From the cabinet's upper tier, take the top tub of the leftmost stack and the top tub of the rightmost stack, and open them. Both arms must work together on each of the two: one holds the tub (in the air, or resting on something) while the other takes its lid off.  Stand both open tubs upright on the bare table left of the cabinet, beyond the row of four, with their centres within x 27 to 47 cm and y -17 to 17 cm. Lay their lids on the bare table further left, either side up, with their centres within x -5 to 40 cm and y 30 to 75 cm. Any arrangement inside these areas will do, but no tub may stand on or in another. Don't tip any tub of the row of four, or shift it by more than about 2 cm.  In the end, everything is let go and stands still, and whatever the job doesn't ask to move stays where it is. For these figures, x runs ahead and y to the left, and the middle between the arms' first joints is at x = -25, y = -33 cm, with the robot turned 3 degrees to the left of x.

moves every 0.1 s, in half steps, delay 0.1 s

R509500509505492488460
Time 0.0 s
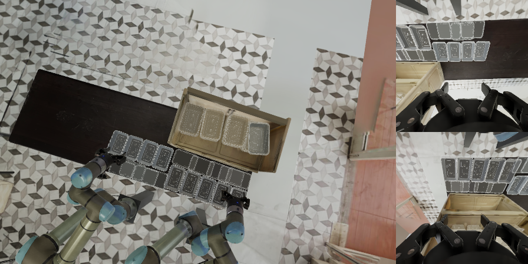C581 R553805225515588546404501529088 L393806276516588545405500532088

R517500519508484475460
R515500517509486477460
R515500515507486478460
R517500519510484475465
R515500515509486477473
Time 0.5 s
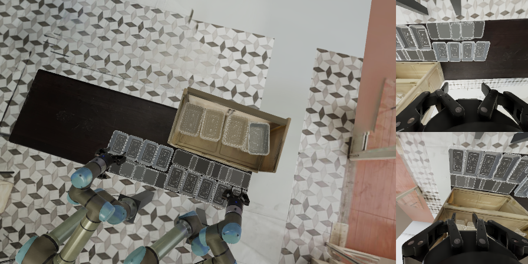C581 R556805228524582552403515520041 L393806276516588545405500532088

R515500517509486477486
R517498519508484473500
R515500517507484478500
R515500515509484477500
R519500517508484475500
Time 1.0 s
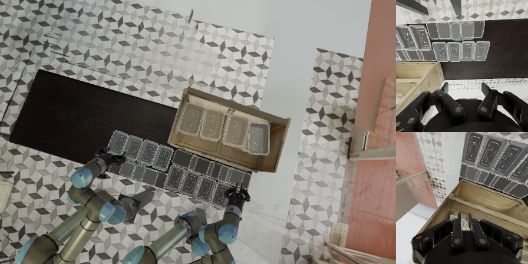C581 R560805232531573560406532510020 L393806276516588545405500532088

R515500515509486479500
R515498517509486477500
R517500519510484473500
R515502515507486478500
R515500515507486480500
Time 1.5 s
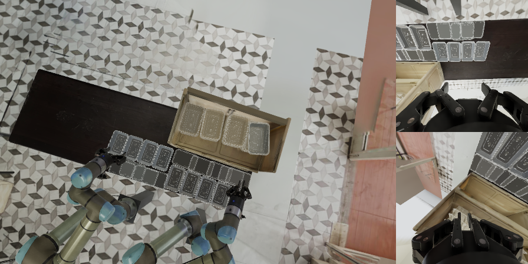C581 R564805236537562570413549502020 L393806276516588545405500532088

R517498519508484475500
R515500517509486477500
R515500515509486477500
R517500517508484475500
R515502515507486478500
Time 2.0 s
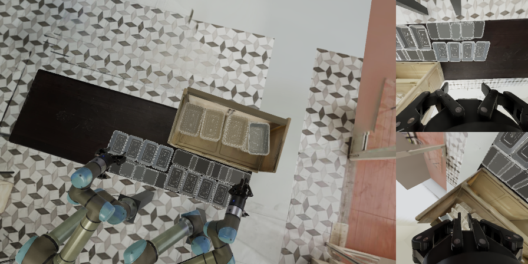C581 R567805239538551577423564496020 L393806276516588545405500532088

R515502517507484478500
R517500519510482475500
R515502515509486479500
R513500515509486479500
R515500519508484473500
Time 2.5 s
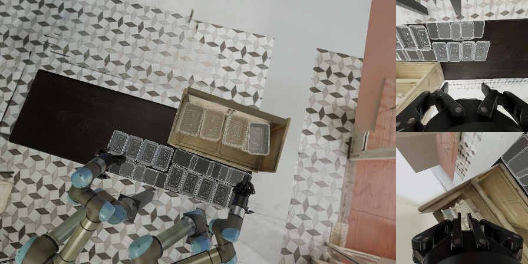C581 R571805243537538585436577493020 L393806276516588545405500532088

R515502517507486478500
R515502517507486478500
R517500517508484475500
R515500515509486477500
R513500515509486479500
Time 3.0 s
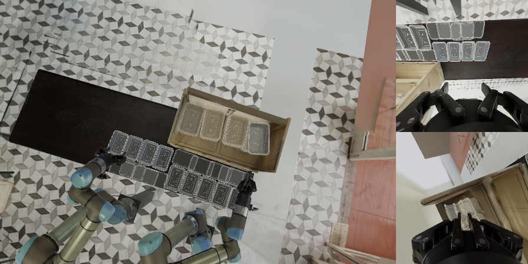C581 R574804247532526591454588491020 L393806276516588545405500532088

R515500519508484475500
R515504515507486480500
R513500515507486478500
R513494519508484475500
R513496519509486477500
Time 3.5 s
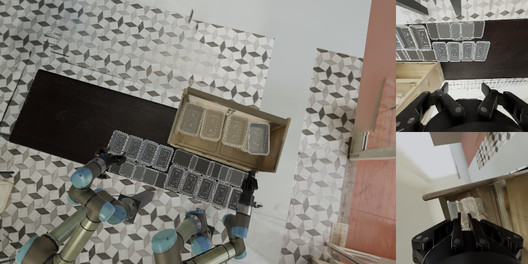C581 R577804251526516595470595492020 L393806276516588545405500532088

R508484532509484477500
R505470544510482473500
R504460560512476465500
R502460558514478465500
R501474538509486477500
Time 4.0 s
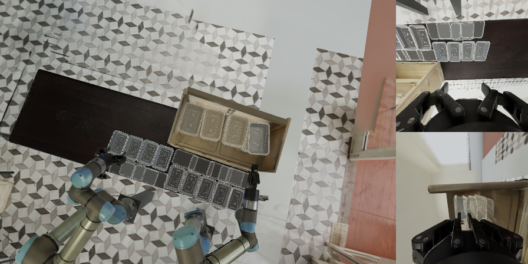C581 R579799260513503599493600498020 L393806276516588545405500532088

R501490516503494492500
hold
hold
hold
hold
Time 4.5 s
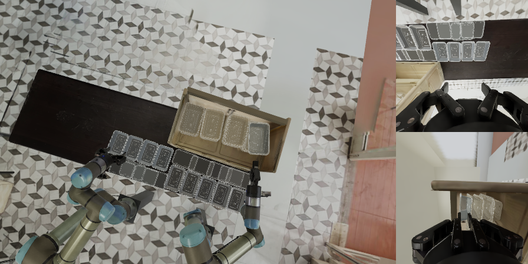C581 R579797263509500600500600500020 L393806276516588545405500532088

R499498508
R499496516500498502500
R499494520
R501496518500496504500
R501496518
R501496518500496504500
R501496514
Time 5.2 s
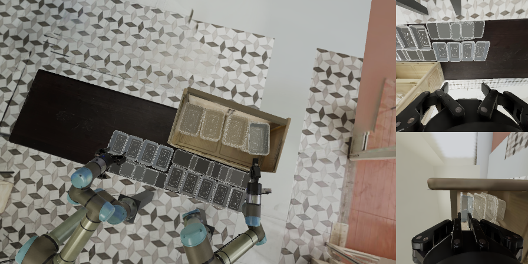C581 R579796267507500600498600500020 L393806276516588545405500532088

R501498512
R499498512500498504500
R501498514
R501498512
R501498510
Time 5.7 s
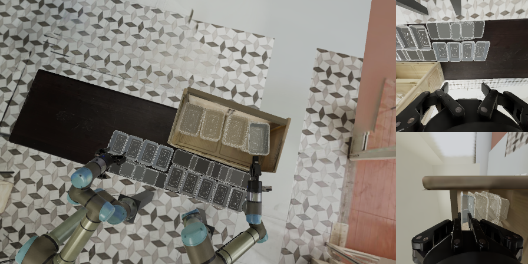C581 R579795270505500600496600500020 L393806276516588545405500532088

R501498508
R501494512500498502500
R501492516
R501490518
R503490516
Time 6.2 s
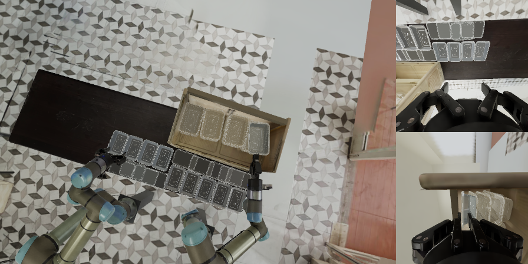C581 R579794272505500600495600500020 L393806276516588545405500532088

R503494510
R502498504
hold
hold
R500500502500500500480
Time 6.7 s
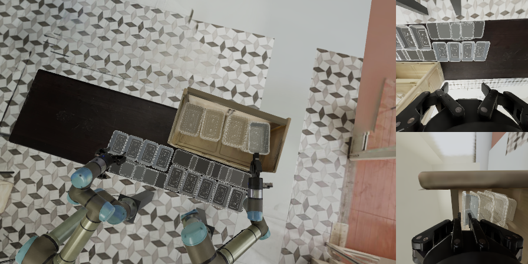C581 R579793274505500600495600500020 L393806276516588545405500532088

R500500502500500500480
R500500502500500500480
hold
hold
hold
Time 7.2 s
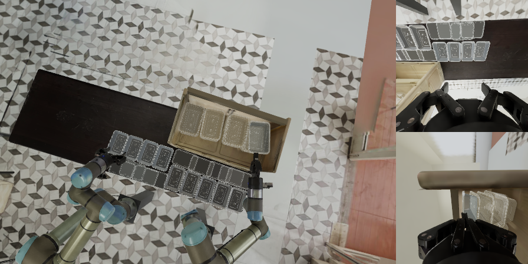C581 R579793274505500600495600500001 L393806276516588545405500532088

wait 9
R498488496 L484486503514504503500
R493474492 L470474504530510506500
R491462489 L458464505541514507500
R491462489 L458464505541514507500
R485462489500504500499 L458462505541512507500
R477462491500508500499 L458462505541512509500
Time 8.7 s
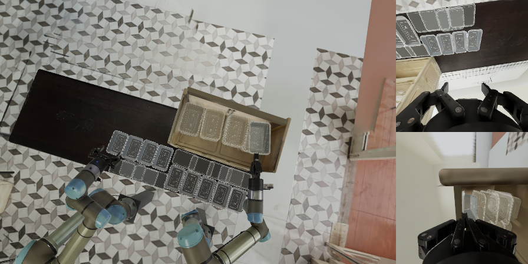C581 R578787272505500600495600500001 L386799277516575564408488538088

R471462492500510500499 L458462503541512509500
R471466492500510500499 L458462503541512509500
R469466492500512500499 L458462501541512507500
R466464494500514500499 L458462501541510509500
R462462495500514500499 L460462499541508511500
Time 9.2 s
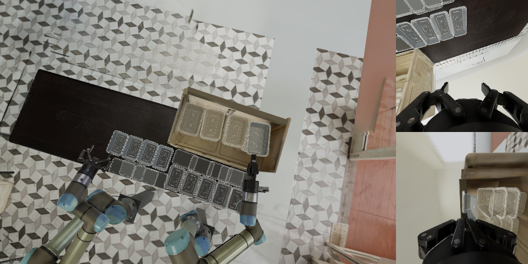C581 R572779271513500599494600501001 L377791278519552583413469539088

R460462495500514498499 L462462495541508511500
R459464493500516498499 L461460491541506511500
R459464493500516500499 L461460489541504513500
R459462493500516500499 L463462488541502515500
R460462495500516500499 L463460484541502515500
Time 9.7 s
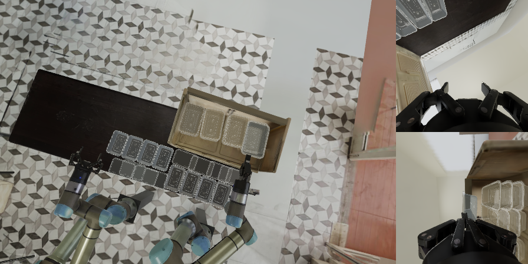C581 R563770270525500597495600501001 L368781276520524595419449530088

R460460495500516500499 L465462482539500513500
R459460493502516500499 L467460482539498513500
R459458493502514500499 L467460480539496515500
R458460495500514500499 L466462478539496515500
R458458497500514500499 L468462476539494515500
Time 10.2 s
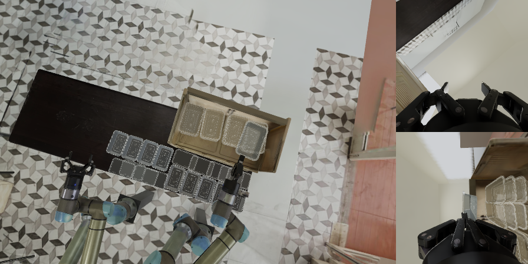C581 R554762268537500593495600502001 L360772271518495598426434510088

R458460497500514500499 L468462474539494515500
R460460497500514500499 L470462474539492515500
R460460497500512500499 L470464472537490516500
R458458499502510500499 L472462470537490516500
R460460499502510500499 L470462468539490515500
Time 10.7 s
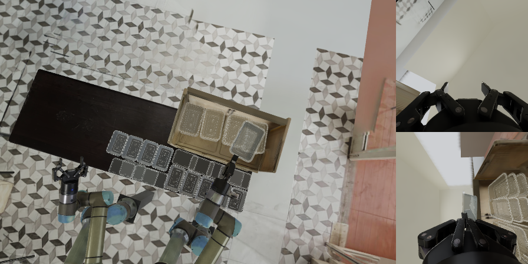C581 R545753268547500588495600502001 L353762265514466593435426483088

R460462503500508500499 L470462470539490515500
R460462505500506500499 L472462470539490513500
R460460509 L472460468537488514500
R460462509502504502499 L472460468539488513500
R463462510502502502499 L472460466539488515500
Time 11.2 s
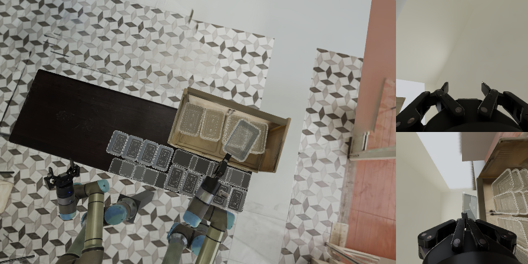C581 R536744269551500586495600503001 L347753257512441580446429455088

R461462513502498502499 L472462468539490515500
R463460514 L472462468537490516500
R463462516500496502499 L474462468537490514500
R463462518500494502499 L474460466539488513500
R465462520502490502499 L474462466539488513500
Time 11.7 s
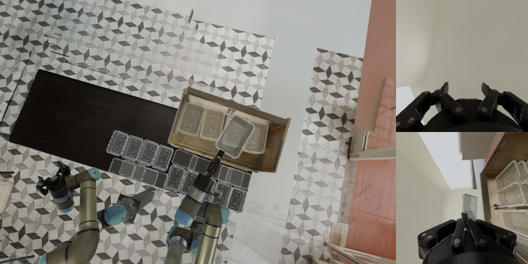C581 R527735272550500587494600504001 L340744250515421559459441431088

R465460522502488502499 L472462466539488515500
R465462522502488502499 L472462466539490515500
R477476514500492502499 L481476479525494510500
R490490507 L491490493510498503500
hold
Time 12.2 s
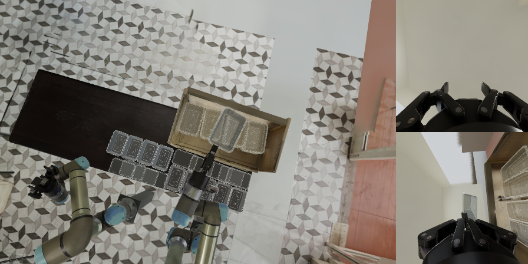C581 R521728277543499590492600504001 L335737243520409537470458414088

hold
hold
hold
R479498509502494502499
R418488539504476506499
R324476574507450510499
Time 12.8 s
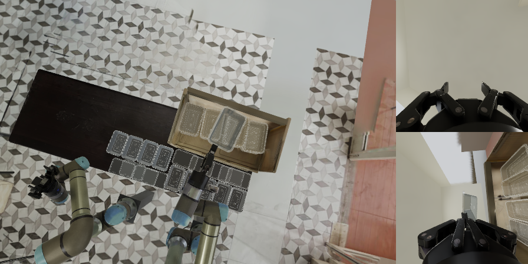C581 R518727278541499591491599505001 L335737243520409537469458415088

R227466592507426516499
R297478559505446512499
R248478543503436514499
R174478515501418518499
R208478509501428516499
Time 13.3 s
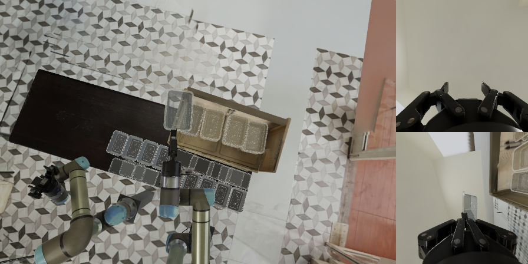C581 R467722292494497600479598501001 L335737243520409537469458415088

R199484464497424516499
R160488414495414516499
R198490418495424514499
R228500384493430511499
R235502345491426511499
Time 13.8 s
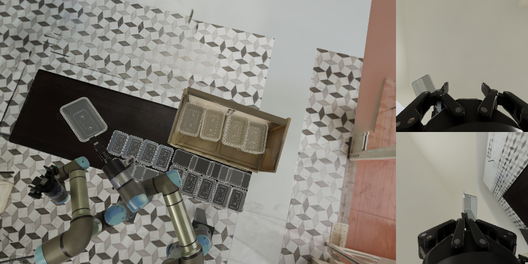C581 R395718281437495578472594483001 L335737243520409537469458415088

R266502359493434509499
R325506367492448507499
R358506377492456505499
R359506371492456505499
R442504442496480502499
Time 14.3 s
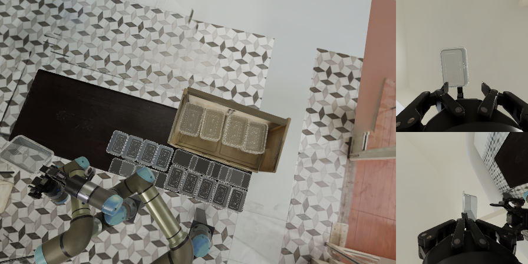C581 R348719249409495541479591464001 L335737243520409537469458415088

R487502485
hold
hold
hold
L507476510
L511452517498500496500
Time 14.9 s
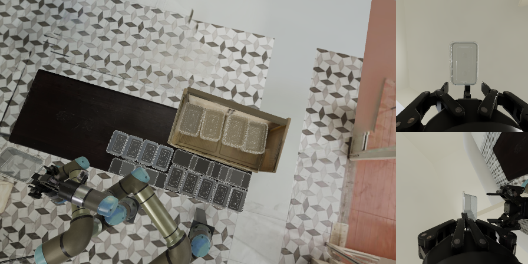C581 R344719244407494536480590462001 L335736243520409538469458415088

L513448517
L509464511
L505476510
L505478510
L502486506
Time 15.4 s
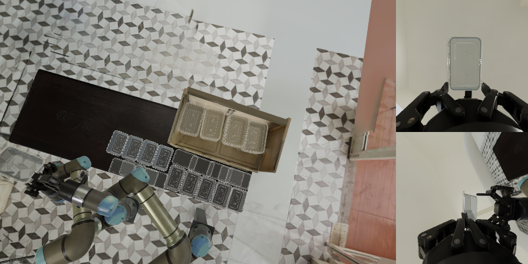C581 R344720244407494536480590462001 L337728246518409539469458415088

L502494502
hold
hold
L500500500500502500460
L500500500500502500460
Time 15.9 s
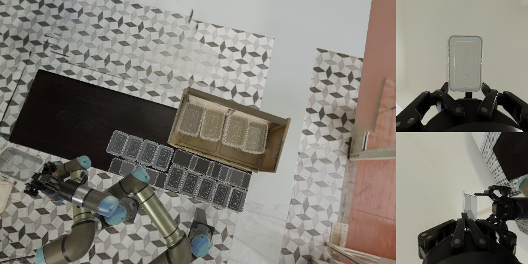C581 R344720244407494536480590462001 L338727247518409538469458415088

L500500500500500500460
L498500500500500500460
L498500500500500500460
L500500500500500500460
hold
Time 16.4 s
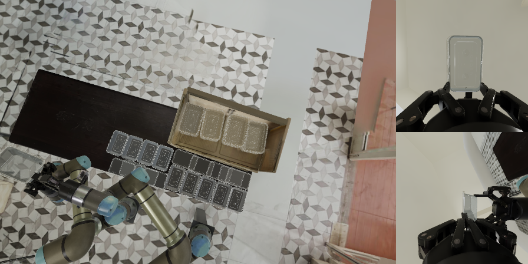C581 R344719244407494536480590462001 L338727247518410538468458415081

hold
hold
hold
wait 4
R500496502500500498514
R502494502
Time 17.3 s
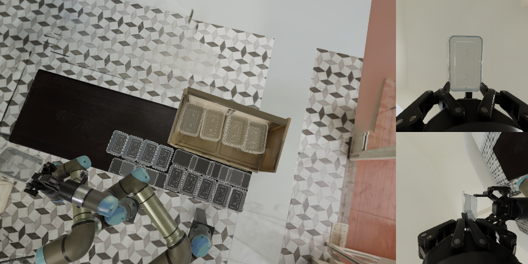C581 R344720244407494536480590462001 L338727247518409538468458415081

R502490504500498496500
R504486504500498496491
R504482504500496494489
R502486504500498494489
R500484506500498496500
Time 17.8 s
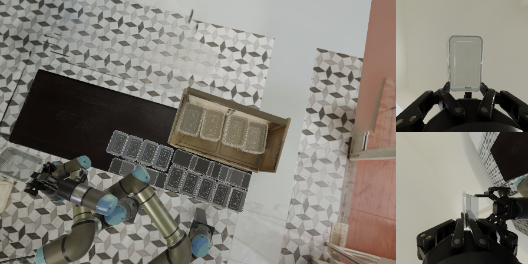C581 R344718245406499534484591461005 L338727247518409538468458415081

R494488506500498496500
R492488507
R492488507500498496500
R496490504
R498492500
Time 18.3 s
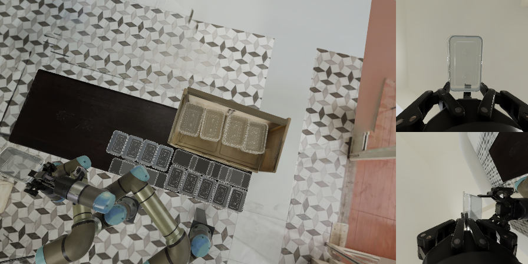C581 R343716247406502533488591459004 L338727247518409538468458415081

hold
hold
hold
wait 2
R500498500500500500490
hold
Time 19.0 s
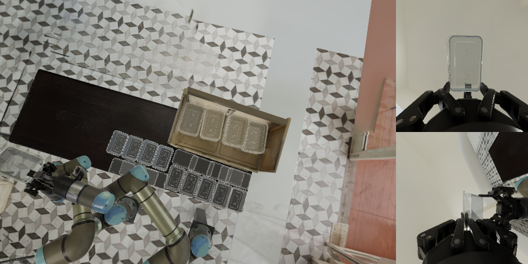C581 R343715247406502533488591460004 L338727247518409538468458415081

R500498502
R502498502
R507482510
R509466515
R532444524500502504499
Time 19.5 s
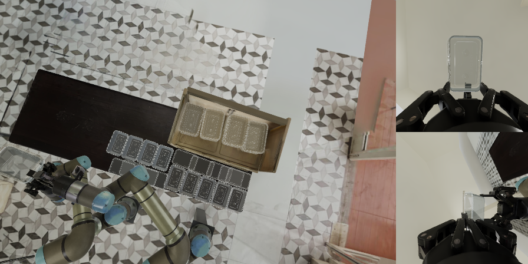C581 R343713248406502533488591460002 L338727247518409538468458415081

R552436527502502506499
R572430531503504508499
R578424527502502506499
R580424529503504508499
R580424529503504508499
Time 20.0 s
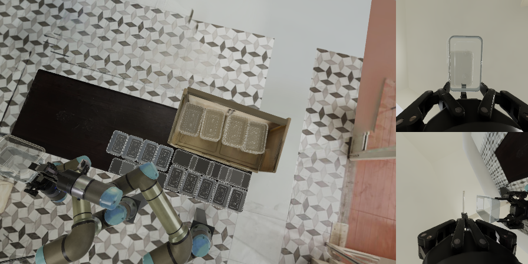C581 R356699254406497535483591461002 L338727247518409538468458415081

R551452517502502506499
R522478505
hold
hold
hold
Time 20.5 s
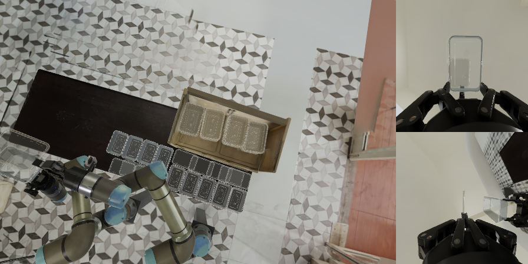C581 R364690257407494536480591463002 L338727247518409538468458415081

R491516515498502498499
R469556550500502494499
R436620598503504488499
R405688641507502482499
R381754664508504475499
R417682612505502482499
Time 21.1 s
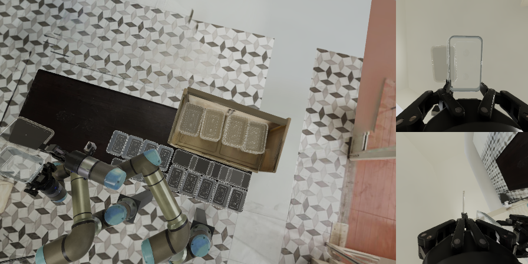C581 R352715276407501538487593465002 L338727247518409538468458415081

R409716608507502478499
R393780615508500473499
R406750598506500476499
R411768578506498476499
R408818566508496469499
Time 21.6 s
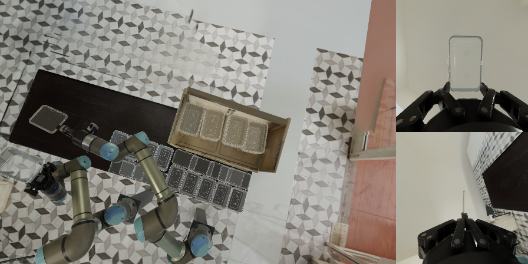C581 R331769301409516539504595470002 L338727247518409538468458415081

R419780555508496475499
R434774530508496473499
R439800516508494471499
R447764510506494476499
R464732494507494480499
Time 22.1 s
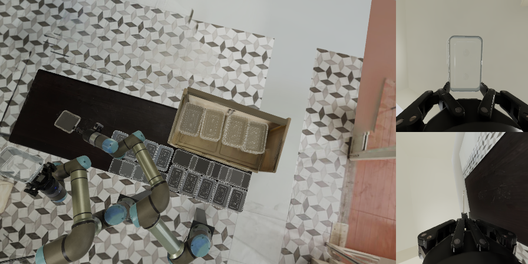C581 R313838311414534537527593477002 L338727247518409538468458415081

R471718486507494480499
R470754478508492475499
R485658481505494486499
R495568490502498494499
R500520496
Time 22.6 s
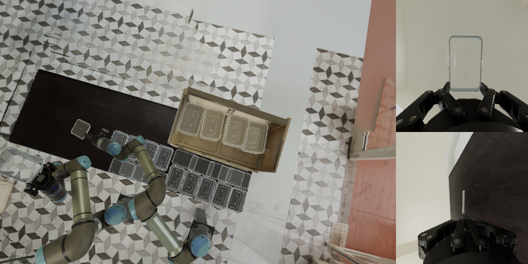C581 R308881308417544535540590483002 L338727247518409538468458415081

hold
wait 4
R498496500
hold
hold
hold
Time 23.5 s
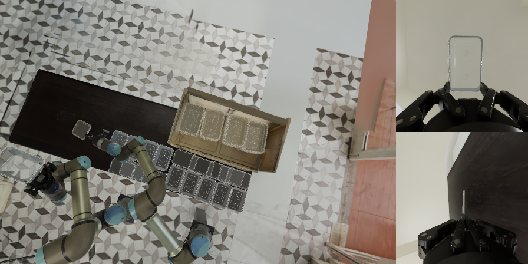C581 R308883308418545535541589482002 L338727247518409538468458415081

hold
R502512500500500496499
R502522500498500494499
R502530498497498492499
R500528498498500494499
R500528498498500494499
R502526500498500494499
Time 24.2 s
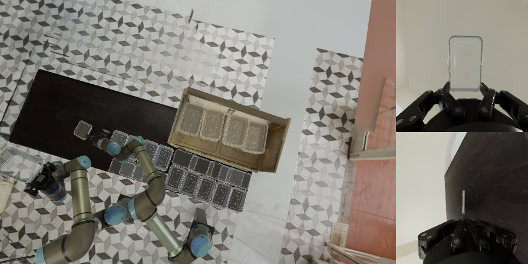C581 R308886308420548534545588481002 L338727247518409538468458415081

R502526500498500494499
R502526500498500494499
R502524500
R502524500498498496499
R500520500
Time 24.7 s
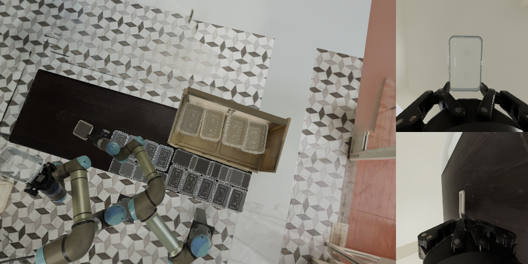C581 R308890308421552534548586480002 L338727247518409538468458415081

R500520500498500496498
R502518500
R502518500498500496498
R502518498
R502520498498500496498
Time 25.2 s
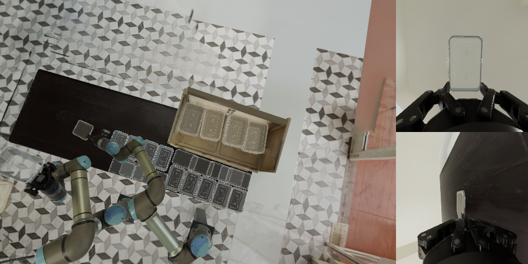C581 R308892308422553533549585479003 L338727247518409538468458415081

R502516500
R502518500
R502516498498500496498
R502516498
R502514500
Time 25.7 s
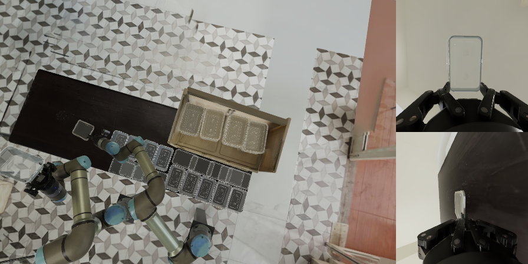C581 R308894307423555533551583478003 L338727247518409538468458415080

R500508500
R500510500
R500512500500500498498
R500514500
R502514500498500496498
R502516498
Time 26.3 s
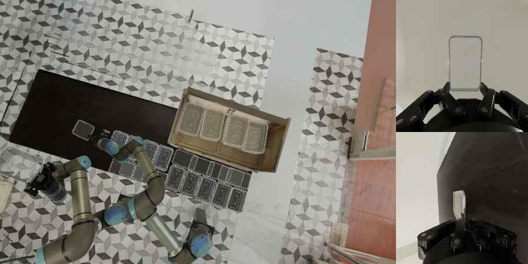C581 R308895308424556533552583478003 L338727247518409538468458415080

R502512498
R500506500
R500506500
R500506500
R500508500
R500508500
R502506500
R502504498
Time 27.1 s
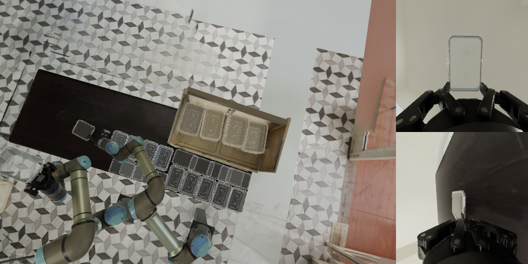C581 R308897308424557532552582478003 L338727247518409538468458415080

R502504498
hold
hold
hold
R504490498500500500532
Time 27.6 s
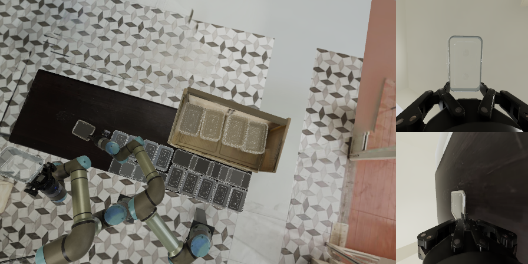C581 R308897307425557532553582477003 L338727247518409538468458415080

R510480497500500500532
R526444496500502500532
R540416499500504500520
R551392519496510498507
R553390539492516497500
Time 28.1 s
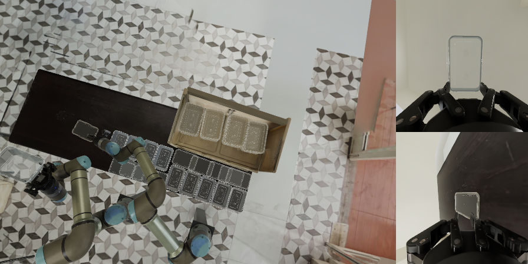C581 R313887307425558533553582476036 L338727247518409538468458415080

R555390550490522497500
R555388548492522497500
R559388546492522499500
R563388544492522497500
R567388538492524499500
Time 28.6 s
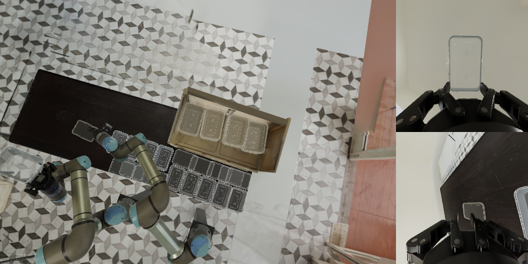C581 R326863316433562540550578462036 L338727247518409538468458415080

R568386534492524499500
R570390527492522499500
R572392523492522499500
R575390519492522499500
R577390515492524499500
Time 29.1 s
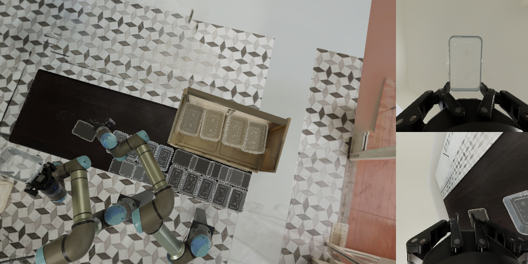C581 R342838323442566547543574449036 L338727247518409538468458415080

R581390509492524499500
R580392505494524498500
R584394500494522498500
R584396496494522498500
R586396490494522498500
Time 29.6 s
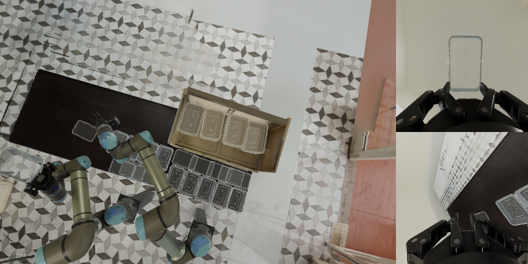C581 R360815324452570552534570437036 L338727247518409538468458415080

R585396486494524498500
R587400480494524498500
R589400476494524500500
R590404472494522500500
R590404472494522500500
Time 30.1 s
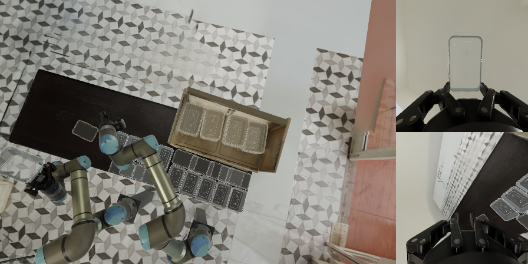C581 R379792320463574556523566429036 L338727247518409538468458415080

R557438482498514498500
R524472492500506500500
hold
hold
hold
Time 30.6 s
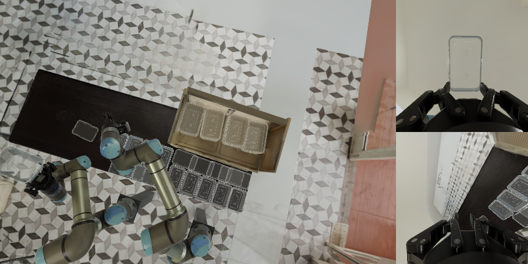C581 R388783317467575558517565426036 L338727247518409538468458415080

hold
L498500504502502500490
L497498520504506500490
L495496546506512500490
L497494574508518499490
L498500596510522499490
L504508616514528499490
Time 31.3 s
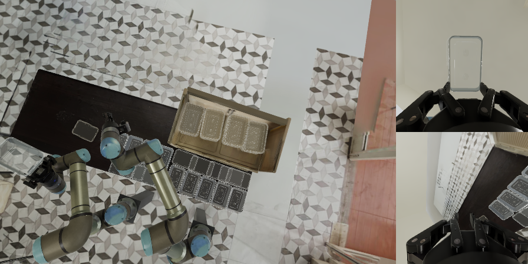C581 R389782317467575558517565426036 L337726256521408533462461416080

L509522632516532501490
L517538643516536501490
L528558650516538501490
L542578654518540499490
L552598653520542499490
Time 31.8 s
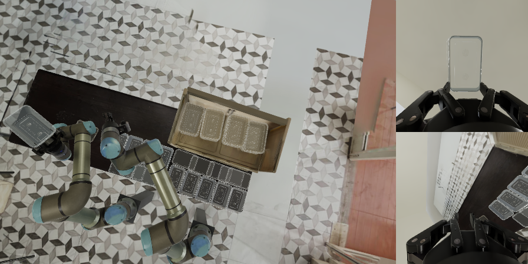C581 R389782317467575558517565426036 L341733287528405514440471425080

L564616644518542499490
L573632631518542501490
L580644615518540501490
L583650599518540501490
L581650579514536501490
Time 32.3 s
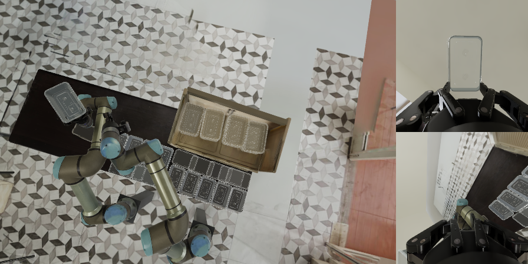C581 R389782317467575558517565426036 L356761317529405490419481445080

L576642561512532501490
L567630546512528499490
L556610532510524499490
L543584521508518499490
L527552512504510502490
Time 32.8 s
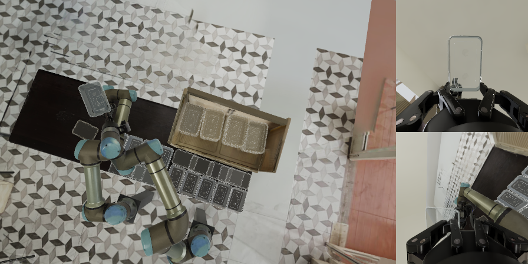C581 R389782317467575558517565426036 L372790329525406475408486463080

L512524505
L504510502
L502504500
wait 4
L527484490
L555464478
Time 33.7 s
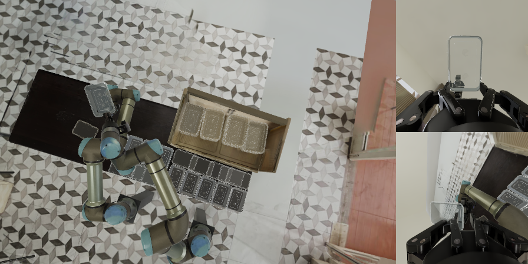C581 R389782317467575558517565426036 L375795330525407473407485466080

L562448466
L550448465
L530454466
L522458468
L509472479
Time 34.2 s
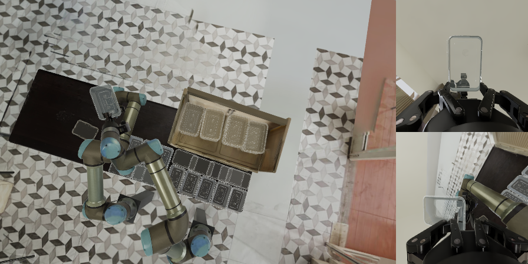C581 R389782317467575558517565426036 L386786323525407473407485466080

L505486490
L500496498
hold
L500496498
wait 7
R500500500500500500465
R500500500500500500465
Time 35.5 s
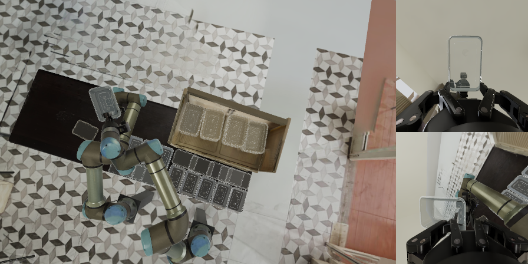C581 R389782317467575558517565426035 L387783321525407473407485466080

R500500500500500500465
R500500500500500500481
hold
hold
hold
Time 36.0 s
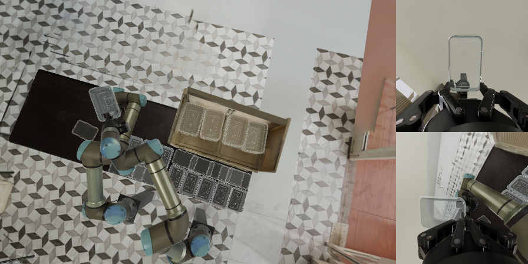C581 R389782317467575558517565426002 L387783321525407473407485466080

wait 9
L500502500500500500514
L500502500500500500508
L500502500500500500508
L500502502500500500505
hold
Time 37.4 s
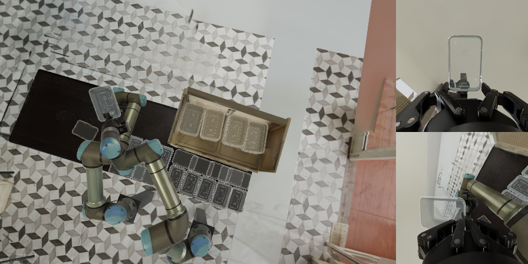C581 R389782317467575558517565426002 L387783321525407473407485466088

hold
L500504502
L500504502
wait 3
R507484489
R515470477
R520458469
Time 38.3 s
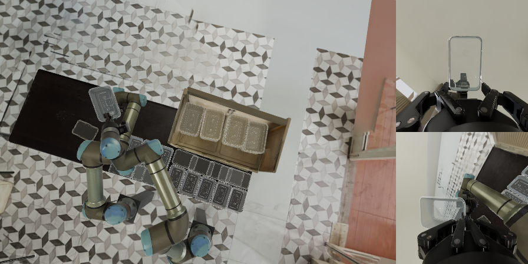C581 R389781316467574558517565426002 L387783321525407472407485466088

R518460467
R511476479
R505490492
hold
hold
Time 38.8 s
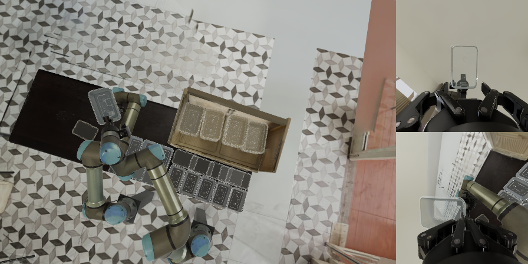C581 R392775311467574558517565426002 L387783322525407473407485466088

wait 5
L496496504498496500500
L487484513490486505500
L472466526479470511500
L452450537469454520500
L435446548462442527500
L417456554454436531500
L399476551446432538500
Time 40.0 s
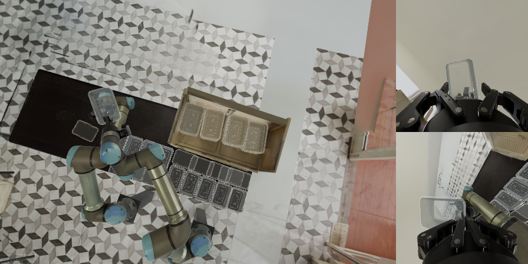C581 R392775311467575558517565426003 L377776330541409503424464445088

L382502538443432542500
L371530519439436546500
L365556491437444544500
L367580459437454542500
L377596426438464538500
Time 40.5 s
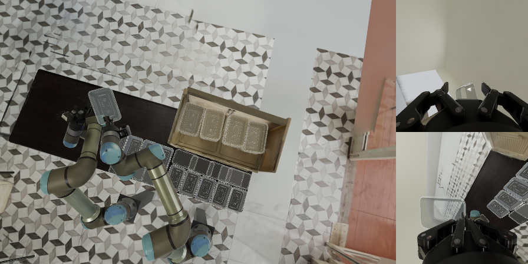C581 R392775311467575558517565426003 L350782335550443565474419448088

L397604399440474532500
L418604379445482524500
L441598370453490515500
L462584374462494508500
L479568389470498504500
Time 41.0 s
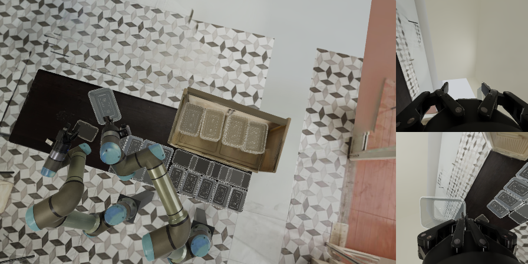C581 R392775311467575558517565426003 L329806311545488588498401487088

L490548414478500503500
L496528446488500501500
L500508476
L500498494
L500496498
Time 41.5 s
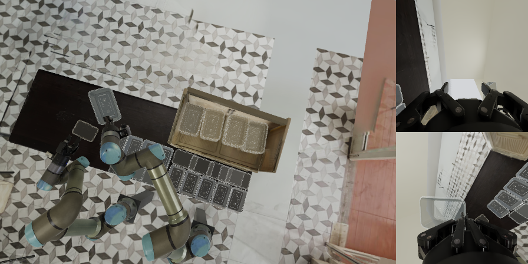C581 R392775311467575558517565426003 L328815297545500589500400500088

L500496498
L500496498
L500496498
L500496498
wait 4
R495524512496504498498
R485594543488514497498
R471690580478526495498
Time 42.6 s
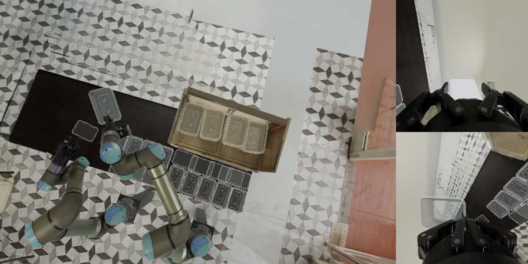C581 R392778313469576557516564425003 L327815297544500590500400500088

R463784601472538494498
R474704568480526495498
R476738560477530491498
R480788555475536488498
R483754545479532489498
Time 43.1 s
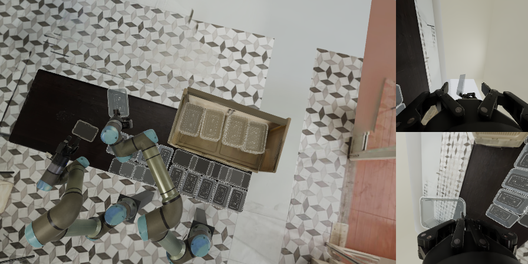C581 R386830330485587547500548412002 L328815297544500590500400500088

R492740525485530489498
R499742512487530487498
R499712508487526489498
R502656498491520491498
R502598496496512494498
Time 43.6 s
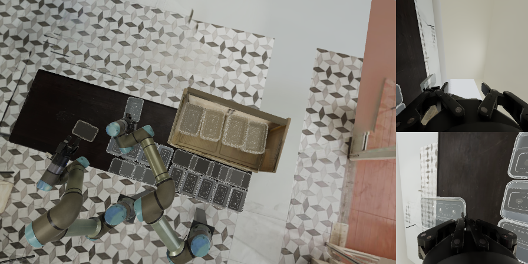C581 R385886335504593537483537409002 L328815297544500590500400500088

R502582496498510494498
R498518500
R498500500
hold
hold
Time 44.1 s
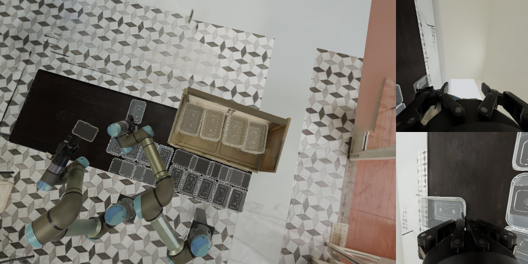C581 R385897335508593535479536409003 L328815297544500590500400500088

hold
R498500500
R498502500
R500504500
R500506500
R500506500
R500506500
R500508498
R500508500
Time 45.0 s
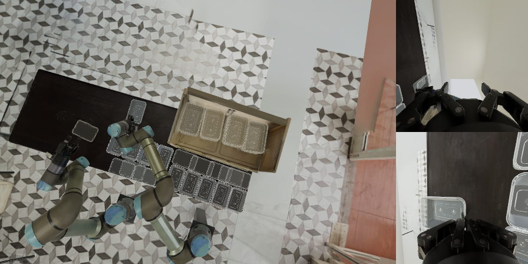C581 R385898335508593535479536409003 L328815297544500590500400500088

R500508500
R500508500
R500506500
R500508500
R500508500
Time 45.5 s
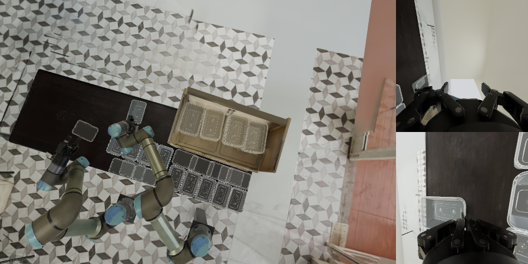C581 R385899335508593535479536409003 L328815297544500590500400500088

R500508500
R500508500
R500508500
R500508500
R500508498
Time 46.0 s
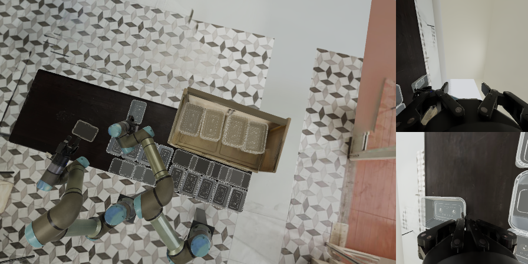C581 R385900335508593536479536409003 L328815297544500590500400500088

R500506498
R500504498
hold
hold
hold
R500500498498500500518
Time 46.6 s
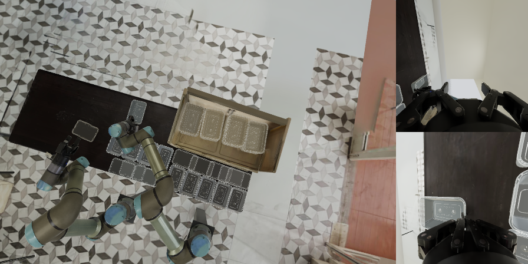C581 R385901335508593536479536409002 L328815297544500590500400500088

R500500498498500500518
R501468486500500500518
R502436476502500500506
R529414454510502497500
R554414442516504497500
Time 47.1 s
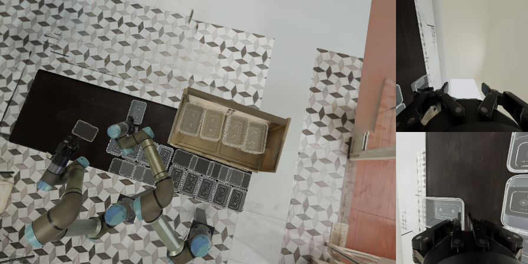C581 R386896331509593535479536409020 L328815297544500590500400500088

R578420433520504497500
R580418435520504497500
R584422434522504495500
R584422434522504495500
R582424432522502495500
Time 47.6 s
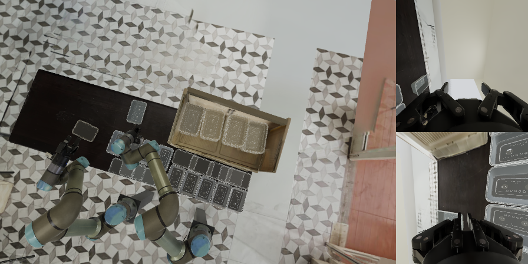C581 R402879316513587548478550416020 L328815297544500590500400500088

R582424434520502495500
R584424434522502495500
R584422434524500496500
R584422434524498496500
R584422434524496496500
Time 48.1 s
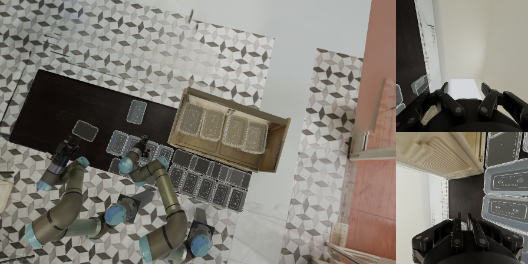C581 R421863301517577562480564426020 L328815297544500590500400500088

R584424434526494496500
R584424432528492496500
R584424434528488496500
R584424434528488494500
R582426434530486494500
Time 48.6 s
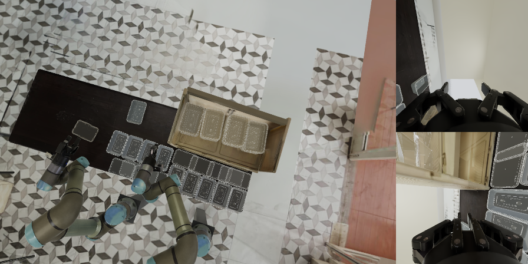C581 R440846285515562577486578439020 L328815297544500590500400500088

R582426432530486496500
R584424432530486496500
R584424432528486496500
R589424444532488494500
R595424454534490494500
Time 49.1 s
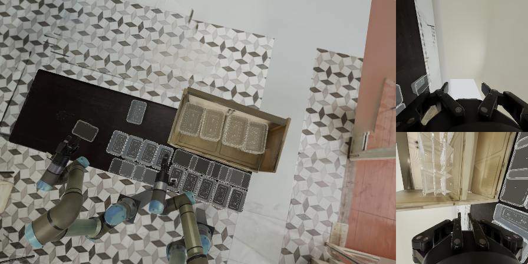C581 R459830270508543590495590458020 L328815297544500590500400500088

R592424500532502494500
R587424538528510496500
R571426579522520497500
R562426588520522497500
R550426595516524497500
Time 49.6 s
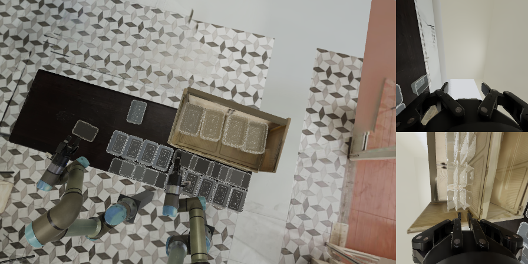C581 R478814275514522597497598478020 L328815297544500590500400500088

R550426595516522497500
R532452560510514499500
R516480525504506500500
hold
R500496498
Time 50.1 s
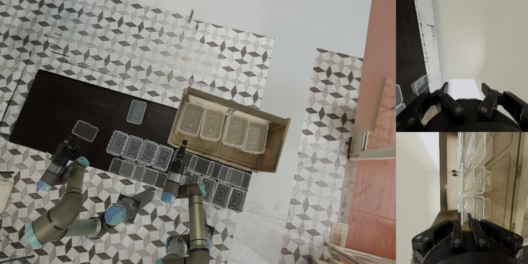C581 R485804290526514596496599486020 L328815297544500590500400500088

R500496498
R500496498
R502496498
R502496498
R500496500
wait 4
R505500512
R507502522
R508504532
R505504522
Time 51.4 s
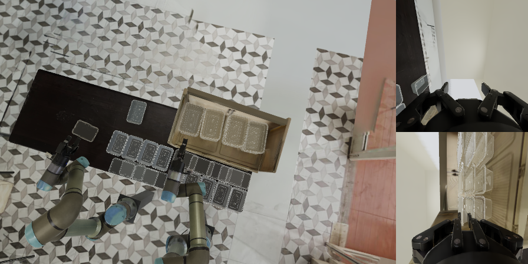C581 R486804292526514596496599486020 L328815297544500590500400500088

R506504524
R508504526
R508504534
R505504522
R505502520
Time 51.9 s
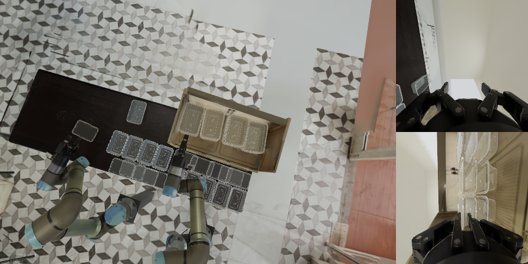C581 R487805298526514596496599486020 L328815297544500590500400500088

R507502522
R507500522
R505500514
R502492506
R502486504
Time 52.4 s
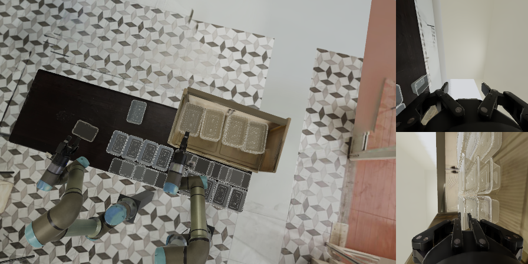C581 R488805302525514596496599486020 L328815297544500590500400500088

R500482502
R500478500
R500480500
R500478498
R502482502
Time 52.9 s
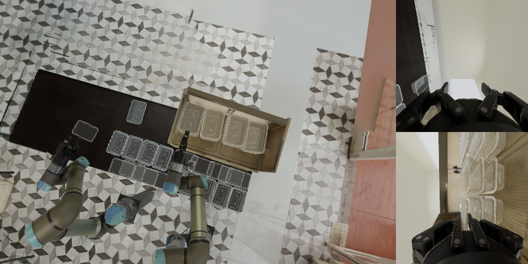C581 R488801302526514596496599486020 L328815297544500590500400500088

R502484506496500500500
R505492514492500503500
R505494518488500503500
R507498518484500505500
R505498516480500505500
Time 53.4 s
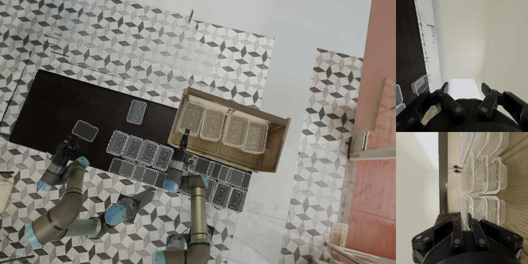C581 R489799305525520595495598480020 L328815297544500590500400500088

R505498510472500508500
R502500506467500510500
R502498502461502511500
R502500502461502511500
R502498502461500511500
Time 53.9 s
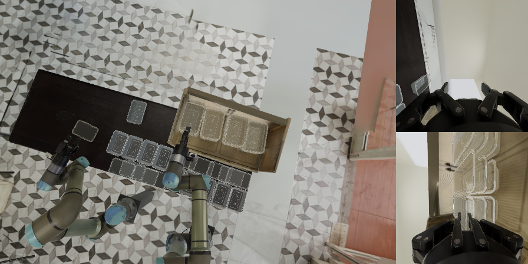C581 R489800307523545586489589456020 L328815297544500590500400500088

R502500500463500512500
R500500500463500512500
R500500498461500511500
R500504494466500508500
R499504490472500508500
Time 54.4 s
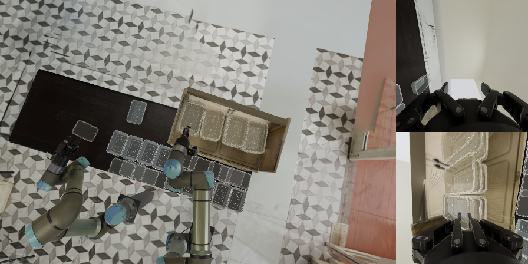C581 R489800306518571568482571431020 L328815297544500590500400500088

R497506488478500507500
R499504492482500505500
R499506492484500503500
R500506494484502503500
R498504494484502505500
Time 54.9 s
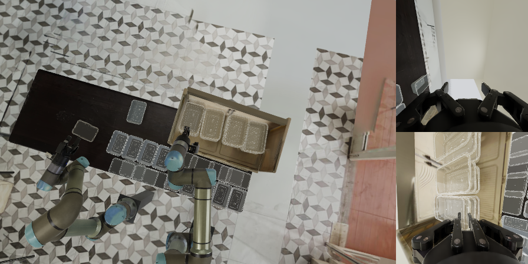C581 R489801304515582556479558421020 L328815297544500590500400500088

R498502494486500505500
R500502494490500505500
R500502494490500503500
R500504496492500503500
R500504496492500503500
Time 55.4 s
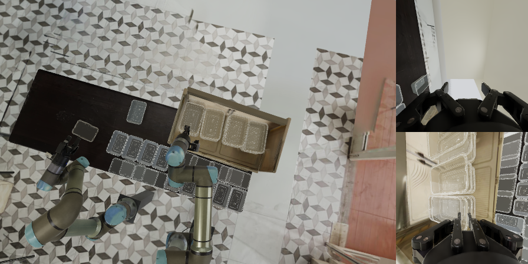C581 R488802303513587547477549416020 L328815297544500590500400500088

R500504496492500503500
R500502496490500503500
R500502496488500503500
R500504496488500503500
R500504496490500503500
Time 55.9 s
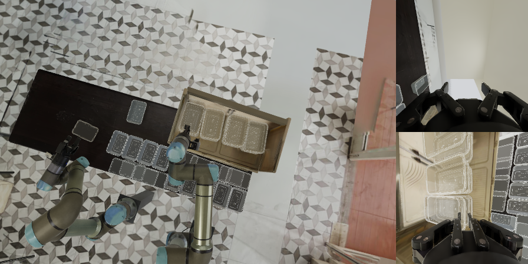C581 R488802301511591541477542412020 L328815297544500590500400500088

R500504496490500503500
R500502496490500503500
R500502498494500502500
hold
hold
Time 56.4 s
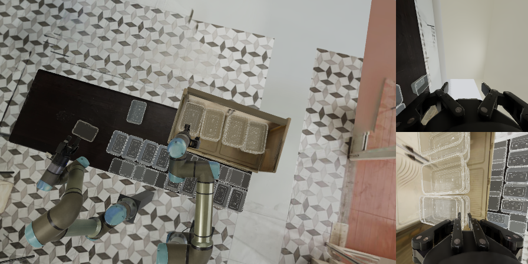C581 R488803300509593535476536410020 L328815297544500590500400500088

hold
hold
R502500502500500500489
R502500504500500500489
R502502504500500500489
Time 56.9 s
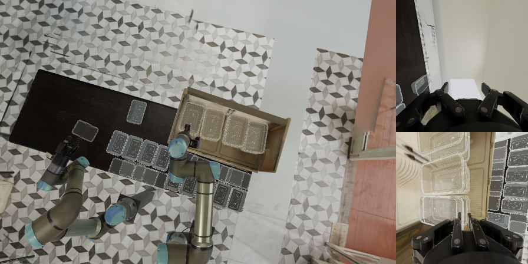C581 R488803301509593535476536410015 L328815297544500590500400500088

R500502506
R500504506
R500506506
R500506504
R500508504
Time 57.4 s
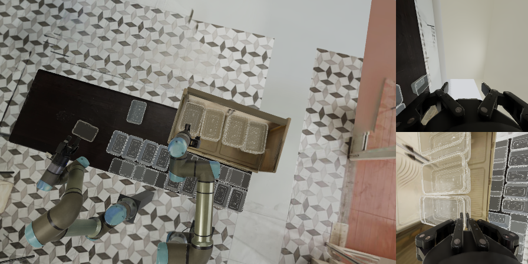C581 R488803301509593535476536410009 L328815297544500590500400500088

R500510502
R502510504
R502508504
R502506504
R500506502
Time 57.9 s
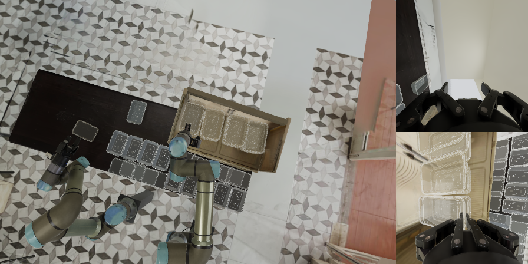C581 R488804302509593535476536410009 L328815297544500590500400500088

R500508502
R500510502
R500510502
R500508502
R500508502
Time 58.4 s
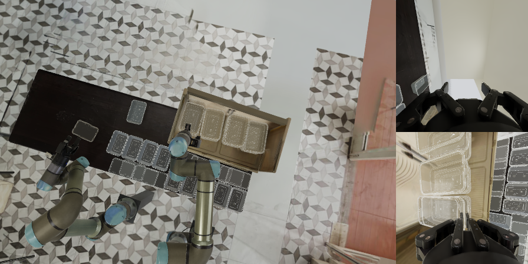C581 R488805302509593535476536410009 L328815297544500590500400500088

R500508504
R500510504
R500508502
R500508502
R500508502
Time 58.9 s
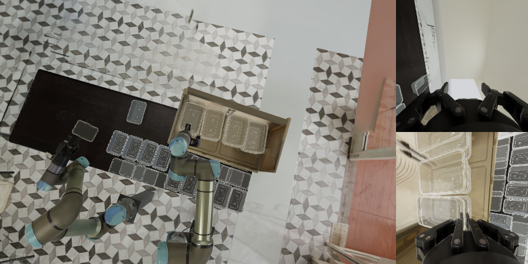C581 R488806303509593535476536410009 L328815297544500590500400500088

R500508502
R500510502
R500510502
R500508502
R500510500
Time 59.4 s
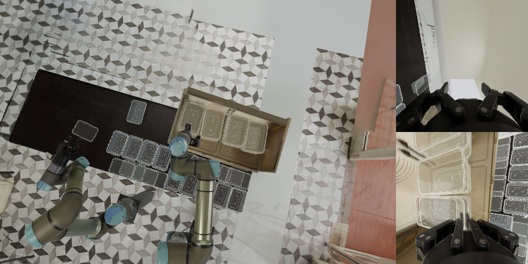C581 R488808303509593535476536410009 L328815297544500590500400500088

R500508500
R500506500
hold
hold
R500500502500500500492
R500500502500500500492
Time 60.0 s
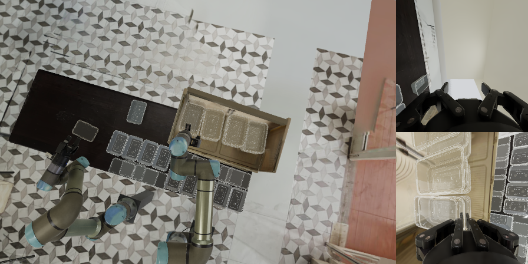C581 R488809303509593535476536410009 L328815297544500590500400500088

R500500502500500500492
hold
hold
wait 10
R499484492 L515482489500502500500
R497468484 L529466478500504500500
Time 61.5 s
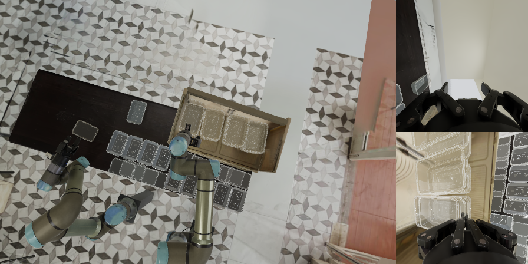C581 R488808303509593535476536410003 L328815296544500590500400500088

R493450454 L546448465500506500500
R489442431502502500498 L548446463500506500500
R484438407 L555438458500508500500
R481436401 L559436456500508500500
R479434393502502498498 L563432454500508500500
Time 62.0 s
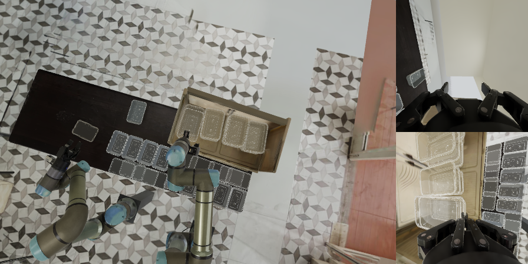C581 R486797290509593535475536410003 L338803289548500587500400500088

R479432393 L561432454500508500500
R477432391500504500498 L561430454500510500500
R477432393 L563432452500510500500
R475430393 L563432452500510500500
R475430393 L563432452500510500500
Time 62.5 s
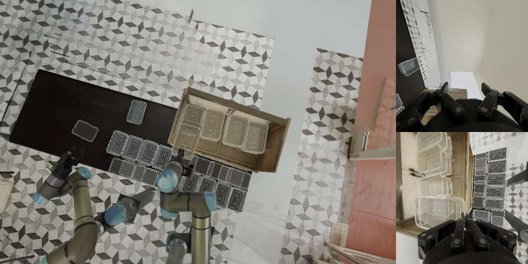C581 R482782266510593535474536411003 L351787278554500584500400500088

R467430396502494500498 L561430452500512500500
R459430398502488500498 L563430452500512500500
R448432405502478500498 L561430452500512500500
R440430410500472500498 L563430452500512500500
R431434422500464500498 L559432454500514502500
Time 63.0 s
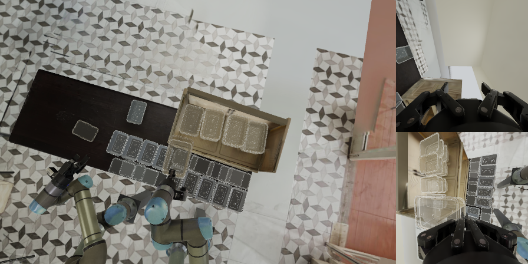C581 R473767243507593536482537409003 L365772267562500579500400500088

R425434431500460500498 L557434456500514502500
R424444447500458500498 L552442461500512500500
R427448459500456500498 L548446463500510500500
R430454471500456500498 L544452467500510500500
R430454475500456500498 L542452467500510500500
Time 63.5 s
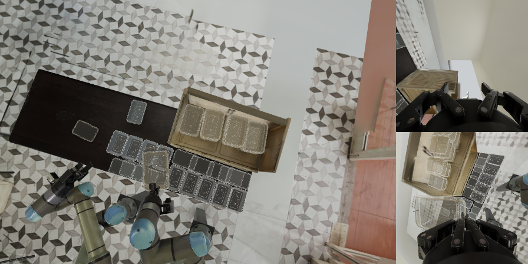C581 R456753230495593536512537408003 L377758258569500573500400500088

R430456477500458500498 L540456469500510500500
R432458476500456500498 L540454469500510500500
R434458478500458500498 L538456471500510500500
R439460480500460500498 L536458472500508500500
R445466482500466500498 L532464474500508500500
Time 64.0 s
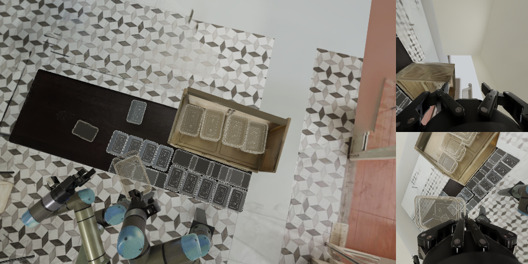C581 R441743225483593533542537417003 L386748251574500567500400500088

R453470483500470500498 L529468478500506500500
R471482490500482500498 L517482487
R488492495500492500498 L508492495
hold
hold
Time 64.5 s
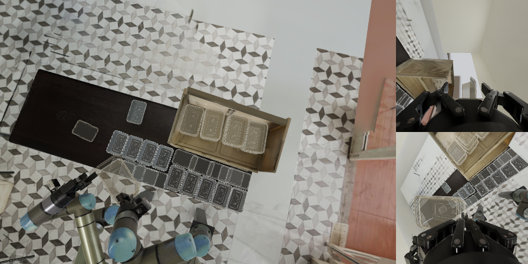C581 R433738223478593530555537425003 L391743247576500565500400500088

hold
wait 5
L513486507500500500469
L525472516500500500469
L536464524502502500470
L536466528502500500486
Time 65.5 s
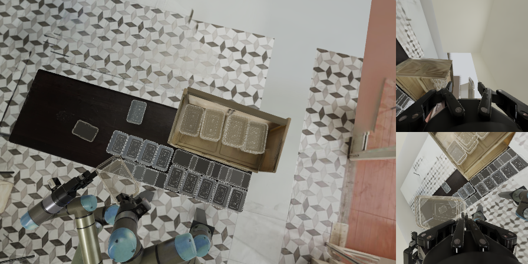C581 R433738222478593529555537425003 L394740249576500565500400500064

L536470530
L538470530
L523482519
L510492505
hold
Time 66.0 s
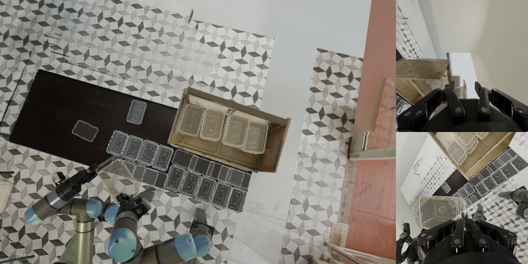C581 R433738222478593529555537425003 L401734255576500565500400500057

hold
hold
L500500500500500500460
L500500500500500500460
L500500500500500500460
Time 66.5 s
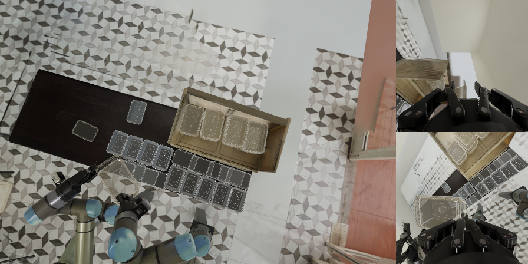C581 R433738222478593529555537425003 L401734255576500565500400500048

L500500500500500500461
L500500500500500500476
L500500500500500500485
L500500500500500500495
hold
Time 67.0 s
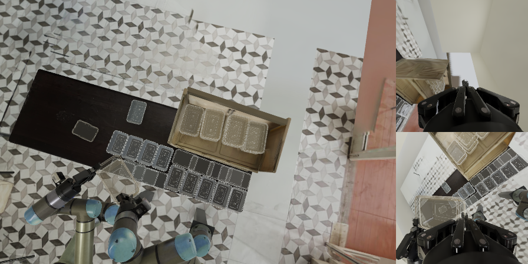C581 R433738222478593529555537425003 L401734255576500565500400500002

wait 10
L496486502
L494474506
L476450526
L461440543
L444430556
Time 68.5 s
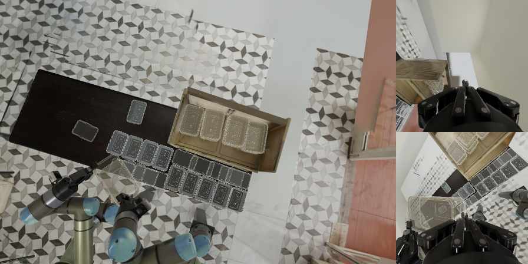C581 R433738222478593529555537425003 L398728257576500564500400500002

L444430556
L462456539
L483482517
hold
hold
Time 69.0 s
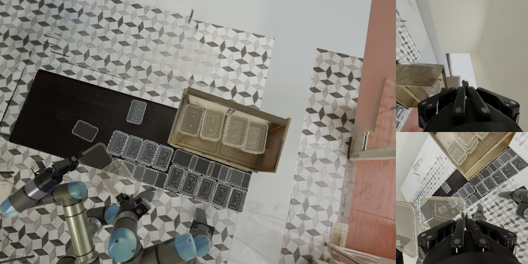C581 R433738222478593529555537425003 L390718266576500565500400500002

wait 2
L495504512
L481516543498496500498
L460534591496490502498
L435556637492482503498
L411580676490476503498
L387608704488472503498
L364640721488468505498
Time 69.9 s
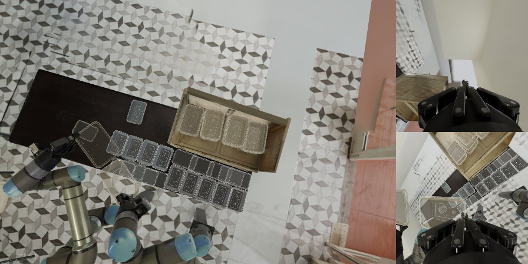C581 R433738222478593529555537425003 L377729292568504573501400505002

L343674727486466505498
L393620645490478503498
L383642640488476505498
L359680648486472507498
L374664629488476505498
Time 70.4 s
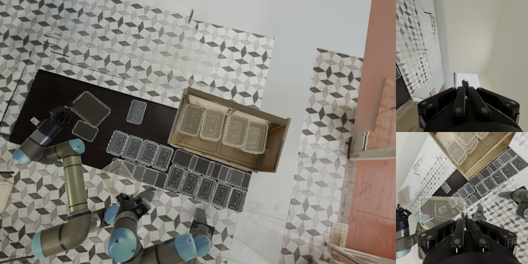C581 R433738222478593529555537425003 L348761332551514585502401514002

L371678611488476505498
L353714606486472507498
L368694593486476507498
L374696568486478505498
L363724557484476507498
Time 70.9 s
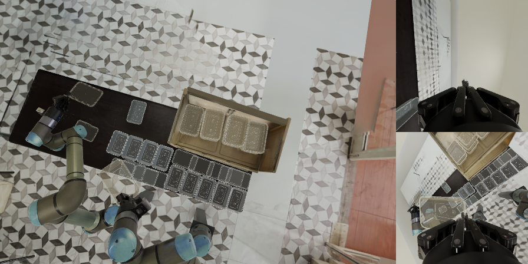C581 R433738222478593529555537425003 L317805358532525591503403525002

L381702548486478505498
L394692527486480507498
L391706513486480507498
L404684510486482505498
L420664495488484505498
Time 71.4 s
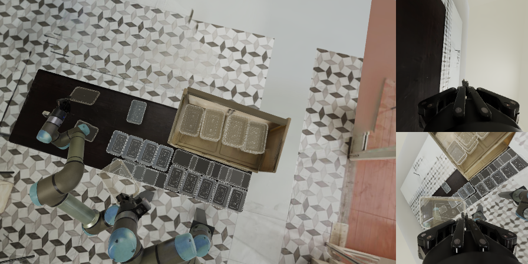C581 R433738222478593529555537425003 L290853366514537592502407537002

L425660487488484505498
L410698478486482505498
L438646478490486503498
L463592484494492502498
L486540493
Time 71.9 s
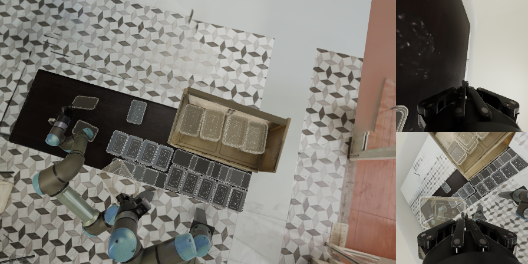C581 R433738222478593529555537425003 L274888362503545589500411545002

L496512498
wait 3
R497506512500502500498
R489524543498510500498
R476552590496520500498
R463586635494530498498
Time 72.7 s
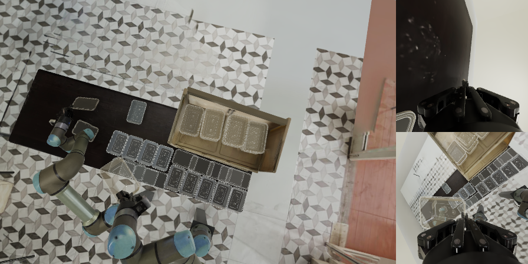C581 R432741227479593530552536423003 L273891362501545589501411545002

R453618667492536499498
R444652690492544497498
R439688704492550497498
R437722705494556496498
R460652629496538498498
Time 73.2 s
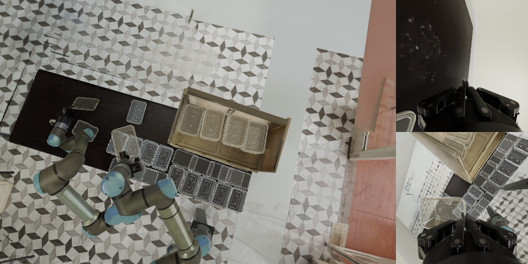C581 R421772267491595530525531408003 L273891362501545589501411545002

R462668619496540498498
R460704627498544498498
R465684609498538498498
R472688590500538498498
R474716586502544498498
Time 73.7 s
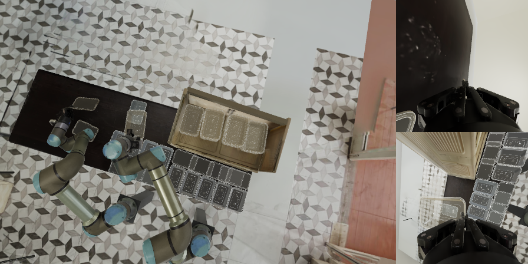C581 R412813295502596529494529404003 L273891362501545589501411545002

R479692574502538498498
R485684553504536498498
R489698545504538498498
R489758547506548498498
R498726526506542498498
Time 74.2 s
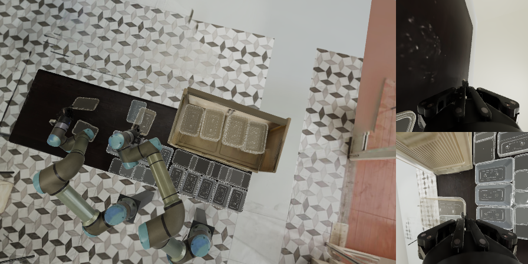C581 R408860310513595529465532412003 L273891362501545589501411545002

R503686510506534498498
R504640502504526498498
R504586500504516498498
R502540500502508498498
R502512500
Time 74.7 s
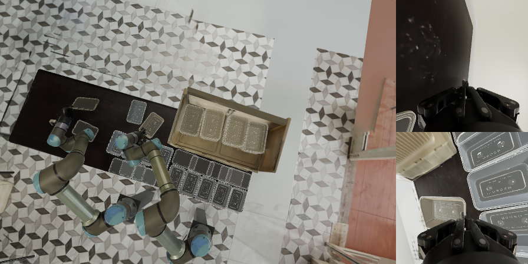C581 R408893312521593530447536423003 L273891362501545589501411545002

R500504500
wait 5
R500504500 L500502500
R500504500 L500504500
R500506500 L500506500
R500506500 L500506500
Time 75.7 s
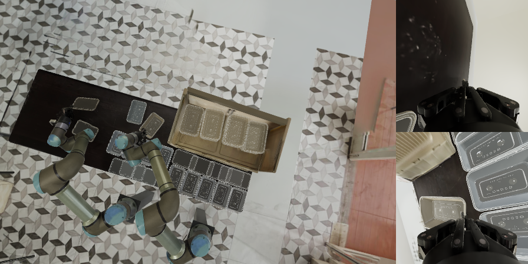C581 R408895312521593529447536424003 L273892361501545589501411545002

R500506500 L500504500
R500506500 L498504500
R500506500 L498504502
R500506500 L498504502
R500506500 L500504500
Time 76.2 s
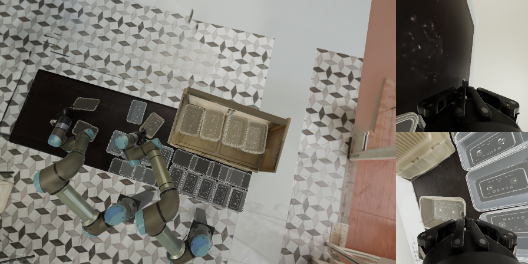C581 R408896312521593530447536424003 L273893362502546589501411546002

R502506498 L500504500498500500498
R502506498 L500506500
R502506498 L500506500
R500504500 L500500500
R500506500 L500502500
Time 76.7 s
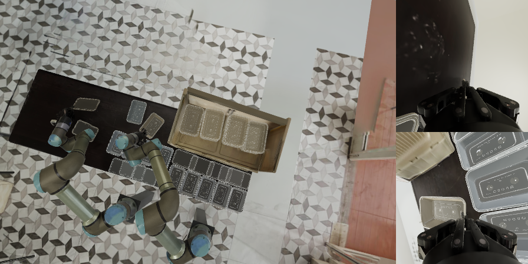C581 R408896312521593530447536424003 L273894361502546589500411546002

R500508500 L498504500
R500508500 L498506500
R500506500 L498506500
R500506500 L500504500
R502506498 L500504500
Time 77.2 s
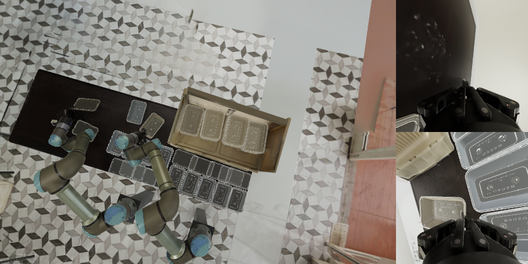C581 R408898312521593530447536424003 L273896361502546589500411546002

R502506498 L498504500
R502506498 L498506500
R500504500 L498504502
R500506500 L500504500
R500508500 L500504500498500500498
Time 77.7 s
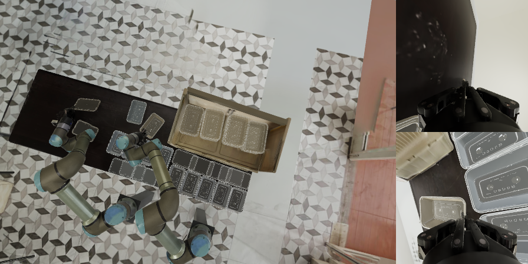C581 R408898312521593530447536424003 L273897362502546589500411546002

R500506500
hold
L500496500
L500496500
L500496500
L498496502
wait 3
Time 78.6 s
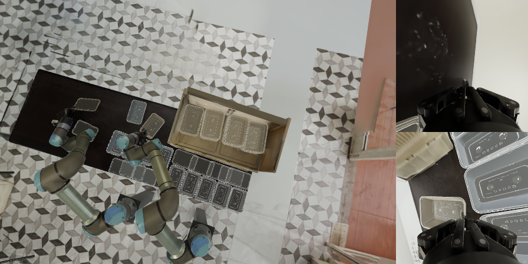C581 R408899312521593530447536424003 L273897362502547588500412547003

hold
R500498500500500500518 L500506496488500501518
R500498500500500500518 L499512490476500502518
R498486496500500500518 L501514488472500502518
R495476492500500500506 L501512490476500500506
R493464490 L501512490480500499500
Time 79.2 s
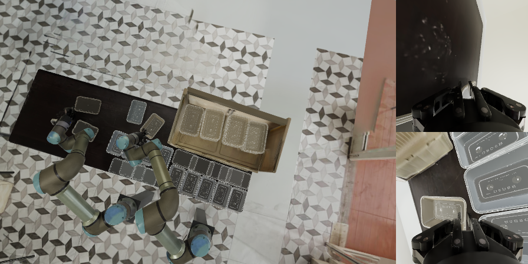C581 R408899311521593529447536424020 L272899360501558581501419558020

R496472494 L500508494486500501500
R496472494 L499498488490500501500
R496468494 L501494482492500501500
R493460490 L500490474490500499500
R493460490 L498492472490500501500
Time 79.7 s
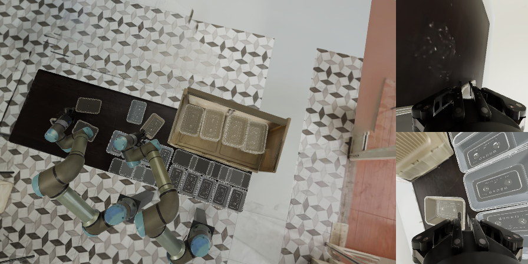C581 R407893309521593529447536424020 L273900357501567575501425567021

R493462490 L498490472490500501500
R491440485 L497454462494500500500
R488418477 L497420452
R486398471 L498392446
R488400471 L499392448
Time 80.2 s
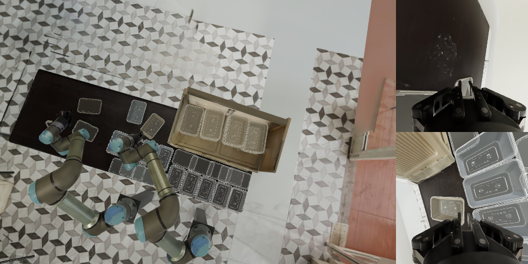C581 R405882305522593529447536424020 L272890349501570571501429570021

R491432483 L500430468
R495466492 L499470484
R500492500
R500494500
R500494500
R500494500
R500494500
R500496500
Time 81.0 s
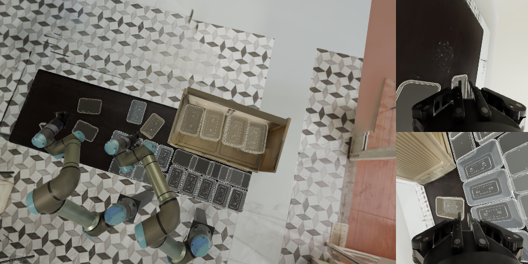C581 R404872302521593529447536424020 L272878344501570571501429570021

hold
hold
hold
hold
hold
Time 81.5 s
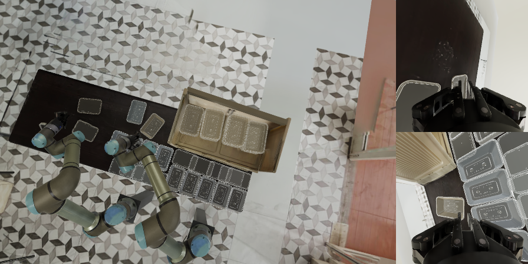C581 R404871302521593530447536424020 L272878344501570571501429570021

hold
hold
hold
hold
hold
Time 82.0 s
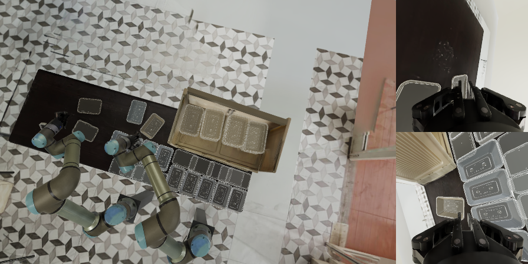C581 R404871302521593530447536424020 L272879344501570571501429570021

hold
hold
hold
hold
hold
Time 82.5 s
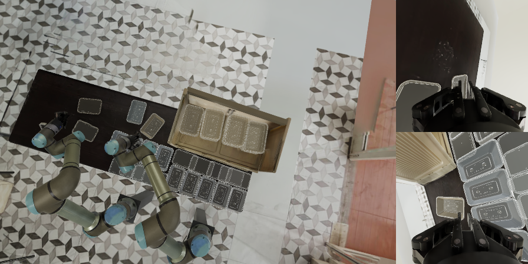C581 R404871302521593530447536424020 L272879344501570571501429570021

done
